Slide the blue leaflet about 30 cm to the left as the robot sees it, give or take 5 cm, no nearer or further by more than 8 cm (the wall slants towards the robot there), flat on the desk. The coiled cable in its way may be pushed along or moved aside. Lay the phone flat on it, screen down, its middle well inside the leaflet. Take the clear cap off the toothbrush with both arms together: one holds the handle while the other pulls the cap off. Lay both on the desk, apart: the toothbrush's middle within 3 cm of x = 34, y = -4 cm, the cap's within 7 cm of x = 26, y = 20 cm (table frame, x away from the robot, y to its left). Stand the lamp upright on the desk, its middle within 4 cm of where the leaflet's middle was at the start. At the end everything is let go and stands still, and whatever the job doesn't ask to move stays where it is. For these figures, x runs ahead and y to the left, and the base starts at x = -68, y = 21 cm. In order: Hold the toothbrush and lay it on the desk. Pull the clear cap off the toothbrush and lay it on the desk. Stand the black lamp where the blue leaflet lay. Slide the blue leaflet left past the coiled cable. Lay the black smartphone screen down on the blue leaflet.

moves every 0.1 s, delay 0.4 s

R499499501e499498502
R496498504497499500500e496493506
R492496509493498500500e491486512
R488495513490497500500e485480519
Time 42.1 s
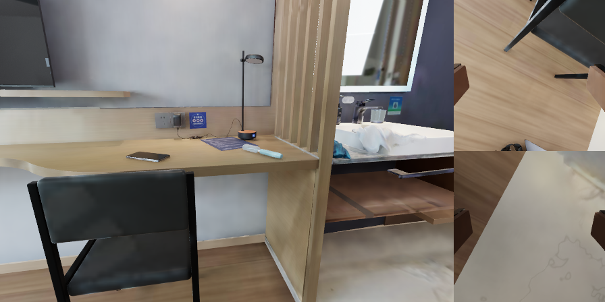C515 R636556307499595531577481561074e700531257 L367556331503585553578465552074e310554297 E500513

R485494518488497499500e480476525
R481494523486497499500e474472531
R477495528484497500500e468471536
R473497533484497499500e462472540
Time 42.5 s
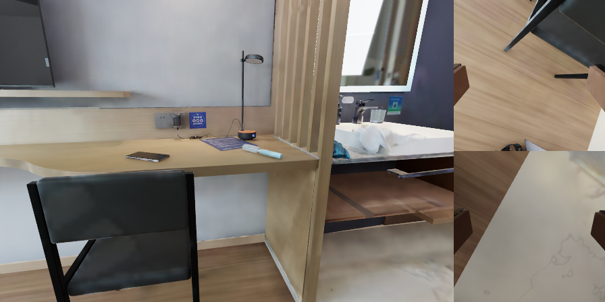C515 R634554310498597524576485564074e697527261 L367556331503585553578465552074e310554297 E500513

R470500537484498499500e455473543
R467503541485499499500e450476545
R465507544486499498500e444480547
R463511546488499498500e438485547
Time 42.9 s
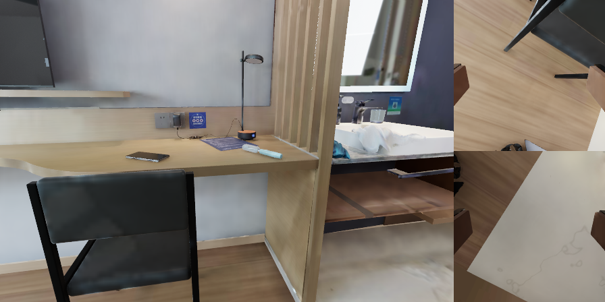C515 R625552320498600503573500569074e685516275 L367556331503585553578465552074e310554297 E500513

R460513547490499498500e435491545
R458515546492499497500e431497543
R457517544495499497500e430502538
R456518541498498497500e431507533
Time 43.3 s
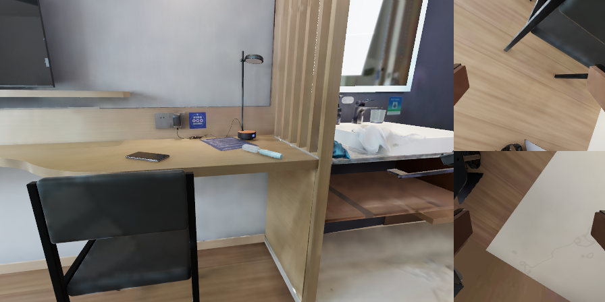C515 R611553339499598481571514569074e663507294 L367556331503585553578465552074e309554296 E500513

R455518538500496497500e432511528
R454516533501495497500e434515523
R454514528503495498500e438516518
R455513523504494498500e445516512
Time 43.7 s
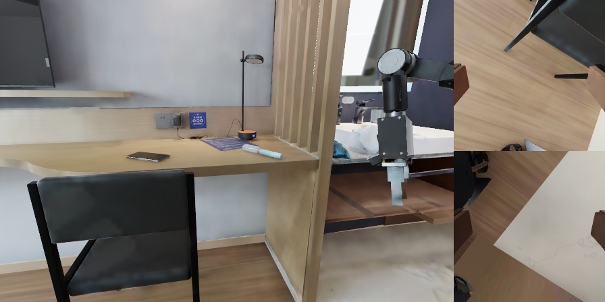C515 R593560358503596472571518568074e634506311 L367556331503585553578465552074e309554296 E500513

R459511518504494498500e450517509
R462509513504494499500e458515505
R469506509503494500500e467513503
R477504506502496500500e477510501
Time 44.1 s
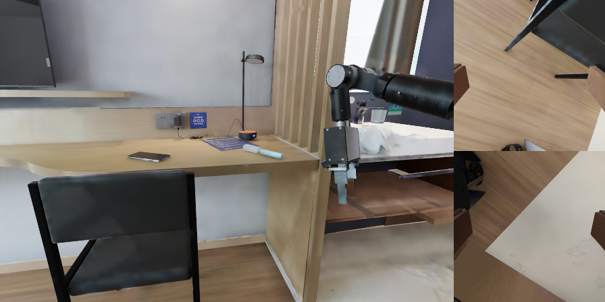C515 R574566372508596475566514574074e608511320 L367556331503585553578465552074e310554296 E500513

R487503503502498499500e487505500
R496502501e497501500
hold
hold
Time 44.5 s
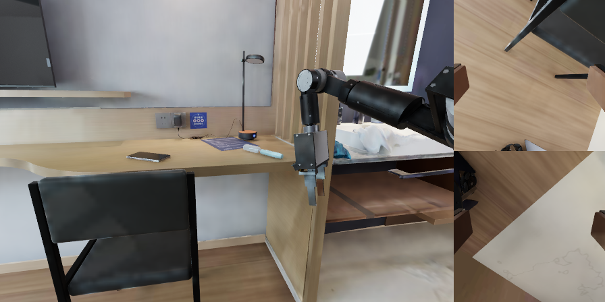C515 R559569378510598481560510580074e591517322 L367556331503585553578465552074e310554296 E500513

hold
hold
R500490500500500500476 L509489505503508502486
R500480500500500500476 L518477511506515503486
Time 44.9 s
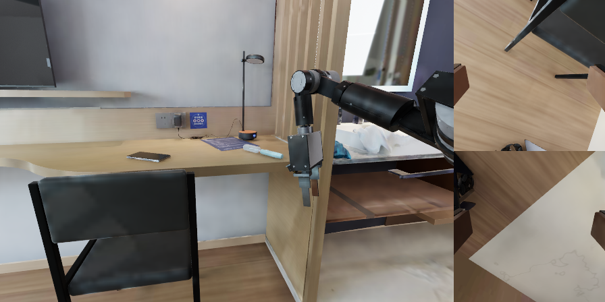C515 R557570378511598482558508581074e588519322 L367556331503585553578465552074e310554297 E500513

R499479500500500500490 L521474513506517503494
R498480500 L521474512506517503500
R497480501 L521474512507517503500
R500476501 L520473512507517504500
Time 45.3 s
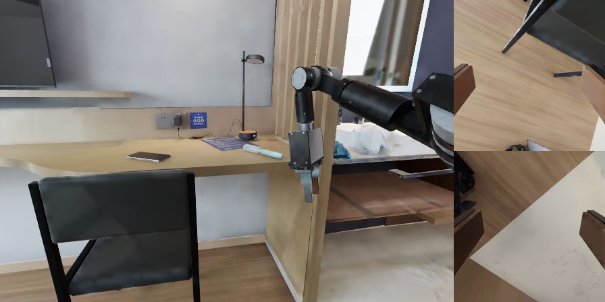C515 R557566378511598482559508581056e586520323 L370553333506583555582465544064e311553298 E500513

R500476500 L520473512506517504500
R500476500 L520473512506517504500e511487516
R500476500 L520473513506517503500e511488516
R500476500 L521473513506517503500
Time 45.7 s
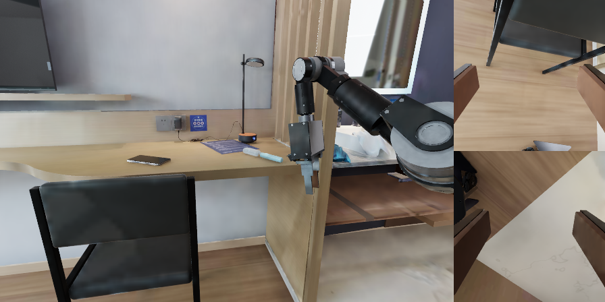C515 R555560378511598482558508581051e577524324 L377544336517578560592466518061e314551302 E500513

R500476500 L520473512506517504500
R500476500 L521473512506517504500
R500475500 L521473512506517503500
R500475500 L520473512506517503500
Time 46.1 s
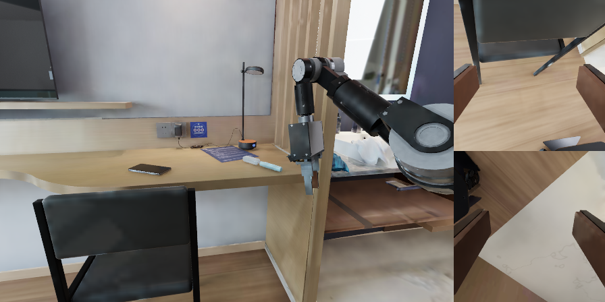C515 R558560382512598482557508582051e580524328 L389543344528573562595471491061e321555310 E500513

R500476500 L520473512506516503500
R500476500 L520473512506516503500
R500486500 L512485506503510502500
R500495500 L503496501
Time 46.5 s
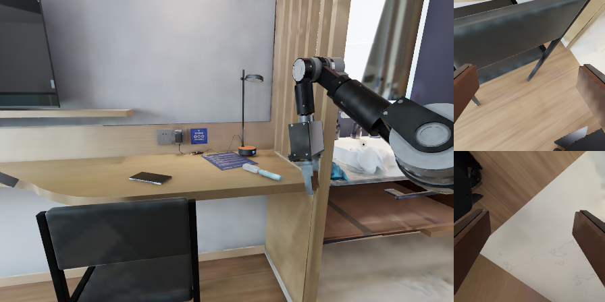C515 R551559378511598482558508581051e572523324 L390541347540570560591477466061e316559312 E500513

hold
hold
E550573
E550573
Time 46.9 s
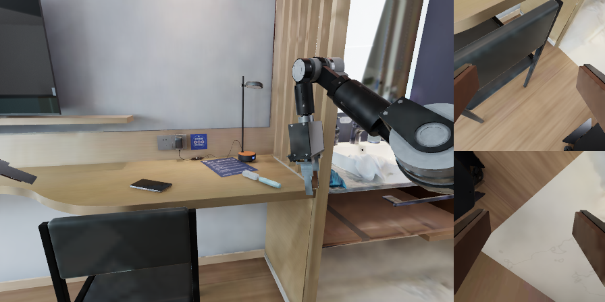C515 R553562374512598482558508581051e575526320 L399542347549567556583484446061e323564312 E501514

E520530
hold
hold
B504502501
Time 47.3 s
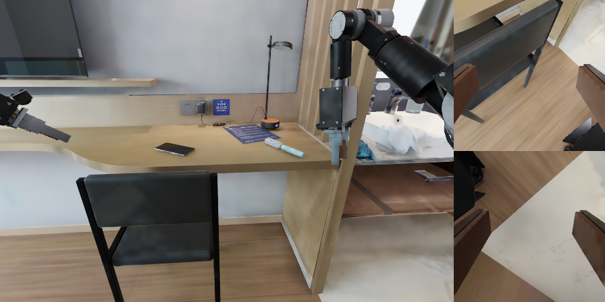C524 R571555369510598481566508574051e587519313 L415536359555567550576484437061e335558332 E506523

B509504500
B514506500
B517507500
B519508500
B519508500
B519508500
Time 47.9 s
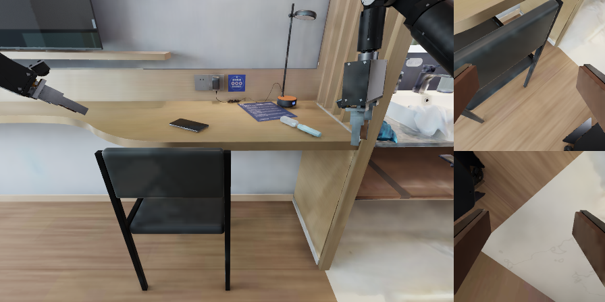C529 R579559363508598480571508570051e592523307 L423539362558567546572484433061e342562341 E510528

B519508500
B519508500
B519508500
B519509500
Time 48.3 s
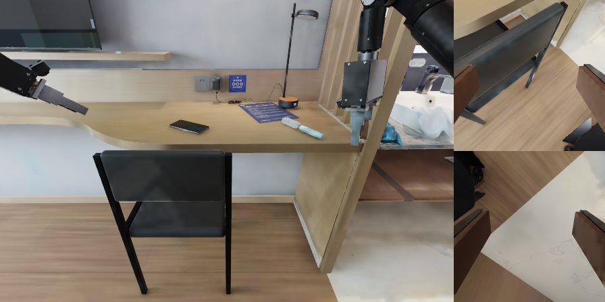C529 R577558364508598480571508570051e590523307 L421539363558567546572484433061e339561342 E510528

B519509500
B519509500
B519508500
B520508500
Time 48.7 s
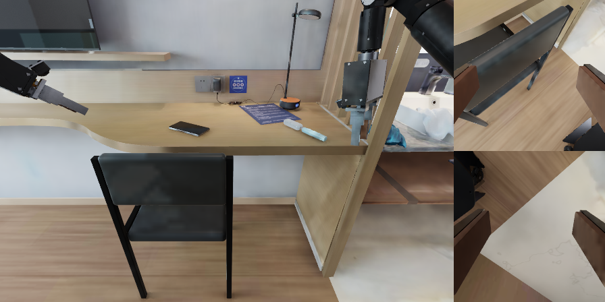C529 R582559366508598480571508570051e595523310 L426540365558567547572484433061e345562344 E510528

B520508500
B520508500
B519508500
B519508500
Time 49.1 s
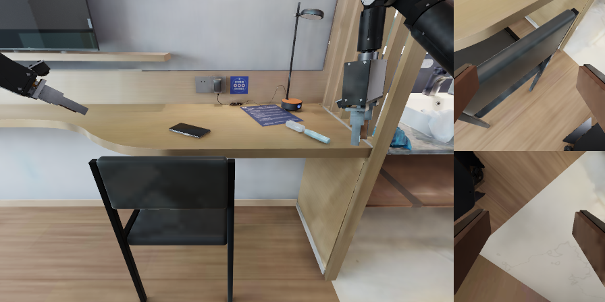C530 R575558364508598480571508570051e587522308 L419538364558567546572484433061e337561343 E510528

B519508500
B519509500
B519509500
B519509500
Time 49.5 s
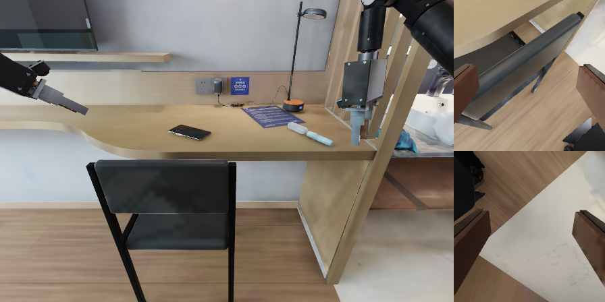C529 R578557363508598480571508570051e590521306 L422537363558567546572484432061e340560342 E510528

B519508500
B519508500
B519508500
B519508500
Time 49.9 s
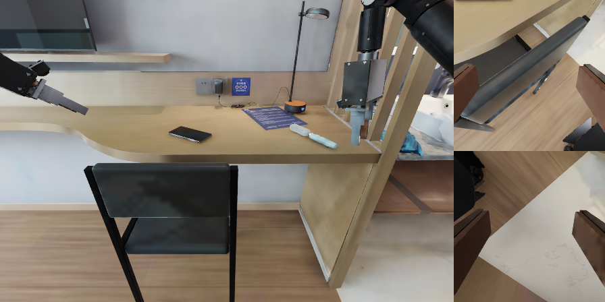C530 R579558364508598480571508570051e591522307 L423539365558567546572484432061e341561344 E510528

B519509500
B519509500
B519509500
B520508500
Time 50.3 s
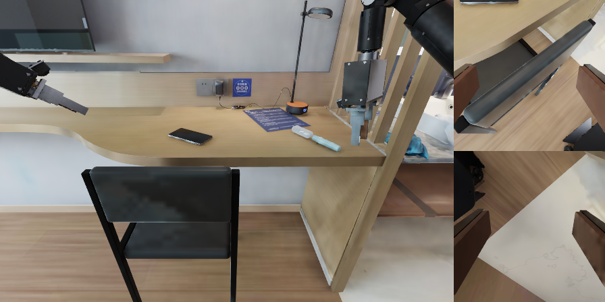C529 R577557365508598480571508570051e589521309 L421538365558567546572484433061e339560344 E510528

B520508500
B520508500
B519508500
B519508500
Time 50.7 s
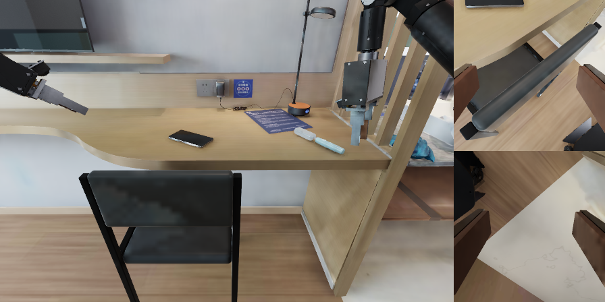C530 R576557362508598480571508570051e588521305 L420538362558567546572484432061e338560341 E510528

B519508500
B519508500
B519509500
B519509500
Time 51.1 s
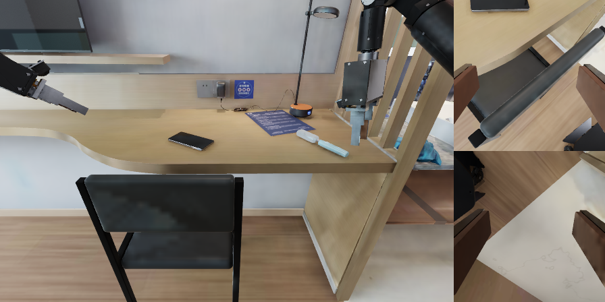C530 R578556361508598480570508571051e591521304 L422537359557567547573484433061e341559337 E510528

B519509500
B519508500
B519508500
B519508500
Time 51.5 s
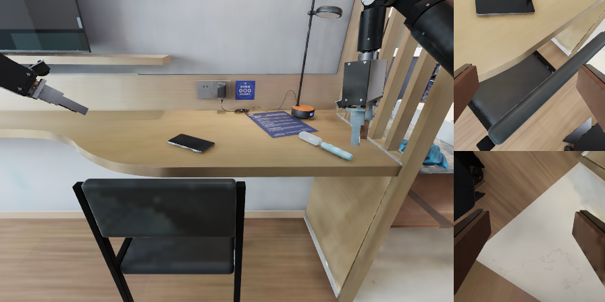C529 R576558363508598480572508569051e588522307 L420539364558567546572484432061e339561344 E510528

B519508500
B519508500
B519508500
B519509500
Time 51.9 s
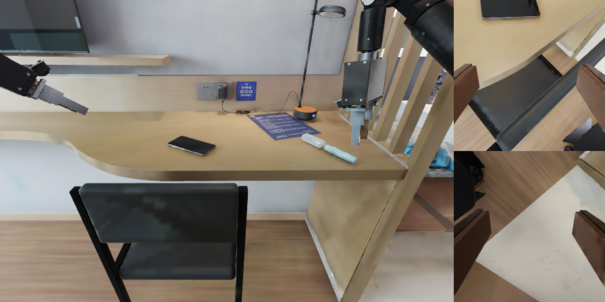C530 R582556363508598480571508570051e594520306 L425536363558567546572484432061e344559341 E510528

B520509500
B520509500
B520508500
B519508500
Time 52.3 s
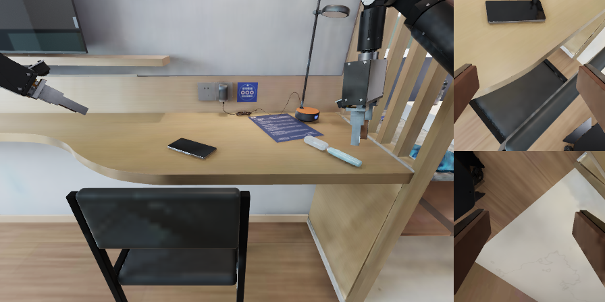C529 R576553364508598480572508569051e587518307 L420534366559567545571484431061e338556346 E510528

B519508500
B519508500
B519508500
B519509500
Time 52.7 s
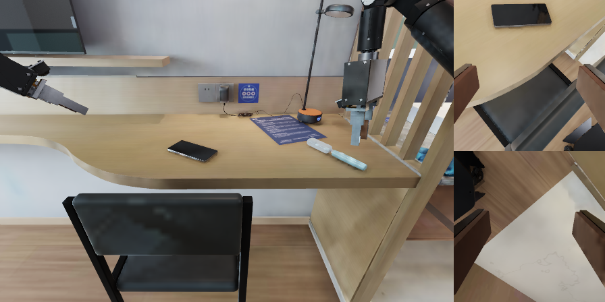C530 R576559362508598480571508570051e589523305 L420539362558567546572484433061e339562340 E510528

B519509500
B519509500
B519508500
B519508500
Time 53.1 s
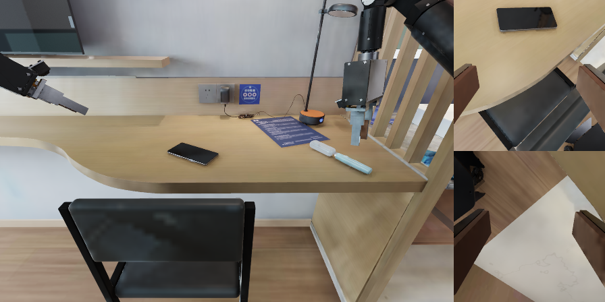C529 R573559364509598480569508572051e587523308 L417540361557567548574484434061e336562337 E510528

B519508500
B519508500
B519508500
B520508500
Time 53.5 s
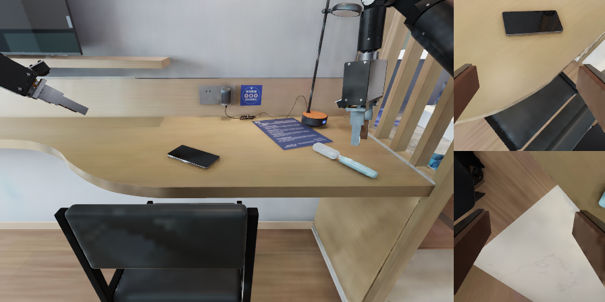C528 R577557364508598480572508569051e589521307 L421537365558567546572484432061e340560344 E510528

B520509500
B520509500
B519509500
B519508500
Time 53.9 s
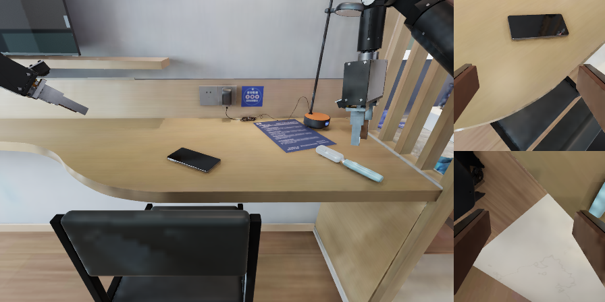C529 R576556363508598480570508571051e589521307 L420537362557567547573484433061e339559340 E510528

B519508500
B519508500
B519508500
B519508500
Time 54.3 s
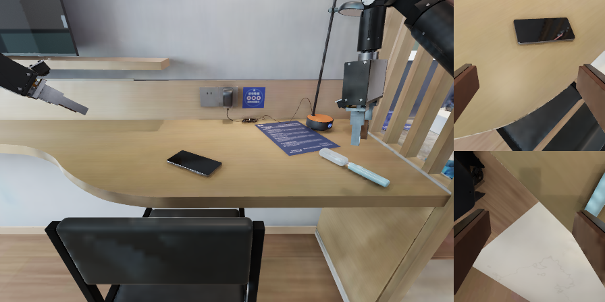C529 R576559365508598480572508569051e588523309 L420539368559567545571484431061e338562348 E510528

B519508500
B519509500
B519509500
B519509500
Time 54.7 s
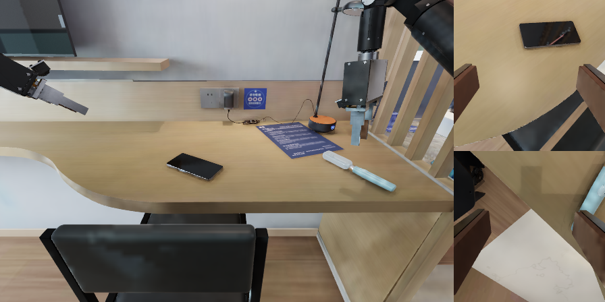C529 R573559364508598480570508571051e587523308 L417539362557567547573484433061e336562340 E510528

B519508500
B519508500
B519508500
B519508500
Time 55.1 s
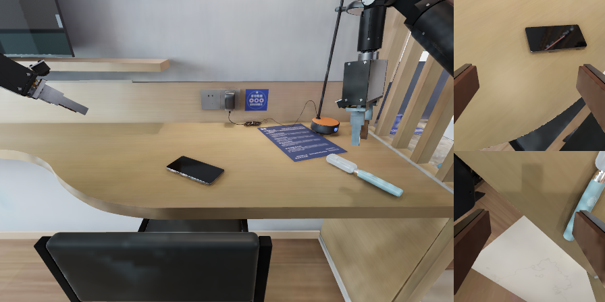C530 R574559363508598480571508570051e587523306 L418539363558567546572484432061e337562342 E510528

B520509500
B520509500
B515507500
B510505500
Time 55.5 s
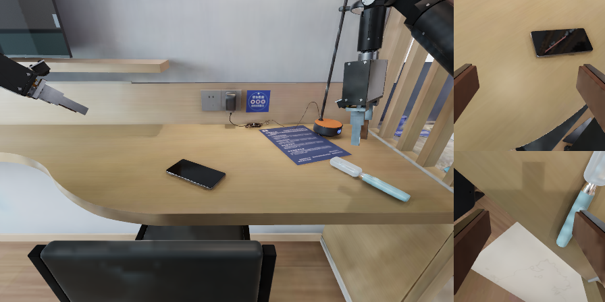C530 R581557362508598480571508570051e593521305 L425538362558567546572484432061e343560341 E510528

B506503500
hold
hold
hold
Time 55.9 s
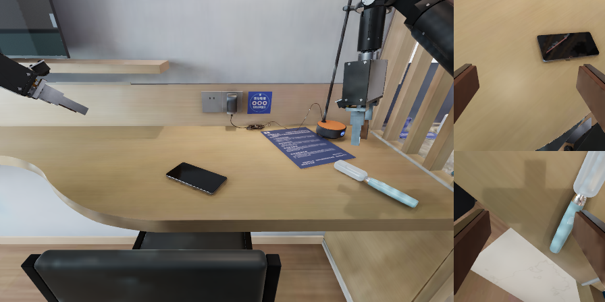C529 R575557358508598480571508570051e588521301 L419538358558567546572484432061e338560336 E510528

hold
R502502501e503498500
R507506503500500498500e508494499
R515512503499500495500e513490497
R522518502499500493500e518487496
R526522500498501493500e522485494
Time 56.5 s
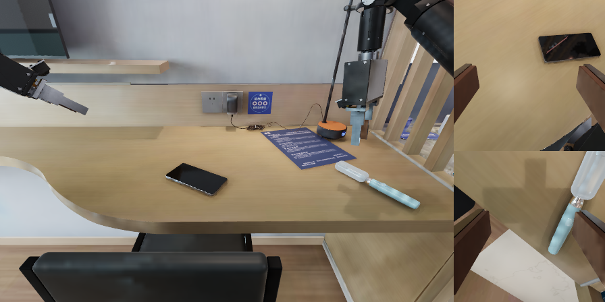C529 R577554367509598480570508571051e591518310 L421534364557567547573484434061e340557341 E510528

R525523496498500494500e523485494
R527525493498500494500e524484492
R524522490497500496500e521486492
R519518490498501497500e516490494
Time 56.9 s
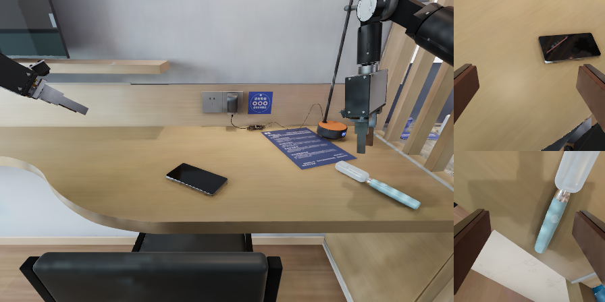C529 R584561369516597479570503571051e597513309 L421534364557567547573484434061e340557341 E510528

R512510493e511493495
R505503497e504497498
hold
hold
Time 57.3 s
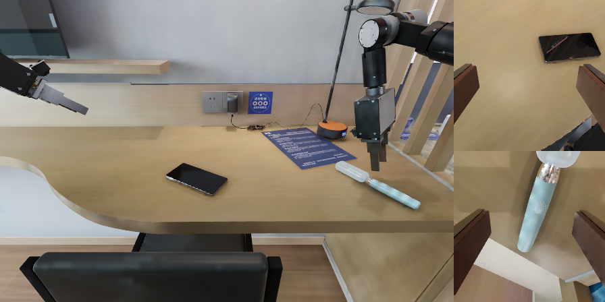C529 R594571366523594476571500571051e606508307 L421534364557567547573484434061e340557341 E510528

hold
hold
R502507500e503501501
R508525497500501500500e512500500
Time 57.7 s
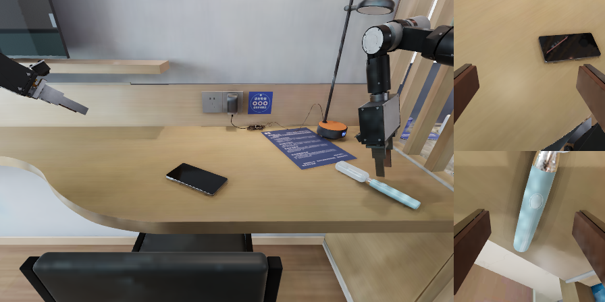C529 R596573365524594476571500571051e609506305 L421534364557567547573484434061e340557341 E510528

R512537493e518498498
R510529492e515499498
R504511495e506500500
R501501499
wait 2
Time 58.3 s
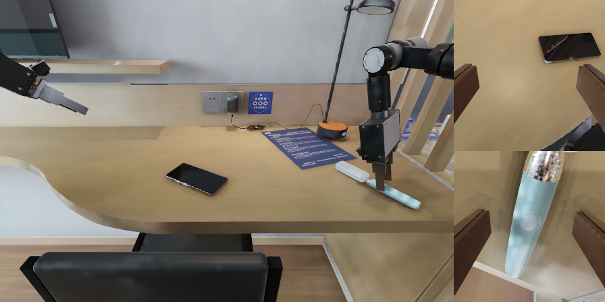C529 R600584363524594476572500570051e614505305 L421534364557567547573484434061e340557341 E510528

hold
R500500500500501500460
R500500500500501500460
R500500500500500500472
R500500500500500500477
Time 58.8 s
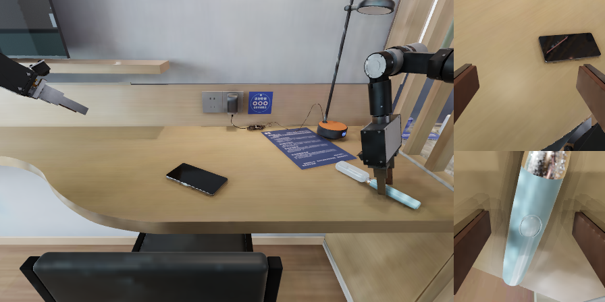C529 R600585363524594476572500570051e615505305 L421534364557567547573484434061e340557341 E510528

R500500500500500500477
R500500500500500500477
hold
hold
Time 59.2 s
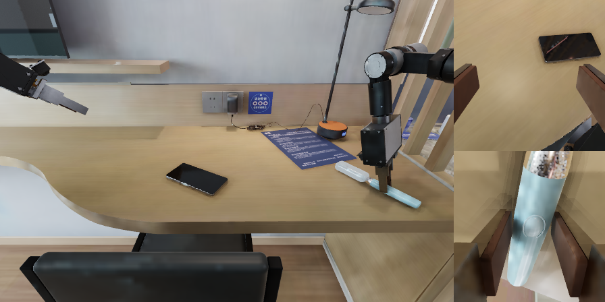C529 R600585363524594476572500569024e615505305 L421534364557567547573484434061e340557341 E510528

hold
hold
R500490500
R500480500
R499486500
R499496500
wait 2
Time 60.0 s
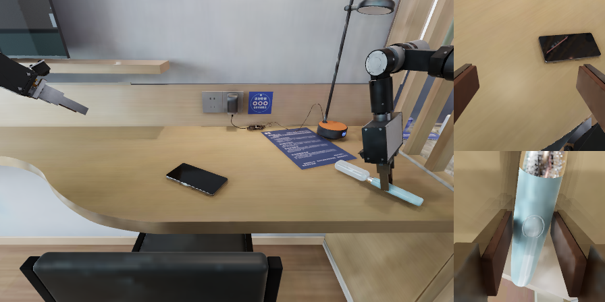C529 R600583362524594476572500570023e615505305 L421534364557567547573484434061e340557341 E510528

R499500501500498500490e499500500
R496500502500492501490e497498499
R492499504501484502490e496494496
R488499505501477502490e494491493
R485498506501471501490e492490492
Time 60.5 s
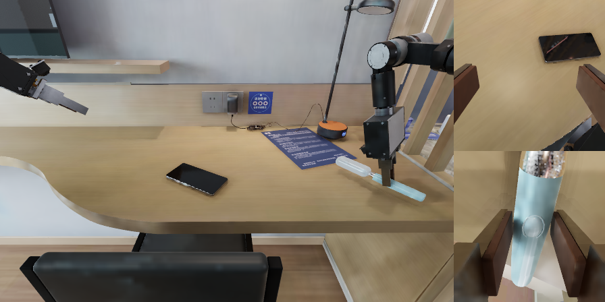C529 R600581363524594476571500570023e614504304 L421534364557567547573484434061e340557341 E510528

R482497507501467501490e492488491
R480496507501466501490e492487490
R479496507501465499490e492487489
R478496506501466498490e491488490
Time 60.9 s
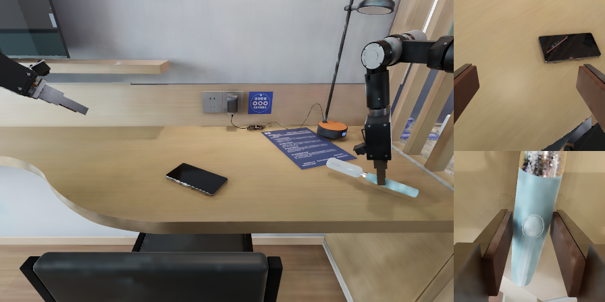C529 R596581364527595484549501587023e612501302 L421534364557567547573484434061e340557341 E510528

R479496505500469498490e492489490
R482496504500474498490e494491492
R486496503500480498490e496493493
R492497501500488498490e497496496
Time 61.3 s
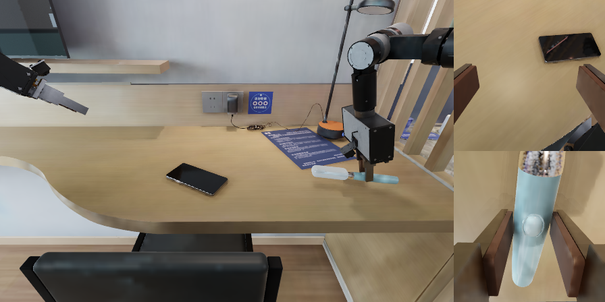C529 R587579367531595501498500600023e609496298 L421534364557567547573484434061e340557341 E510528

R497499500501496499490e499498498
hold
hold
hold
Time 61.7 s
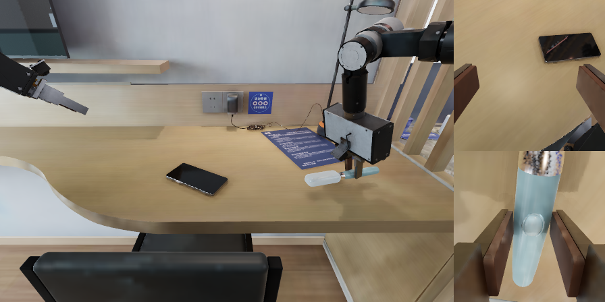C529 R581578369531594512464500593022e607493294 L421534364557567547573484434061e340557341 E510528

hold
L505499500e501498501
L518498498500504501500e506493503
L535498494500509502500e512487505
L550498490500512502500e518482507
L563499486499514502500e525476508
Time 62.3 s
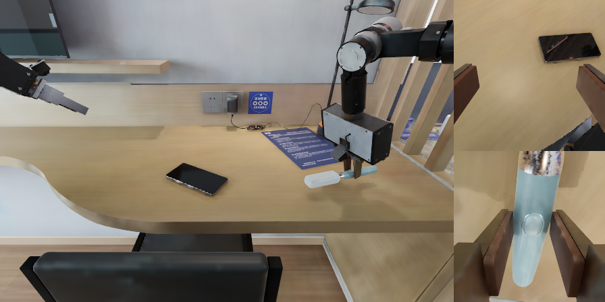C529 R580578369532594513463500593022e607493294 L421534364557567547573484434061e340557341 E510528

L574501482498516503500e530470508
L581504477498518504500e535464507
L585508474498517504500e540461504
L587513473498516503500e543459501
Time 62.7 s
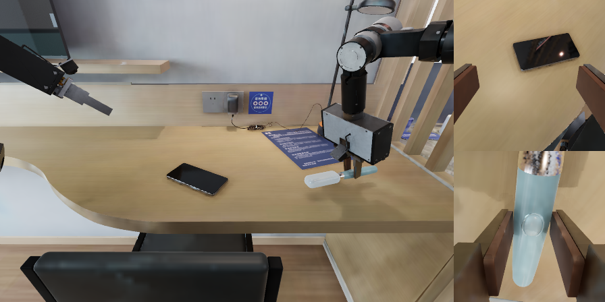C529 R580578369532594513462500593022e607493294 L439534361562569538563485424061e346550344 E510528

L586518473498514503500e546458497
L582523476499511503500e549457493
L578527481500509503500e549458489
L573530489500506502500e550460485
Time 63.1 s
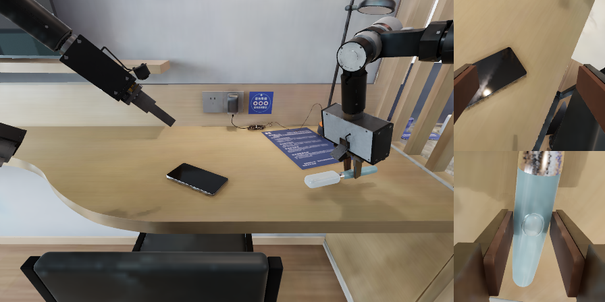C529 R580578369532594513462500593022e607493294 L476536352566572519542485411061e362535347 E510528

L566530497502504501500e548463481
L558530505504502501500e547466479
L550528513505500500500e544471477
L542524519506498499500e540475477
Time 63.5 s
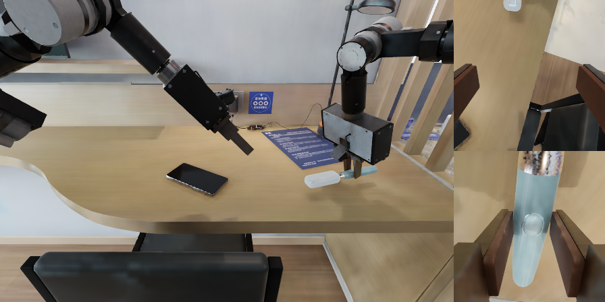C529 R580578369532594513462500593022e607493294 L512547344566575506528484405061e382518344 E510528

L534519522507498499500e535480478
L526514523508498499500e530484480
L520509521507498499500e524488483
L513505516505499499500e518492488
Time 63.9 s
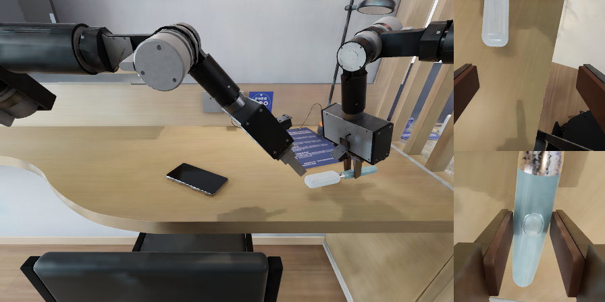C529 R580578369532594513462500593022e607493294 L536559348567574509526489404061e402504336 E510528

L507503510503499500500e510495493
L502501504e504498497
hold
hold
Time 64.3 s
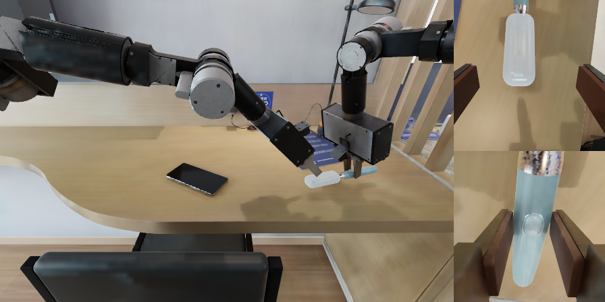C529 R580578369532594513462500593022e607493294 L547564357568571518528498404061e414498328 E510528

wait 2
L512513504e512507502
L533537510e536523506
L535542509e539526506
L517522503e519514503
L503505500
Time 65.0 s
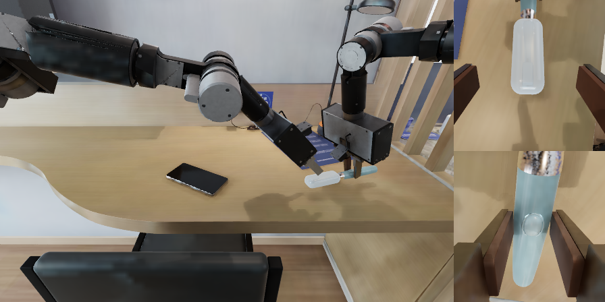C529 R580578369532594513462500593022e607493294 L549566359568571520529500404061e417498327 E510528

hold
hold
hold
L500500500500500500460
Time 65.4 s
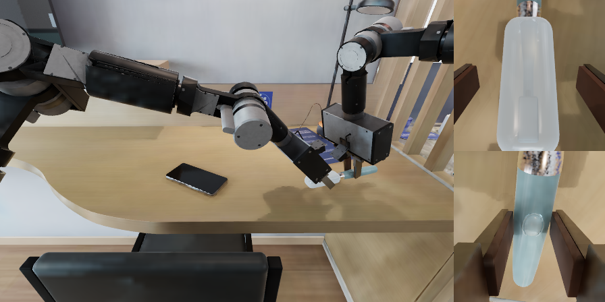C529 R580578369532594513462500593022e607493294 L559577362567571520529500404060e428505329 E510528

L500500500500500500460
L500500500500500500461
L500500500500500500468
L500500500500500500468
L500500500500500500468
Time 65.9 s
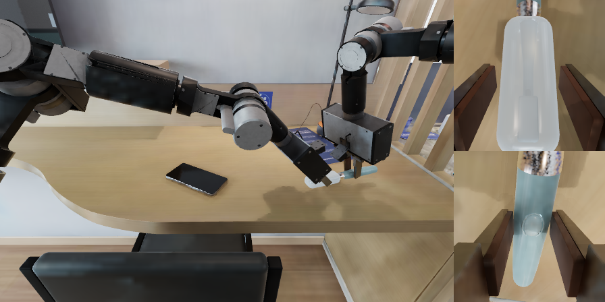C529 R580578369532594513462500593022e607493294 L558577362567571520529500404036e428505329 E510528

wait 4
R505495502 L495495498
R511491503 L490491497
R517486505 L484486496
R521483506 L479482494
R522482506 L478480494
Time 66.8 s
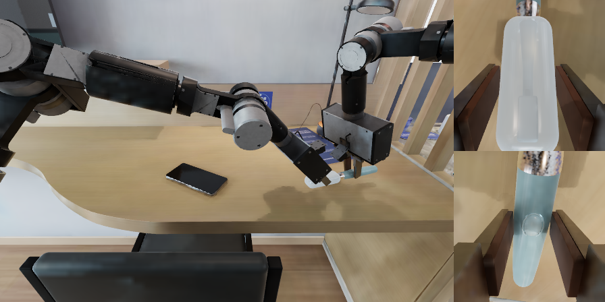C529 R581578369532594513462500593022e607493294 L558577362567571520529500404033e427504329 E510528

R522482506 L479480495
R512489504e509502501 L488488497
R503497501e505503503 L497496499
hold
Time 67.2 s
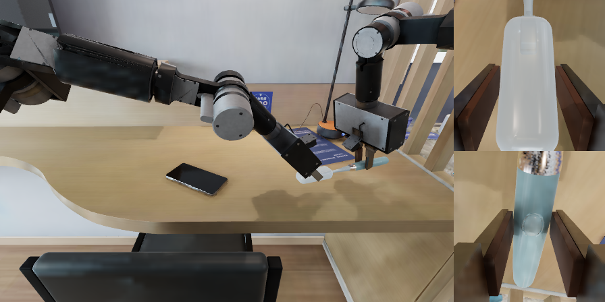C529 R588572371532594513462500593022e611492293 L551571359567571520529500404033e420500328 E510528

hold
hold
hold
R532516502500508500490e516504503
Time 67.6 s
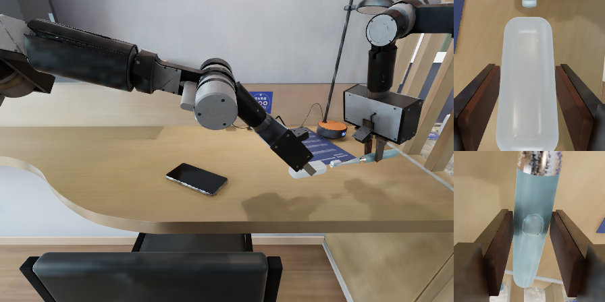C529 R592568372532594513462500593022e615492293 L547567358567571520529500404033e415497327 E510528

R591548500500522500490e547511504
R601556494499524500490e552512502
R552528493499512500490e526507501
R510506497
R500500500
hold
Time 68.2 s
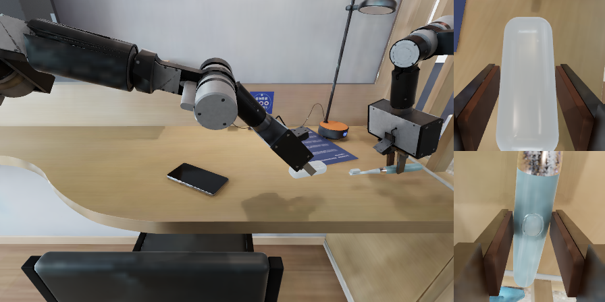C529 R616580373534594507482499598022e624494294 L547567358568571520529500404033e415497327 E510528

hold
L503518502e506502500
L505550502e518506500
L502556500e519507500
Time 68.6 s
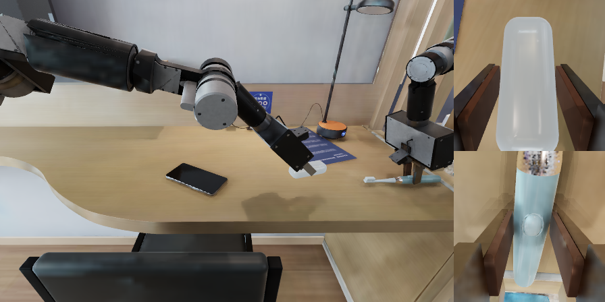C529 R623585372534594505488500599022e630495294 L547567358567571520529500404033e416497327 E510528

L499529499e510504500
L499507500
hold
hold
hold
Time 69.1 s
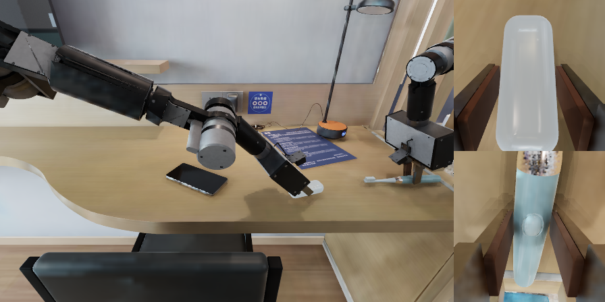C529 R623585372534594505488500599022e630495294 L548583359568571520529500404033e421499327 E510528

R500500500500500500529 L500501500500500500540
R500500500500500500529 L500501500500500500540
R500500500500500500517 L500500500500500500530
hold
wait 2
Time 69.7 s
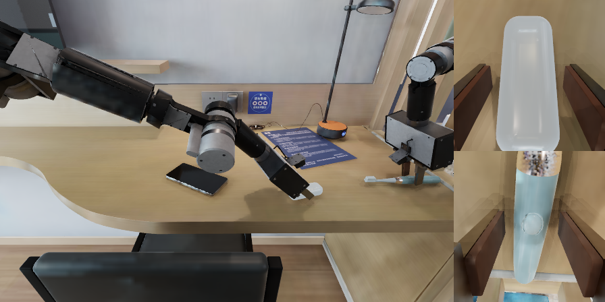C529 R623585372534594505488500599041e630495294 L548584359568571520529500404057e421499327 E510528

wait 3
R500475500 L500476500
R500451500 L500452500
R499468501 L501467500
R499493501 L501491500
hold
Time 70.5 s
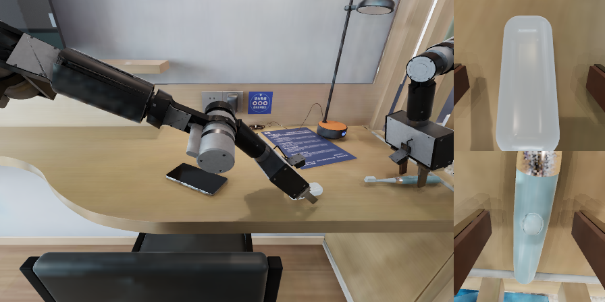C529 R623583372534594504488500599050e630495294 L548582359567571520529500404073e421499327 E510528

hold
L487501509500497503500e494497499
L454502530498490508500e479489497
L420501547496483512500e463481493
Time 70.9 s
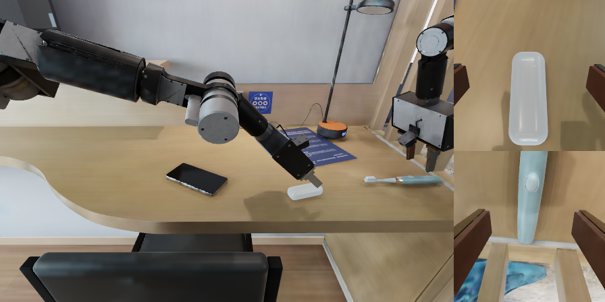C529 R623573372534594504488500599050e628493292 L548572359568571520529500404073e416498327 E510528

L402499547494479514500e456479489
L408497534493481512500e459482489
L439496518495488507500e472489492
L476497507498495503500e489495496
L496499502
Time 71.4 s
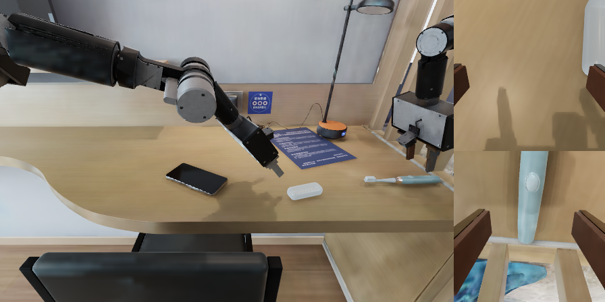C529 R623573372534594505488500599050e628493292 L522574372552581528546501411073e407493325 E510528

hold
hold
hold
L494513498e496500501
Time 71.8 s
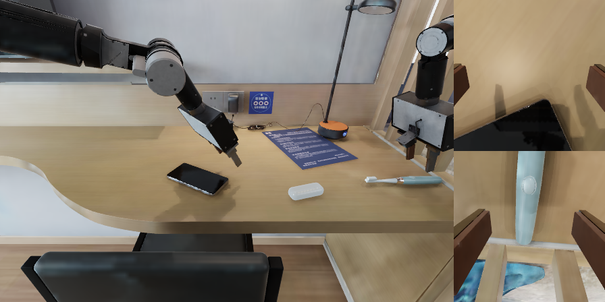C529 R623573372534594505488500599050e628493292 L501573379540587529559500419073e397489322 E510528

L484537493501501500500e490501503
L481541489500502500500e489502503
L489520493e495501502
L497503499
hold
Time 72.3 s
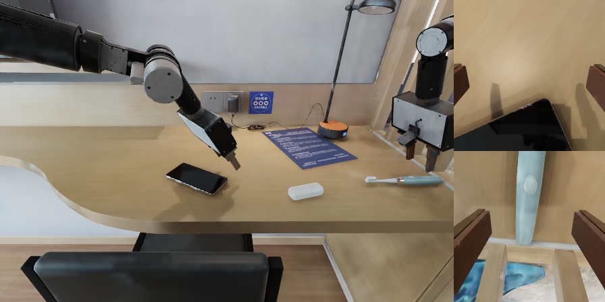C529 R623573372534594505488500599050e628493292 L499578378540587530559501419073e396489322 E510528

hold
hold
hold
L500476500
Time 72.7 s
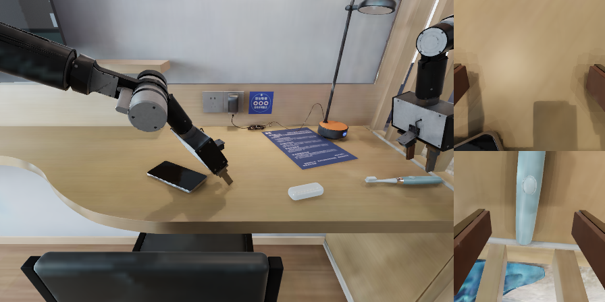C529 R623573372534594505488500599050e628493292 L496585375540587529557500418073e393489323 E510528

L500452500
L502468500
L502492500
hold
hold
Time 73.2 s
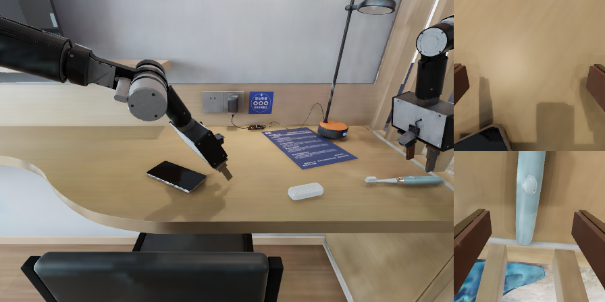C529 R623573372534594505488500599050e628493292 L495578375540587529557501418073e392489322 E510528

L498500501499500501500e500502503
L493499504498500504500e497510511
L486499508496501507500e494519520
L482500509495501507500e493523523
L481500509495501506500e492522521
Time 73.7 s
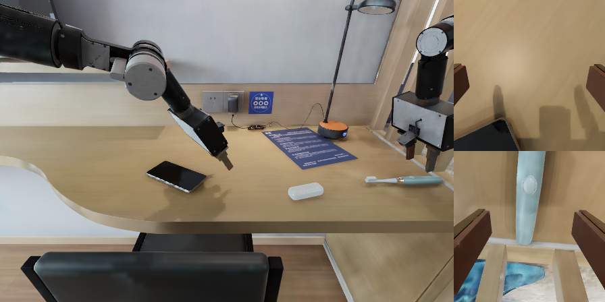C529 R623573372534594505488500599050e628493292 L496574375540587528557500418073e391489322 E510528

L486501506496501504500e495516514
L496501503e499507506
hold
hold
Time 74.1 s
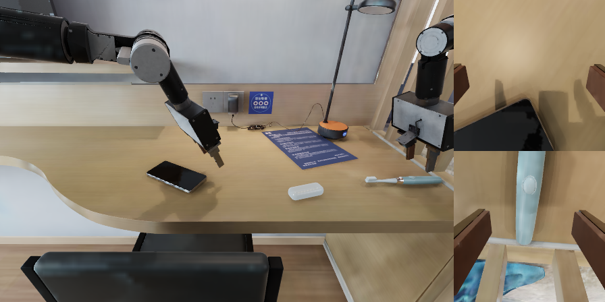C529 R623573372534594505488500599050e628493292 L489573378531592523556501417073e388495329 E510528

hold
hold
L493513499500499501500e493508506
L482537498499498502500e481524518
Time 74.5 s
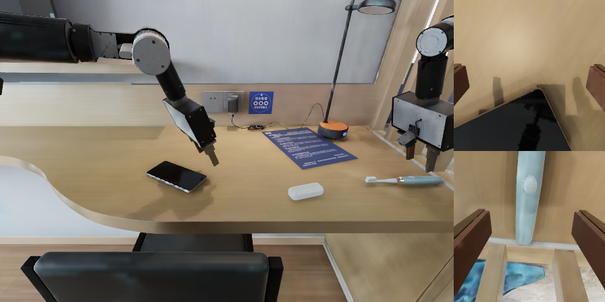C529 R623573372534594505488500599050e628493292 L486573380530593520556500417073e387500332 E510528

L482541496e479527519
L491521497e489514509
L498504499
hold
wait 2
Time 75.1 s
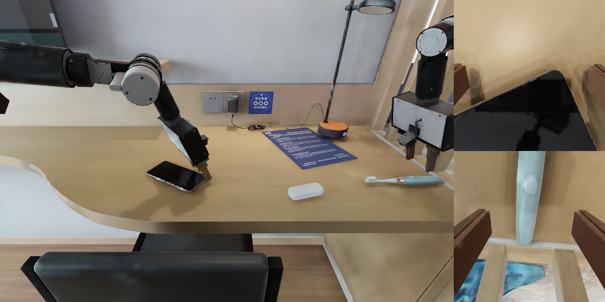C529 R623573372534594505488500599050e628493292 L481585378527594520557501418073e381506337 E510528

L491500502499498501500e495502501
L468500505497496504500e482507502
L440500506494493507500e466512502
L418501505491491510500e454518501
L406502501490490512500e448522499
L404502495490490511500e447524495
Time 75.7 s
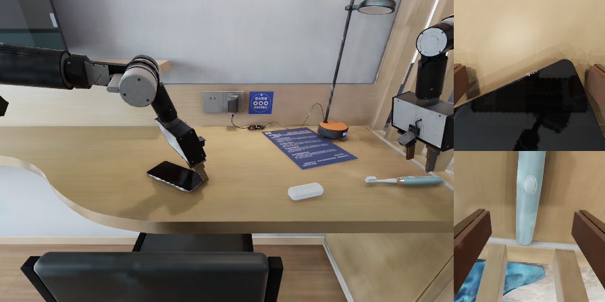C529 R623573372534594504488500599050e628493292 L477586379525595519559500419074e378508338 E510528

L411501491490491510500e451523493
L429501490491492508500e463520493
L458501493495495504500e478512495
L485500497e491504498
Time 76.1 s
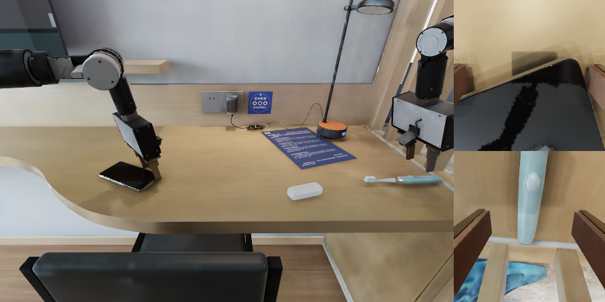C529 R623573372534594505488500599050e628493292 L440587379507599508569501428074e360515337 E510528

L498500499
L500500500
hold
hold
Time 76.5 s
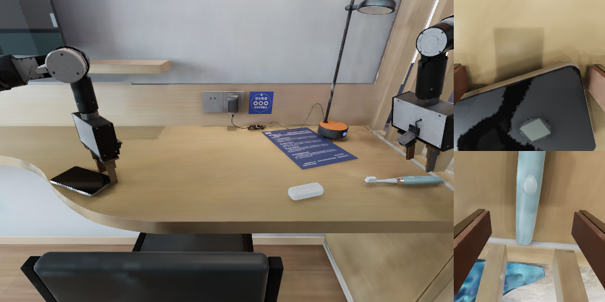C529 R623573372534594505488500599050e628493292 L415587375498600498576500435074e346522334 E510528

L491500503500493500500e495498496
L471500508500476500500e483494487
L457499509500465500500e475493480
L465499506500472500500e480495483
L485499503500489500500e492498493
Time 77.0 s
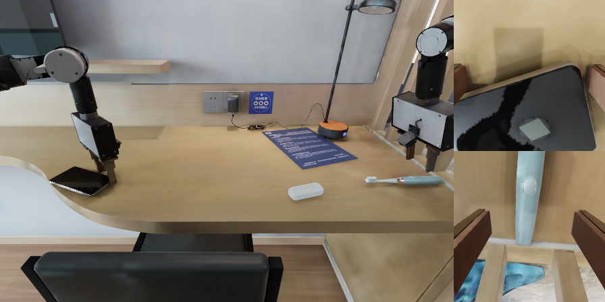C529 R623573372534594504488500599050e628493292 L414587375498600498577500436074e345522333 E510528

L497499501
hold
hold
hold
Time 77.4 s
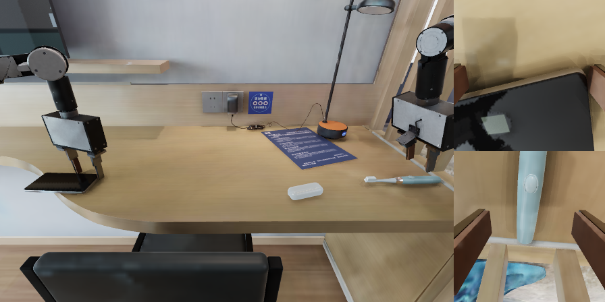C529 R623573372534594505487500599050e628493292 L401587377499600497596500470074e338520327 E510528

L504490504500500500476
L509480508500500500476
L507467507500500499490
L503457503
L502453501
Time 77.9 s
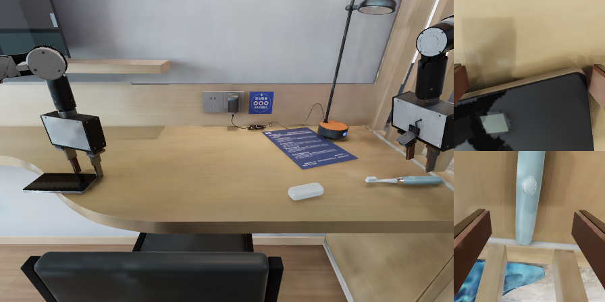C529 R623573372534594505488500599050e628493292 L400587377499600497596500471074e337520327 E510528

L501453501
L501473501
L501493500
hold
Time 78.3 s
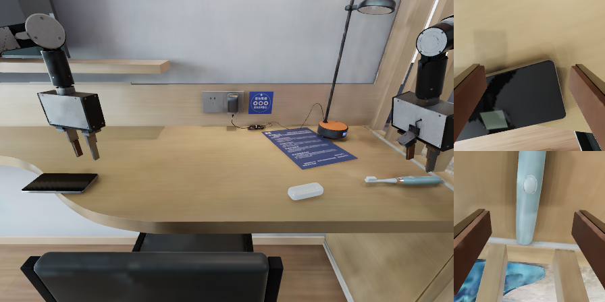C529 R623573372534594505488500599050e628493292 L403574380499600496596499471051e343514327 E510528

hold
L504501503e504499502
L517502511503500500500e512497505
L533504522507501499500e522495509
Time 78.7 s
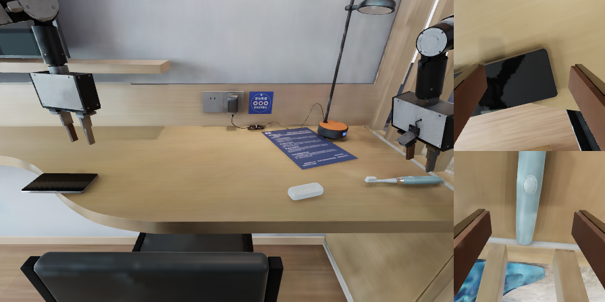C529 R623573372534594505488500599050e628493292 L403562380500600497596499471051e347509326 E510528

L549506531509502497500e532494512
L563509537511503496500e542493514
L577511541513505496500e550495516
L589511541515506495500e558497516
L600513539516508493500e563500514
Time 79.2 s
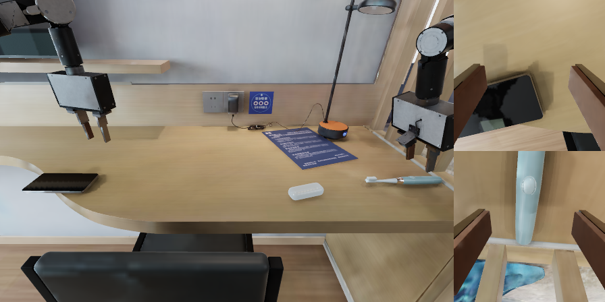C529 R623573372534594505488500599050e628493292 L414563387501600504595500470051e354508329 E510528

L608514533516510493500e568504511
L615514525516512492500e571508508
L619514514515513491500e571512504
L619514502515514491500e569515500
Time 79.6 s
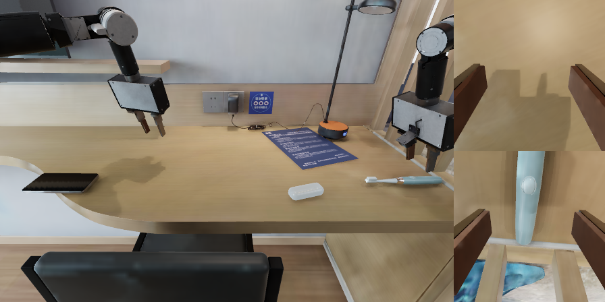C529 R623573372534594504488500599050e628493292 L449567406511596525593499462051e376506336 E510528

L617514491514515490500e565517496
L609514480511516490500e560519493
L598512473510515491500e553519490
L584510470508513492500e546518489
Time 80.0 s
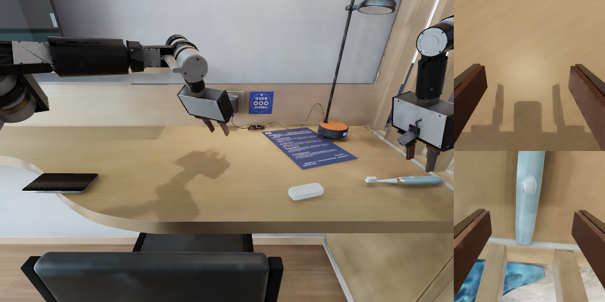C529 R623573372534594504488500599050e628493292 L499572417530584545584499446051e406510339 E510528

L568509470506511494500e537516490
L549507475504509495500e526512492
L527504484502505497500e514506495
L509502494e505502498
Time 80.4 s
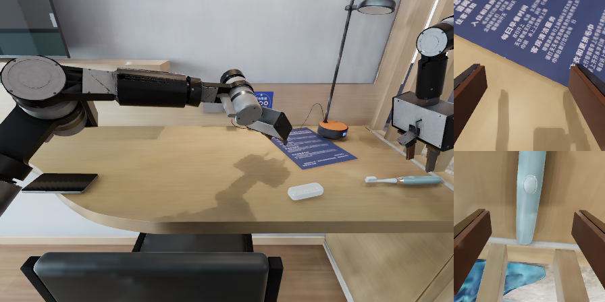C529 R623573372534594504488500599050e628493292 L545577410552570549569499428051e429517337 E510528

L502501499
hold
hold
hold
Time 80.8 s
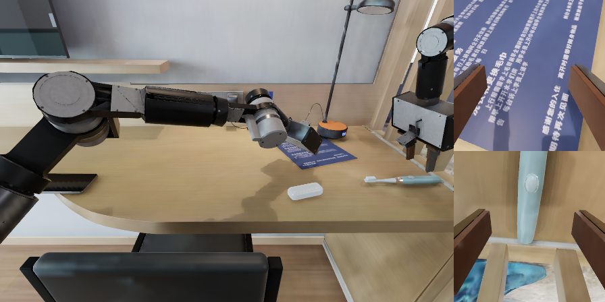C529 R623573372534594505488500599050e628493292 L563579402561564547561499421051e440521334 E510528

R501500501e500500501
R503499505501499498500e500501501
R506499511504497496500e500501501
R509498517506496494500e500501501
R512496522507495492500e500503503
R513495527508494491500e499504504
R513492531509492490500e499504504
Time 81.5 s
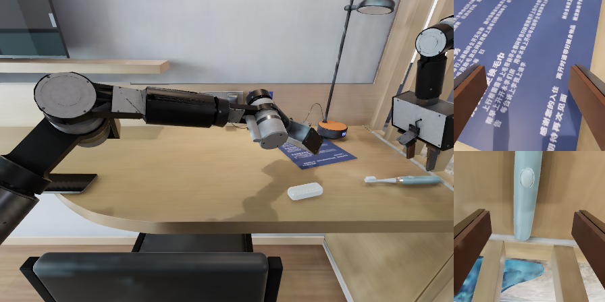C529 R624573374536593507486498599050e628493292 L563579402561564547561499421051e440522334 E510528

R512488536510491489500e500504504
R511484539511490488500e500505505
R508480541512489487500e500505504
R505475543513488486500e500505504
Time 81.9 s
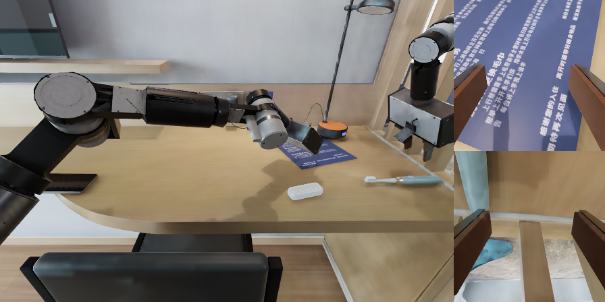C529 R629570385546586521477488597050e628494293 L563579402561564547561499421051e440522334 E510528

R501471544514487485500e500505504
R496467544513486485500e499505505
R490463543513485485500e499505505
R485460541514485485500e500505505
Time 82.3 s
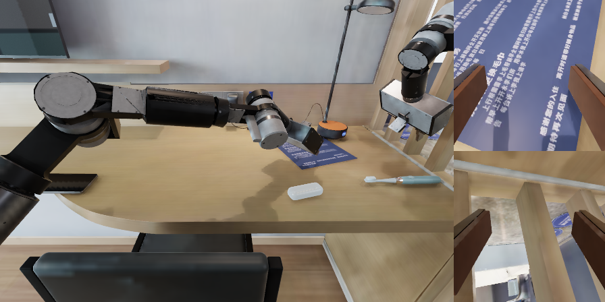C529 R633562402556570544458477588050e628496295 L563579402561564547561499421051e440522334 E510528

R480459538513485485500e500506505
R475458534513485485500e499506505
R472458530512486485500e499505505
R469459526511486486500e499505505
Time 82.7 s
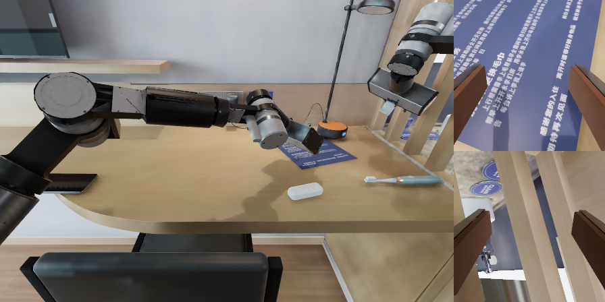C529 R630546422556544570435472570050e628498297 L563579402561564547561499421051e440522334 E510528

R467461521511486486500e499504504
R467463516510488487500e499504504
R467467513509489488500e499505504
R469471510508490489500e499504503
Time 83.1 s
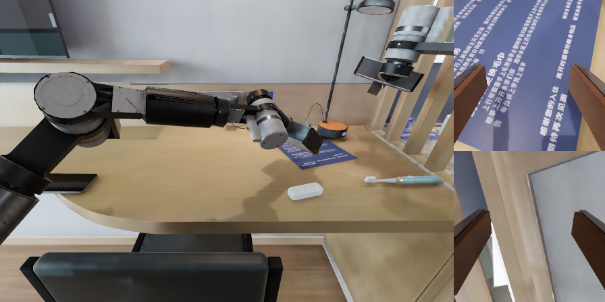C529 R618527436545517588415478548050e627501299 L563579402561564547561499421051e440522334 E510528

R472475507507491490500e500503503
R475479504506493491500e500503502
R481484503505494493500e500502502
R486489502503496495500e500501501
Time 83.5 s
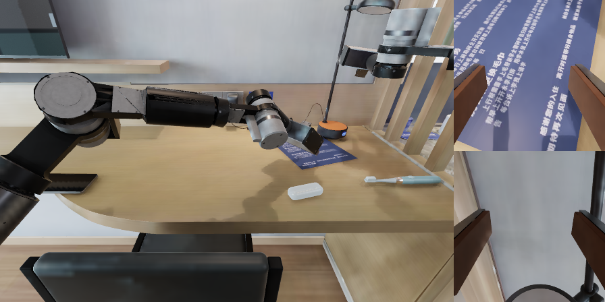C529 R604512442529495596405489528050e627502300 L563579402561564547561499421051e440522334 E510528

R493494501502498498500e500501501
R497498500e500500500
hold
hold
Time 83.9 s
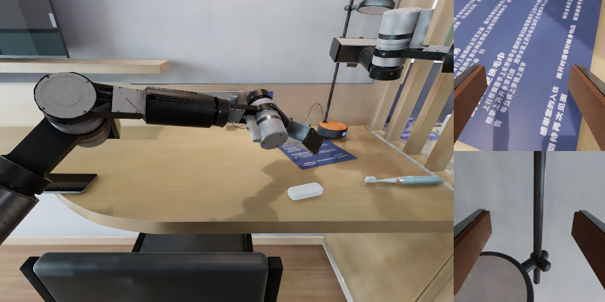C529 R594503444518484597402499518050e627503301 L563579402561564547561499421051e440522334 E510528

hold
hold
R501499505e497502502
R502496518e490508509
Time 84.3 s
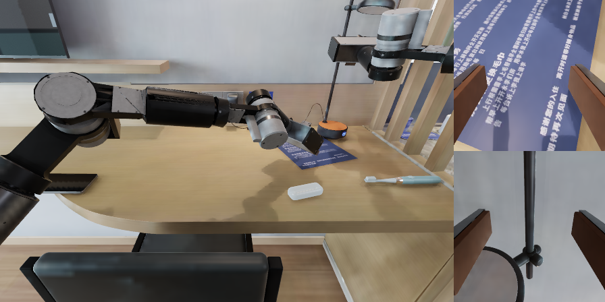C529 R592502444516482597401500516050e627504301 L563579402561564547561499421051e440522334 E510528

R503495529e483516515
R505496532e480519517
R507497528e482518515
R506499518e488513510
R502500507e495505504
hold
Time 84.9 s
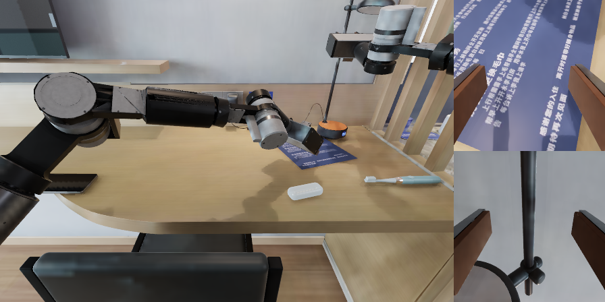C529 R593500453516482597401500516050e622508305 L563579402561564547561499421051e440522334 E510528

hold
hold
hold
R500500500500500499460
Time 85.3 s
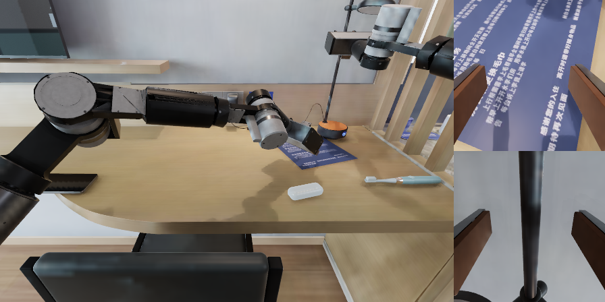C529 R595499459516482597401499516050e617512309 L563579402561564547561499421051e440522334 E510528

R500500500500500500460
R500500500500500500472
R500500500500500500486
R500500500500500500491
R500500500500500500491
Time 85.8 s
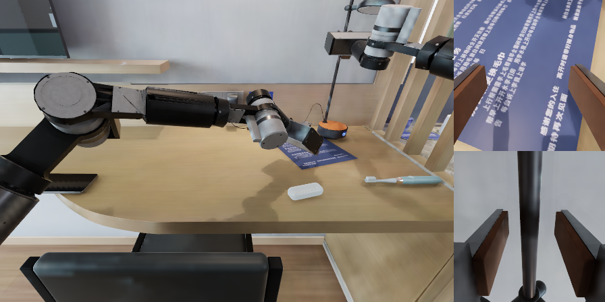C529 R595500459516482597401500516021e617512309 L563579402561564547561499421051e440522334 E510528

R500500500500500500491
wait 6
R500496500
R500492500
R500488500
R500485500
R500490499
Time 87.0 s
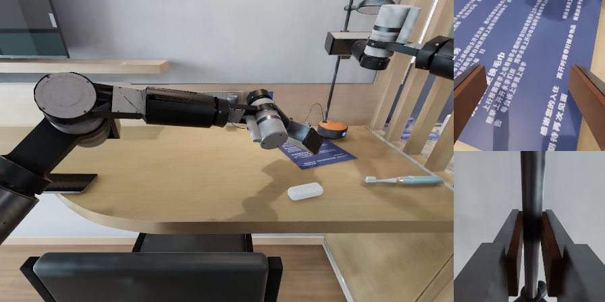C529 R595499459516483597401500516010e617512309 L563579402561564547561499421051e440522334 E510528

R500497499
hold
hold
hold
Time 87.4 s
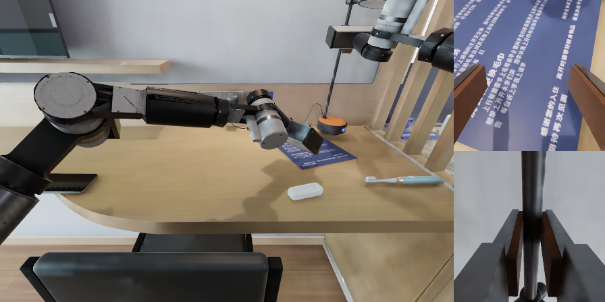C529 R595495459516483597401499516010e616512308 L563579402561564547561499421051e440522334 E510528

L500506500e500501500
L500519501e502504501
L500522501e502505501
L499512500e501503501
L500503499
hold
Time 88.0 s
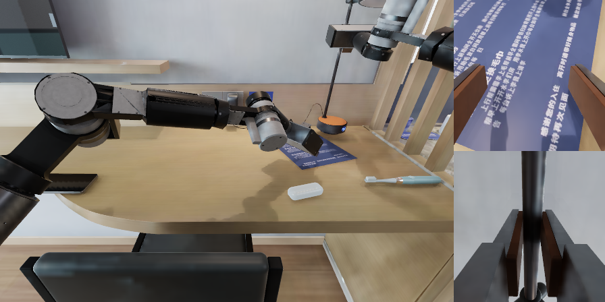C529 R595495459516483597401500516010e616511308 L563581402561564547561499421051e440522334 E510528

hold
hold
L494500501e495497502
L481500501501500501500e481490506
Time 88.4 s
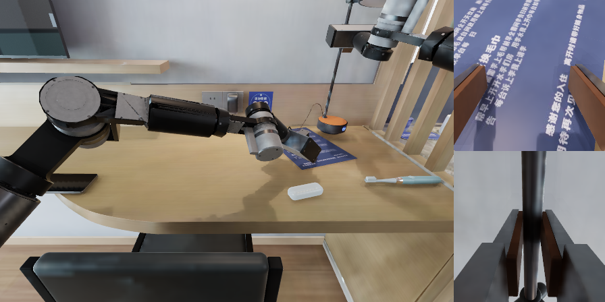C529 R595495459516483597401500516010e616511308 L563585402561564547561499421051e440523335 E510528

L465500498e465483510
L457500492500502501500e454478511
L455500486500504500500e451479509
L462500483500503499500e457482506
L475500488499502500500e473489503
L490500495e489496501
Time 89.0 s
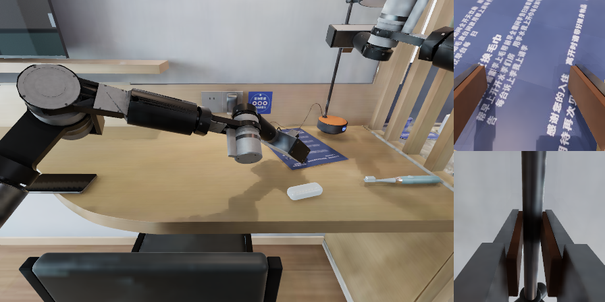C529 R595495459516482597401500516010e616511308 L553585400561564547561500420051e430518337 E510528

L498500499
hold
hold
hold
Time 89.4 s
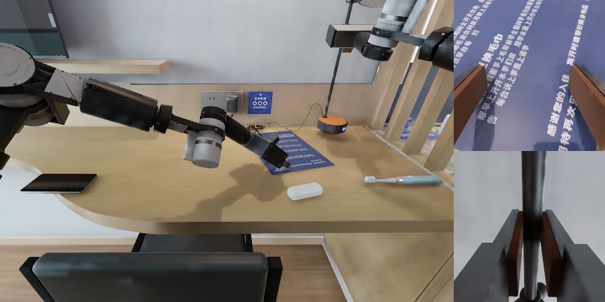C529 R595495459516482597401500516010e616511308 L540585394563564544557499418051e415512339 E510528

L497500501e497499501
L488500505500501501500e489498502
L476500510500502501500e479497504
L466500513500502501500e470496505
L458500515500503502500e462497505
L452500514500504501500e456498504
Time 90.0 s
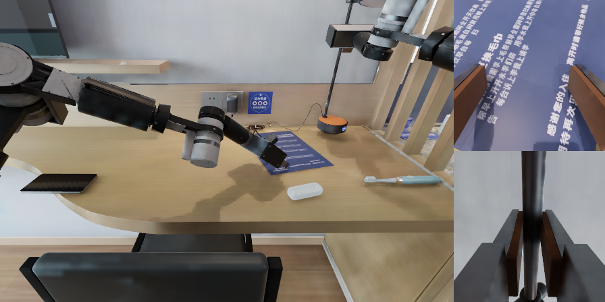C529 R595495459516482597401500516010e616511308 L539585395563564543557499418050e413512339 E510528

L447500513500504500500e451498502
L445500511500504499500e448500500
L446500508500504498500e447502498
L448500505501504498500e448504496
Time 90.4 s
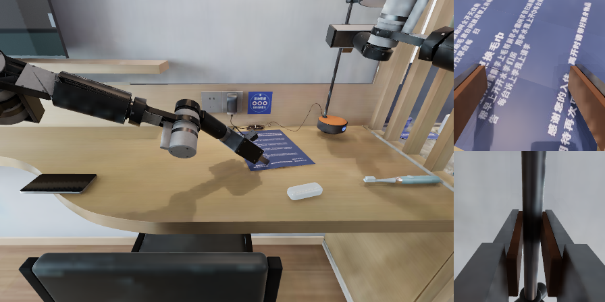C529 R595495459516482597401500516010e616511308 L526585399564565541554500416050e402511341 E510528

L452499502501504497500e450506494
L457500499501504497500e455507493
L464500498501503497500e461507492
L471500498501502497500e468507493
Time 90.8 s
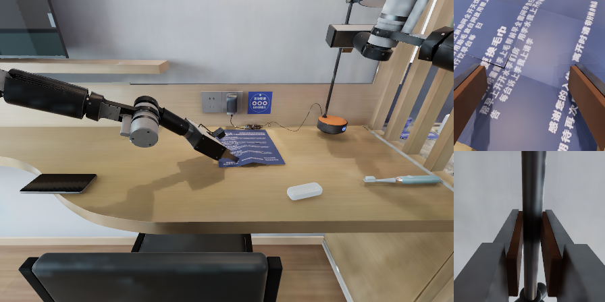C529 R595495459516482597401500516010e616511308 L501585402568564536547500412050e378511340 E510528

L478500498501501497500e476505494
L487500499e486503496
L495500500e495501498
hold
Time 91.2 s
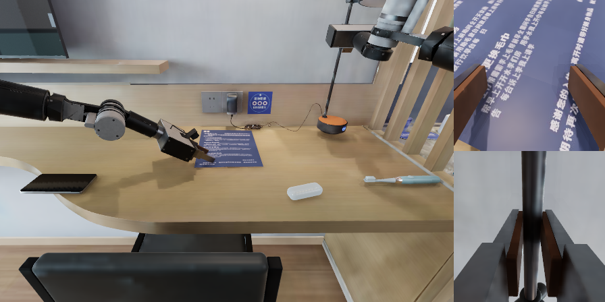C529 R595495459516482597401500516010e616511308 L484585401573560533541500409050e360514337 E510528

hold
hold
hold
L500476500
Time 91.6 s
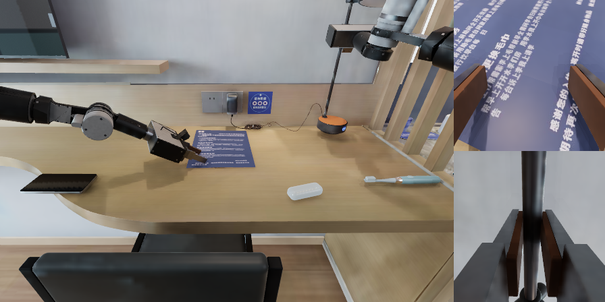C529 R595495459516482597401500516010e616511308 L479585401574558533541499409050e355515335 E510528

L500452500
L501466500
L501490500
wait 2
R490499496e496498499
R463499486e486492496
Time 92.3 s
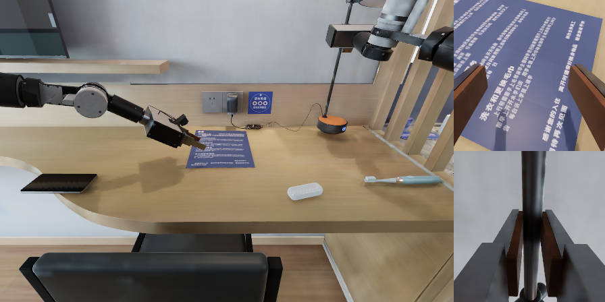C529 R595495459516482597401500516010e616511308 L479574401574558533541499409050e353513333 E510528

R436499474e476486492
R426500465e472483489
R434501464e474485489
R457501475e483490492
R483500490e493496497
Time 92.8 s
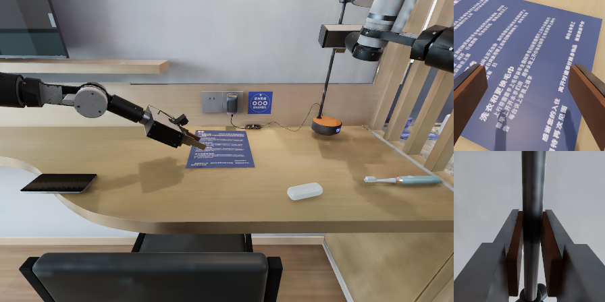C529 R584495454517483597401500517010e612509307 L479574401574558533541499409050e353513333 E510528

R497499498
hold
hold
hold
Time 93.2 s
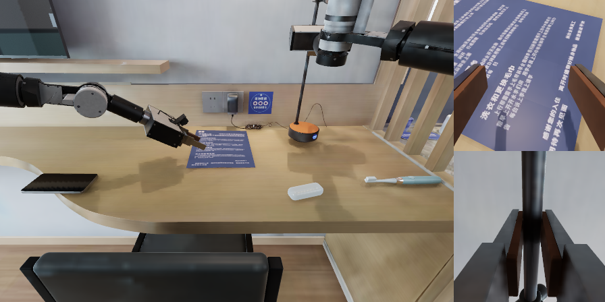C529 R562496442516483597401500516010e603504303 L479574401574558533541499409050e353513333 E510528

R500504500499500500491e500500500
R500513500497500500491e502501501
R500514500497500501491e503502502
R500507501e501501501
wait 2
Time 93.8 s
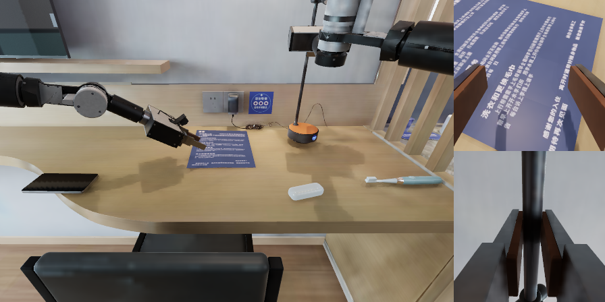C529 R562497442516484597401500516010e603504303 L479574401574558533541499409050e353513333 E510528

hold
hold
R500500500499500500539
R500500500499500500539
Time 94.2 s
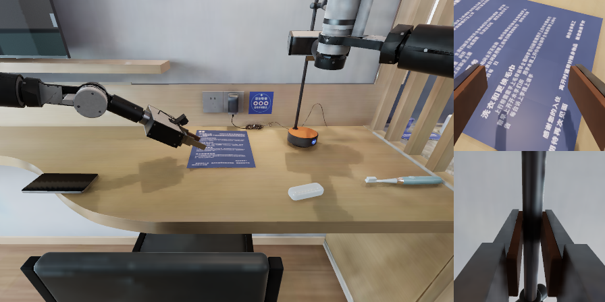C529 R562499442516486598401500516010e604504303 L479574401574558533541499409050e353513333 E510528

R500500500500500500522
hold
hold
hold
hold
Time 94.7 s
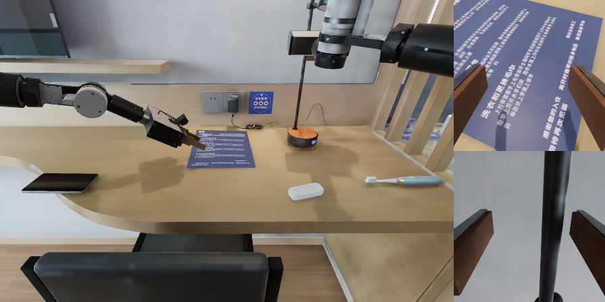C529 R562500442516486598401500516047e604504303 L479574401574558533541499409050e353513333 E510528

hold
hold
hold
R498500496e501497498
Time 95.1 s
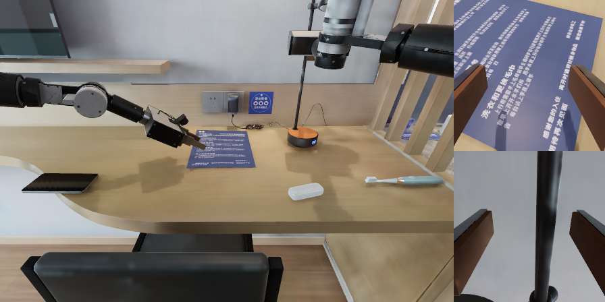C529 R562500442516486598401500516047e604504303 L479573401574558533541499409050e353513333 E510528

R493502485e503492494
R489504472e506485489
R487507462500499501500e508480484
R488509455e509478481
R492509453e508478480
R496508456500500499500e507480481
R500507463e506485484
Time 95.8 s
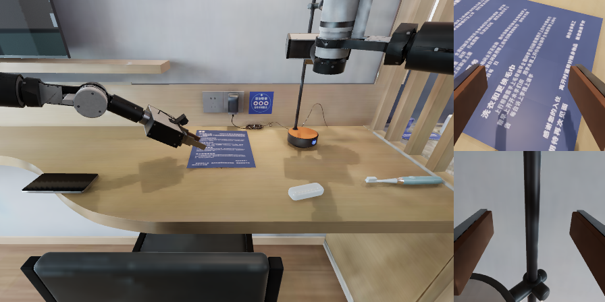C529 R559502433516487598401499516047e605500300 L479573401574558533541499409050e353513333 E510528

R501504477e504491490
R501501492e500497497
hold
hold
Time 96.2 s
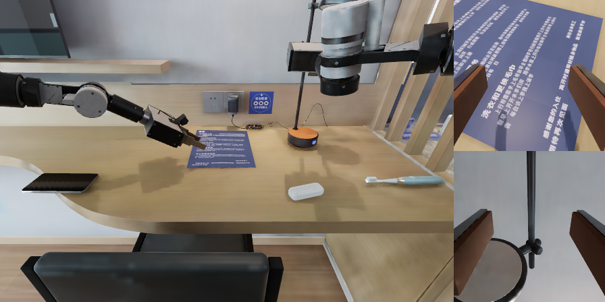C529 R557506414516487598401499516047e609492292 L479573401574558533541499409050e353513333 E510528

hold
hold
L498499501e497503500
L491497501497499498500e488511501
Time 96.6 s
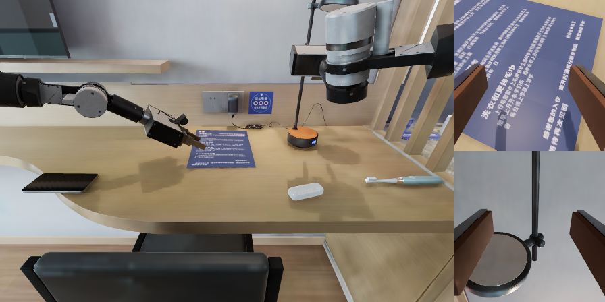C529 R557507410516487598401500516047e610490290 L479573401574558533541499409050e352514333 E510528

L482495502494498496500e477522501
L472492503492498494500e467533500
L460491504490497493500e459542496
L446490505488496492500e453549490
L432490503487496491500e449554482
L419492500488495490500e447557472
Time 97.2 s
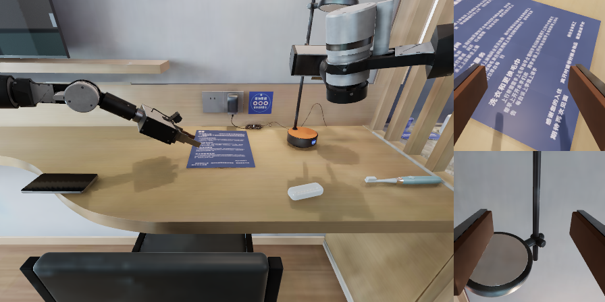C529 R557507410516487598401500516047e610490290 L474572401576557531542492410050e345521333 E510528

L407494496489495490500e448556462
L399496488489495491500e451552454
L396497480491494492500e456546447
L396498471493495493500e461539442
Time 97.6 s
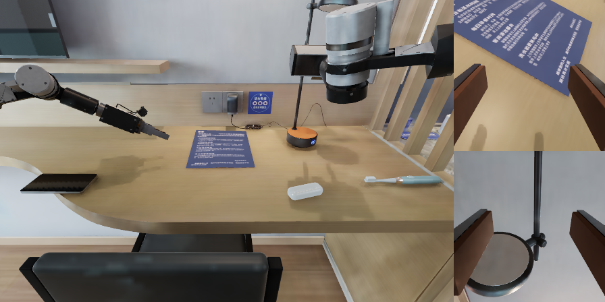C529 R557507410516487598401500516047e610490290 L448567401581552525545471415050e326541326 E510528

L401498464495495495500e468530440
L411497460496495496500e475522442
L425497459497496498500e481515448
L440496462499497499500e487509456
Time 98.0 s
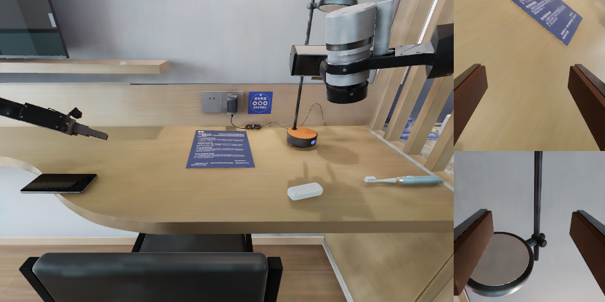C529 R557507410516487598401500516047e610490290 L405565393586545524545453424050e306562306 E510528

L458496470e491504467
L476498483e496501482
L491499494e499500494
hold
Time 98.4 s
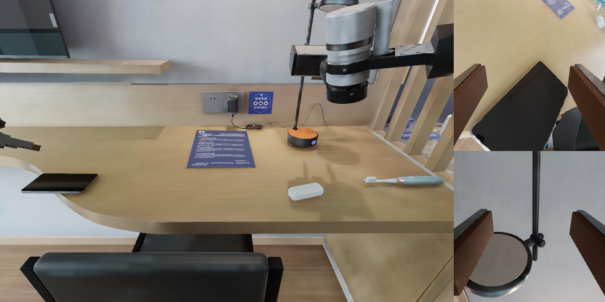C529 R557507410516487598401500516047e610490290 L370564374587542526547447429050e297572283 E510528

hold
hold
hold
L501499500e500500501
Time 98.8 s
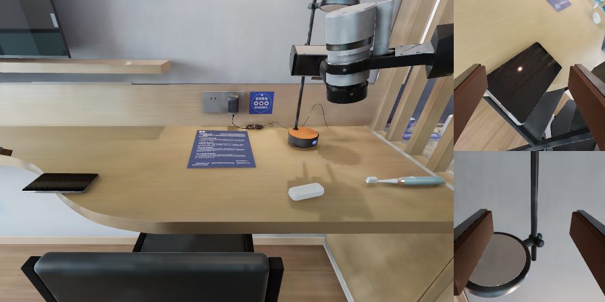C529 R557507410516487598401500516047e610490290 L361563368587542527548447430050e295573275 E510528

L503496499499500500500e501501505
L506493499498501501500e502502511
L509490498498502501500e504503517
L510486497497503500500e505505520
L511485497496503499500e507506524
L511484497496502499500e509510527
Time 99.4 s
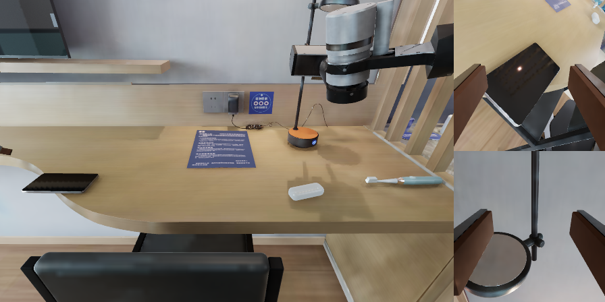C529 R557507410516487598401500516047e610490290 L362562368587543526548446430050e295573277 E510528

L510486496495502498500e511514529
L508487496494502497500e514516531
L505489496493502496500e517519532
L503493497491501494500e519523532
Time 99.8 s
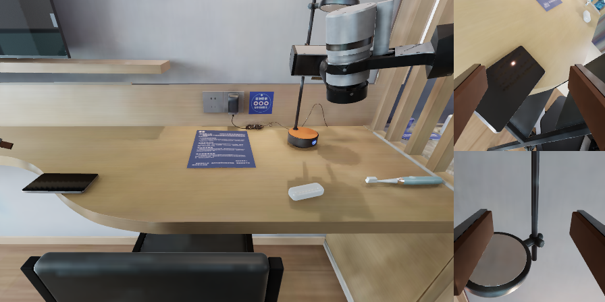C529 R557507410516487598401500516047e610490290 L366556366587544521545443431050e298576286 E510528

L500498499490500493500e522527531
L497503499489500492500e525530529
L494508500487500491500e527532527
L492514502485499490500e529534524
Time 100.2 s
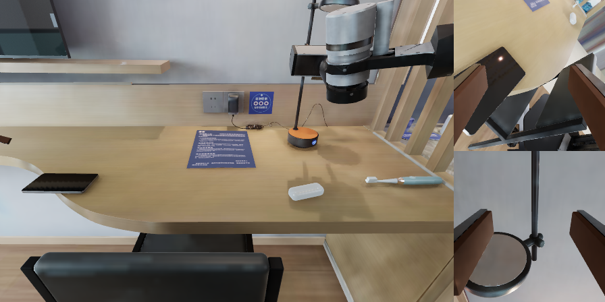C529 R557507410516487598401500516047e610490290 L369551364590541515540434437050e304583299 E510528

L492520502484499489500e530536520
L491526502483500488500e531536516
L492530503483500488500e531535513
L493532502483500489500e531533509
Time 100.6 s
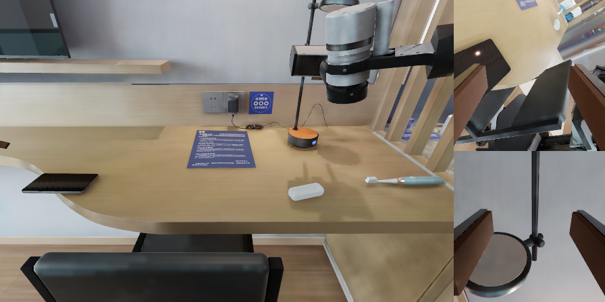C529 R557507410516487598401500516047e610490290 L367553364594533509533421448050e313594310 E510528

L494533501484501490500e529530507
L496532500485501491500e526526504
L498529500486501492500e523523502
L499524500489501493500e519518501
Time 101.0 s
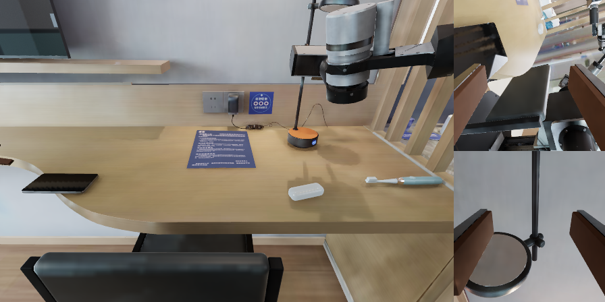C529 R557507410516487598401500516047e610490290 L362565365599516503516405473050e327611318 E510528

L500518499492500495500e514513500
L500511499495500498500e508508499
L500504500e503502500
hold
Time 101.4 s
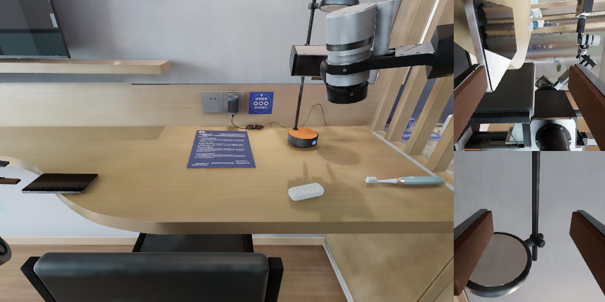C529 R557507410516487598401500516047e610490290 L361578365600504500504400494050e337622320 E510528

hold
hold
hold
L514505500e510509499
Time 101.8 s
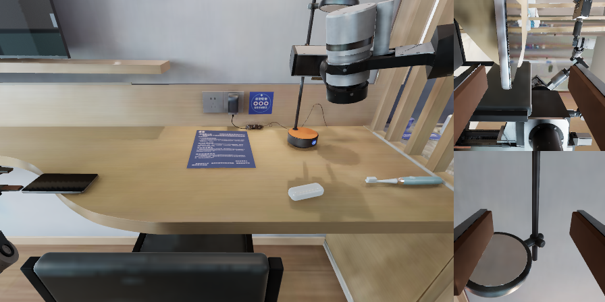C529 R557507410516487598401500516047e610490290 L361582364600501499501400500050e342626320 E510528

L541514500e529525496
L545516498e532528494
L522508497e516514496
L505502499
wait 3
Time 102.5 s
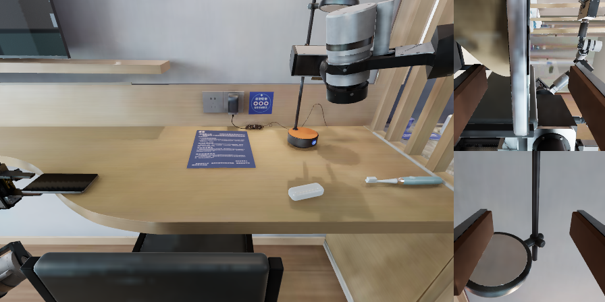C529 R557507410516487598401500516047e610490290 L374586365600500499500400500050e350632319 E510528

L500500500500500500460
L500500500500500500460
L500500500500500500472
L500500500500500500485
L500500500500500499493
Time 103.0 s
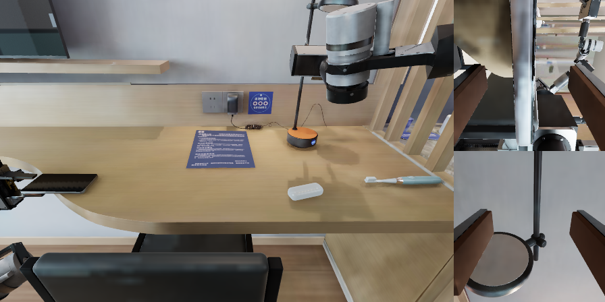C529 R557507410516487598401500516047e610490290 L375587364600500499500400500039e350633319 E510528

L500500500500500499493
L500499500500500500493
hold
hold
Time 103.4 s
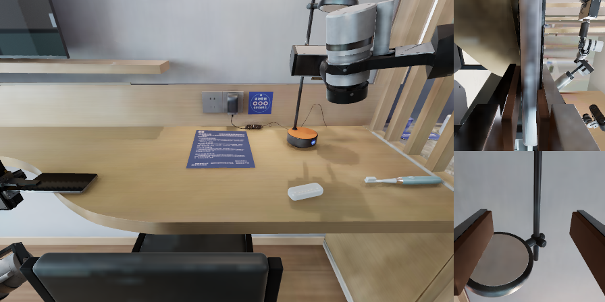C529 R557507410516487598401500516047e610490290 L375587364600500499500400500008e350633319 E510528

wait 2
L500494500
L500488500
L500473500
L500460500
L499452500
L499449500
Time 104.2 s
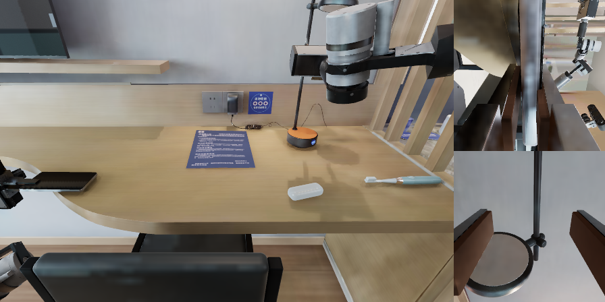C529 R557507410516487598401500516047e610490290 L375585364600500499500400500008e350632320 E510528

L500448500
L500448500
L500470500
L500492500
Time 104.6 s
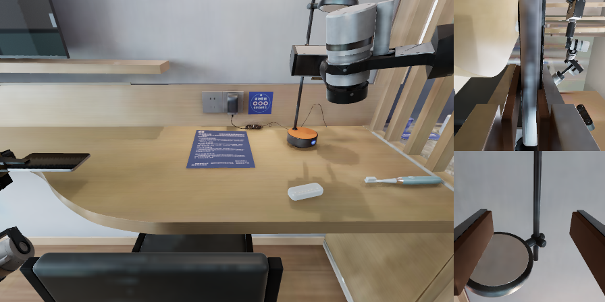C529 R557507410516487598401500516047e610490290 L375567364600500499500400501008e347624325 E510528

L500500500
hold
hold
L501499501e500499500
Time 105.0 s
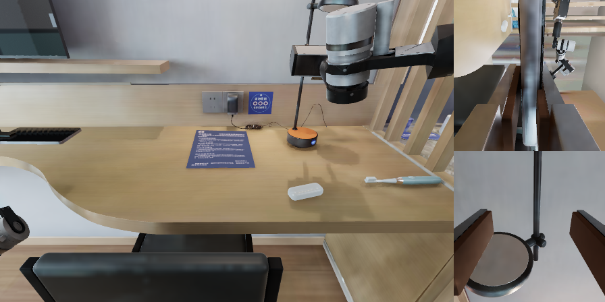C529 R557507410516487598401500516047e610490290 L375552364600500499500400500008e344613331 E510528

L504497503502500501493e499497501
L509493506505499501493e499495502
L513490510507498502493e499494503
L518489513508497503493e499491504
L523486516510497503493e499490505
L527485519513497504493e498488505
L530485521515496506493e498486506
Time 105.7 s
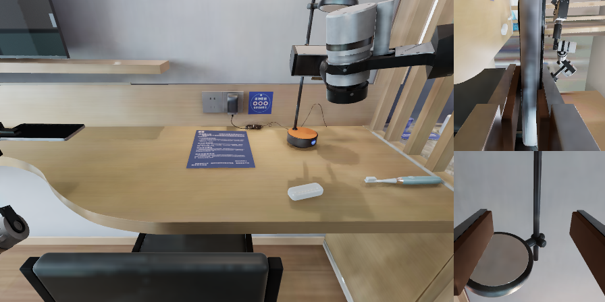C529 R557507410516487598401500516047e610490290 L377549367600501500501400496008e344612332 E510528

L534485523517496507493e499484506
L537486524519496507493e499484506
L540487525520495508493e499483506
L543489527522496509493e499481507
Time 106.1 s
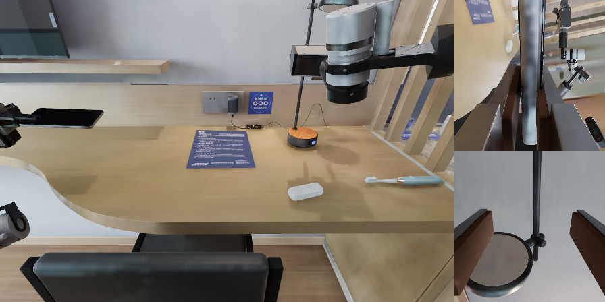C529 R557507410516487598401500516047e610490290 L388543375600507506508403479008e343607334 E510528

L544491527525497511493e499479507
L545493527526497512493e500479507
L546496527528497512493e500479506
L547499526529498513493e500479506
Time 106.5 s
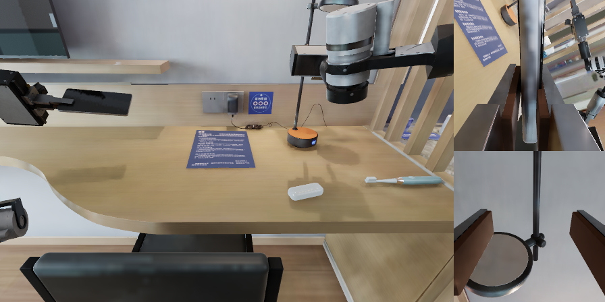C529 R557507410516487598401500516047e610490290 L404537386597515517521415452008e342600337 E510528

L547502524530499515493e501477506
L546504523531501516493e502476506
L544507522531502517493e502476506
L542510520531502517493e502477505
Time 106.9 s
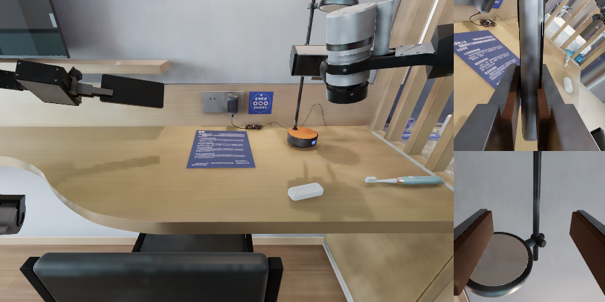C529 R557507410516487598401500516047e610490290 L424535399593523529537446424008e342591340 E510528

L541513518531504518493e502478504
L539516516531505518493e503478504
L536517513531506518493e503480503
L534520511530507518493e503480503
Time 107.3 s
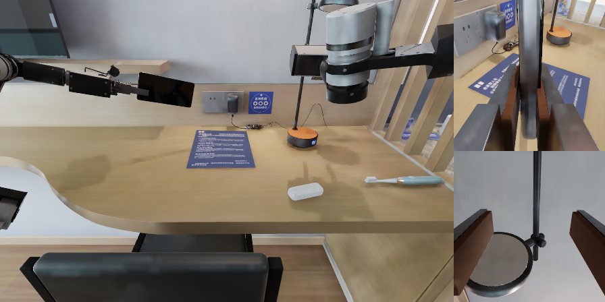C529 R557507410516487598401500516047e610490290 L444537410586529541543497410007e343581342 E510528

L531521509528507517493e503481502
L527522507526507517493e503482502
L525523505525508516493e504483502
L522523503523509515493e503485501
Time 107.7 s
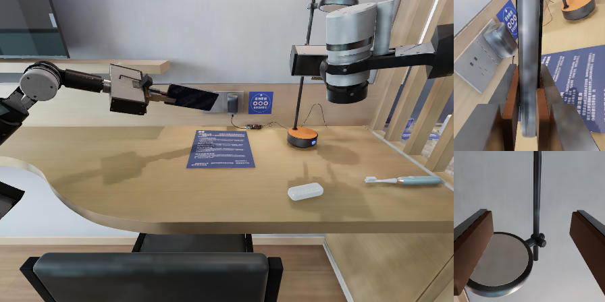C529 R557507410516487598401500516047e610490290 L460544417581532549529550418007e344572343 E510528

L518524502521508514493e503486501
L516522501519508513493e503488501
L513521500517508512493e503489501
L511519499514507510493e502491501
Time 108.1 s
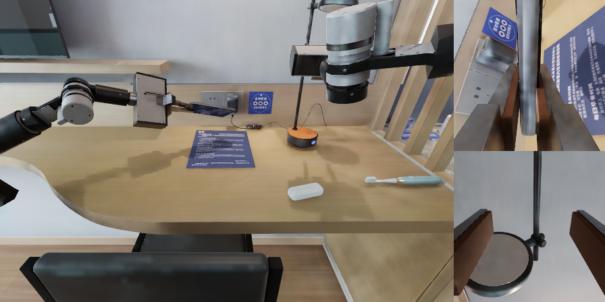C529 R557507410516487598401500516047e610490290 L472553420579532552504582443007e345565344 E510528

L508517499512505508493e502493500
L506513499509504506493e501494500
L503509499506503505493e501495500
L502504500504502503493e500497500
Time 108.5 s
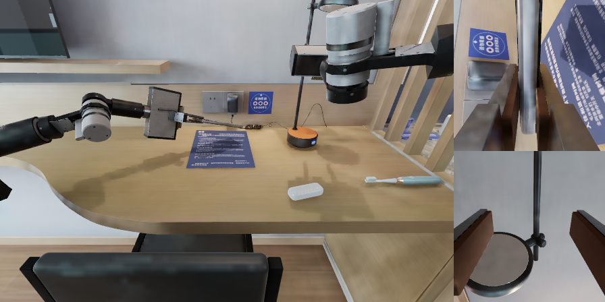C529 R557507410516487598401500516047e610490290 L479563420579534551481593468008e346560345 E510528

Le500499500
hold
hold
hold
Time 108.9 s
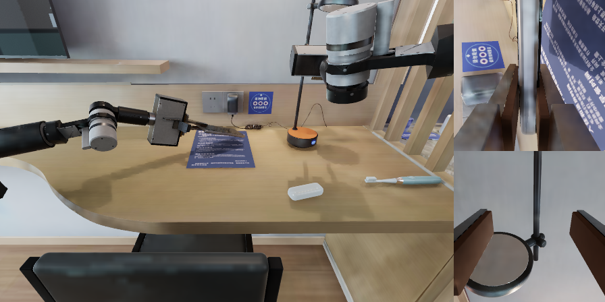C529 R557507410516487598401500516047e610490290 L481568420579535551471594481008e347557345 E510528

hold
L500507500e499505500
L500519500e498513500
L500521500e498514500
L500511500e499507500
L500503500
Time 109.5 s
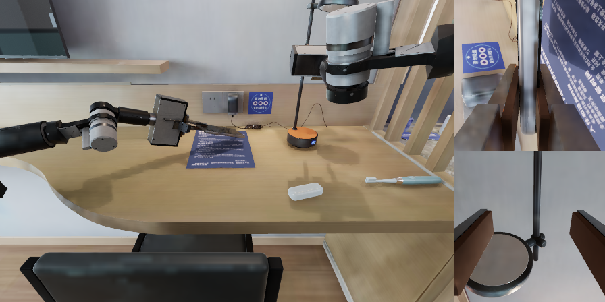C529 R557507410516487598401500516047e610490290 L481569420579534551471594482008e347558345 E510528

hold
hold
hold
L499500500500500499540
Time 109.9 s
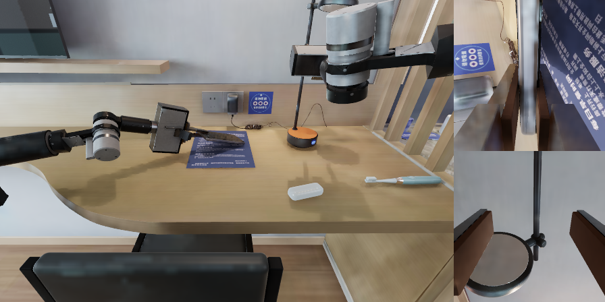C529 R557507410516487598401500516047e610490290 L481574420579535551471594482008e347562345 E510528

L499500500500500500540
L500500500499500500540
L501499500500500500528
L500500500500500500515
hold
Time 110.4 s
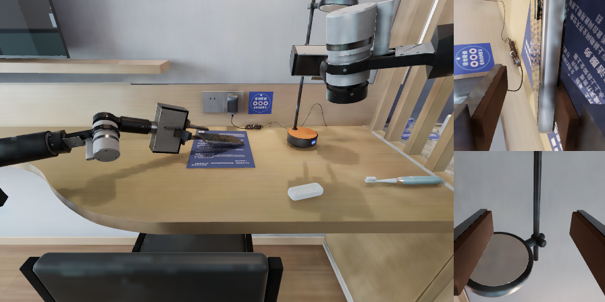C529 R557507410516487598401500516047e610490290 L481574420579534551471594482035e347562345 E510528

hold
hold
hold
hold
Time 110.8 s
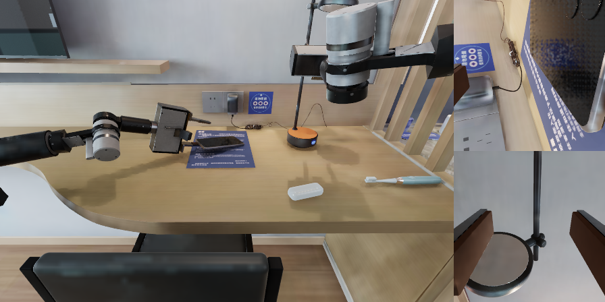C529 R557507410516487598401500516047e610490290 L481574420579534550471594481073e347561345 E510528

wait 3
L500502500496500507500
L500505500492500513500
L502501500492500514500
L502502500491500515500
L500501499492500514500
L498501498493500512500
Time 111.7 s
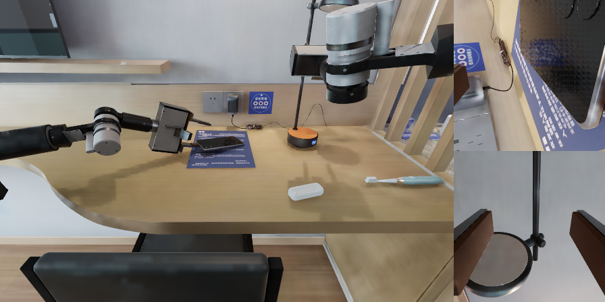C529 R557507410516487598401500516047e610490290 L480576420576543549464590477074e349556346 E510528

L494500495496500506500
L491498493
L488499493
L492500496
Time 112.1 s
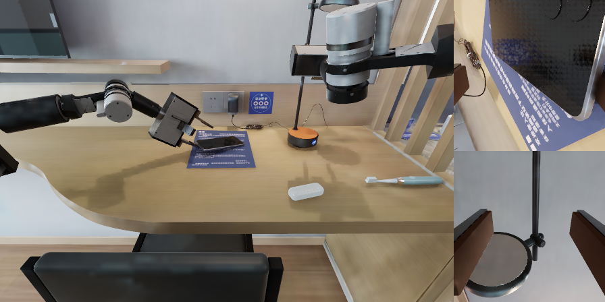C529 R557507410516487598401500516047e610490290 L480578420564564541446577465074e358543348 E510528

L487490493
L479479488
L477465487
L477456486
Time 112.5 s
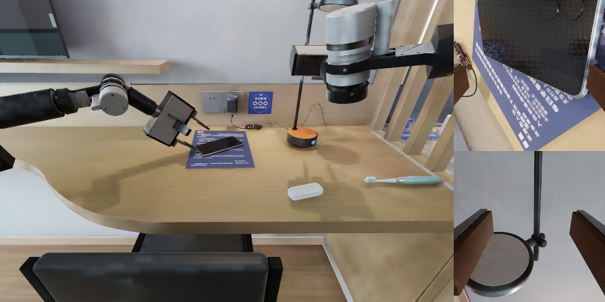C529 R557507410516487598401500516047e610490290 L477577417563567540444574464074e356540346 E510528

L477453486
L477453487
L487473493
L497493498
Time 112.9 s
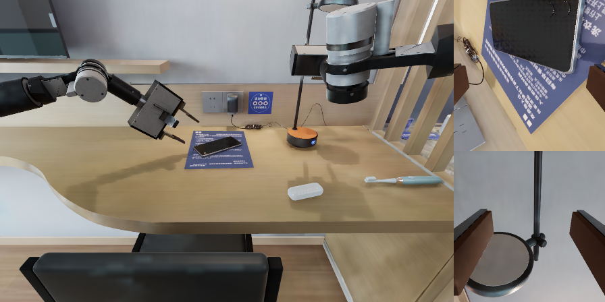C529 R557507410516487598401500516047e610490290 L468567412562567540444574463074e350537343 E510528

L500500500
hold
hold
hold
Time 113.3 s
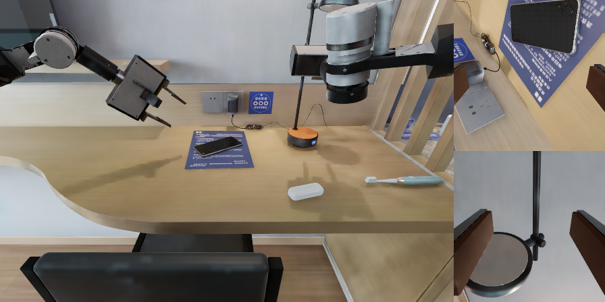C529 R557507410516487598401500516047e610490290 L461553408563567540444574464074e346532338 E510528

hold
hold
hold
hold
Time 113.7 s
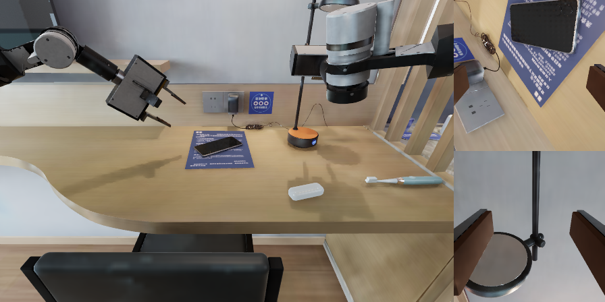C529 R557507410516487598401500516047e610490290 L461553408563567540444574464074e346532338 E510528

hold
hold
hold
hold
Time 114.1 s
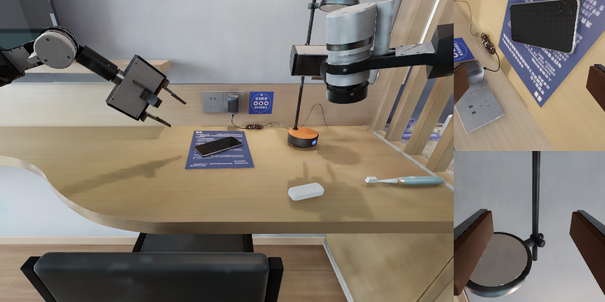C529 R557507410516487598401500516047e610490290 L461553408563567540444574464074e346532338 E510528

hold
hold
hold
hold
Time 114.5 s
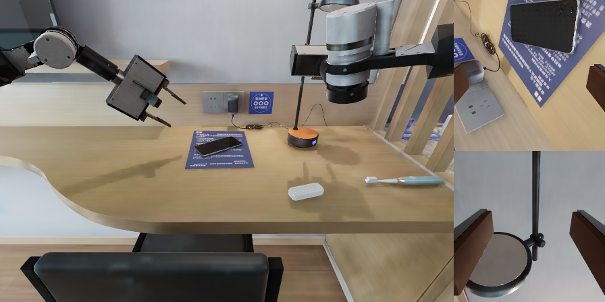C529 R557507410516487598401500516047e610490290 L461553408563567540444574464074e346532338 E510528

done
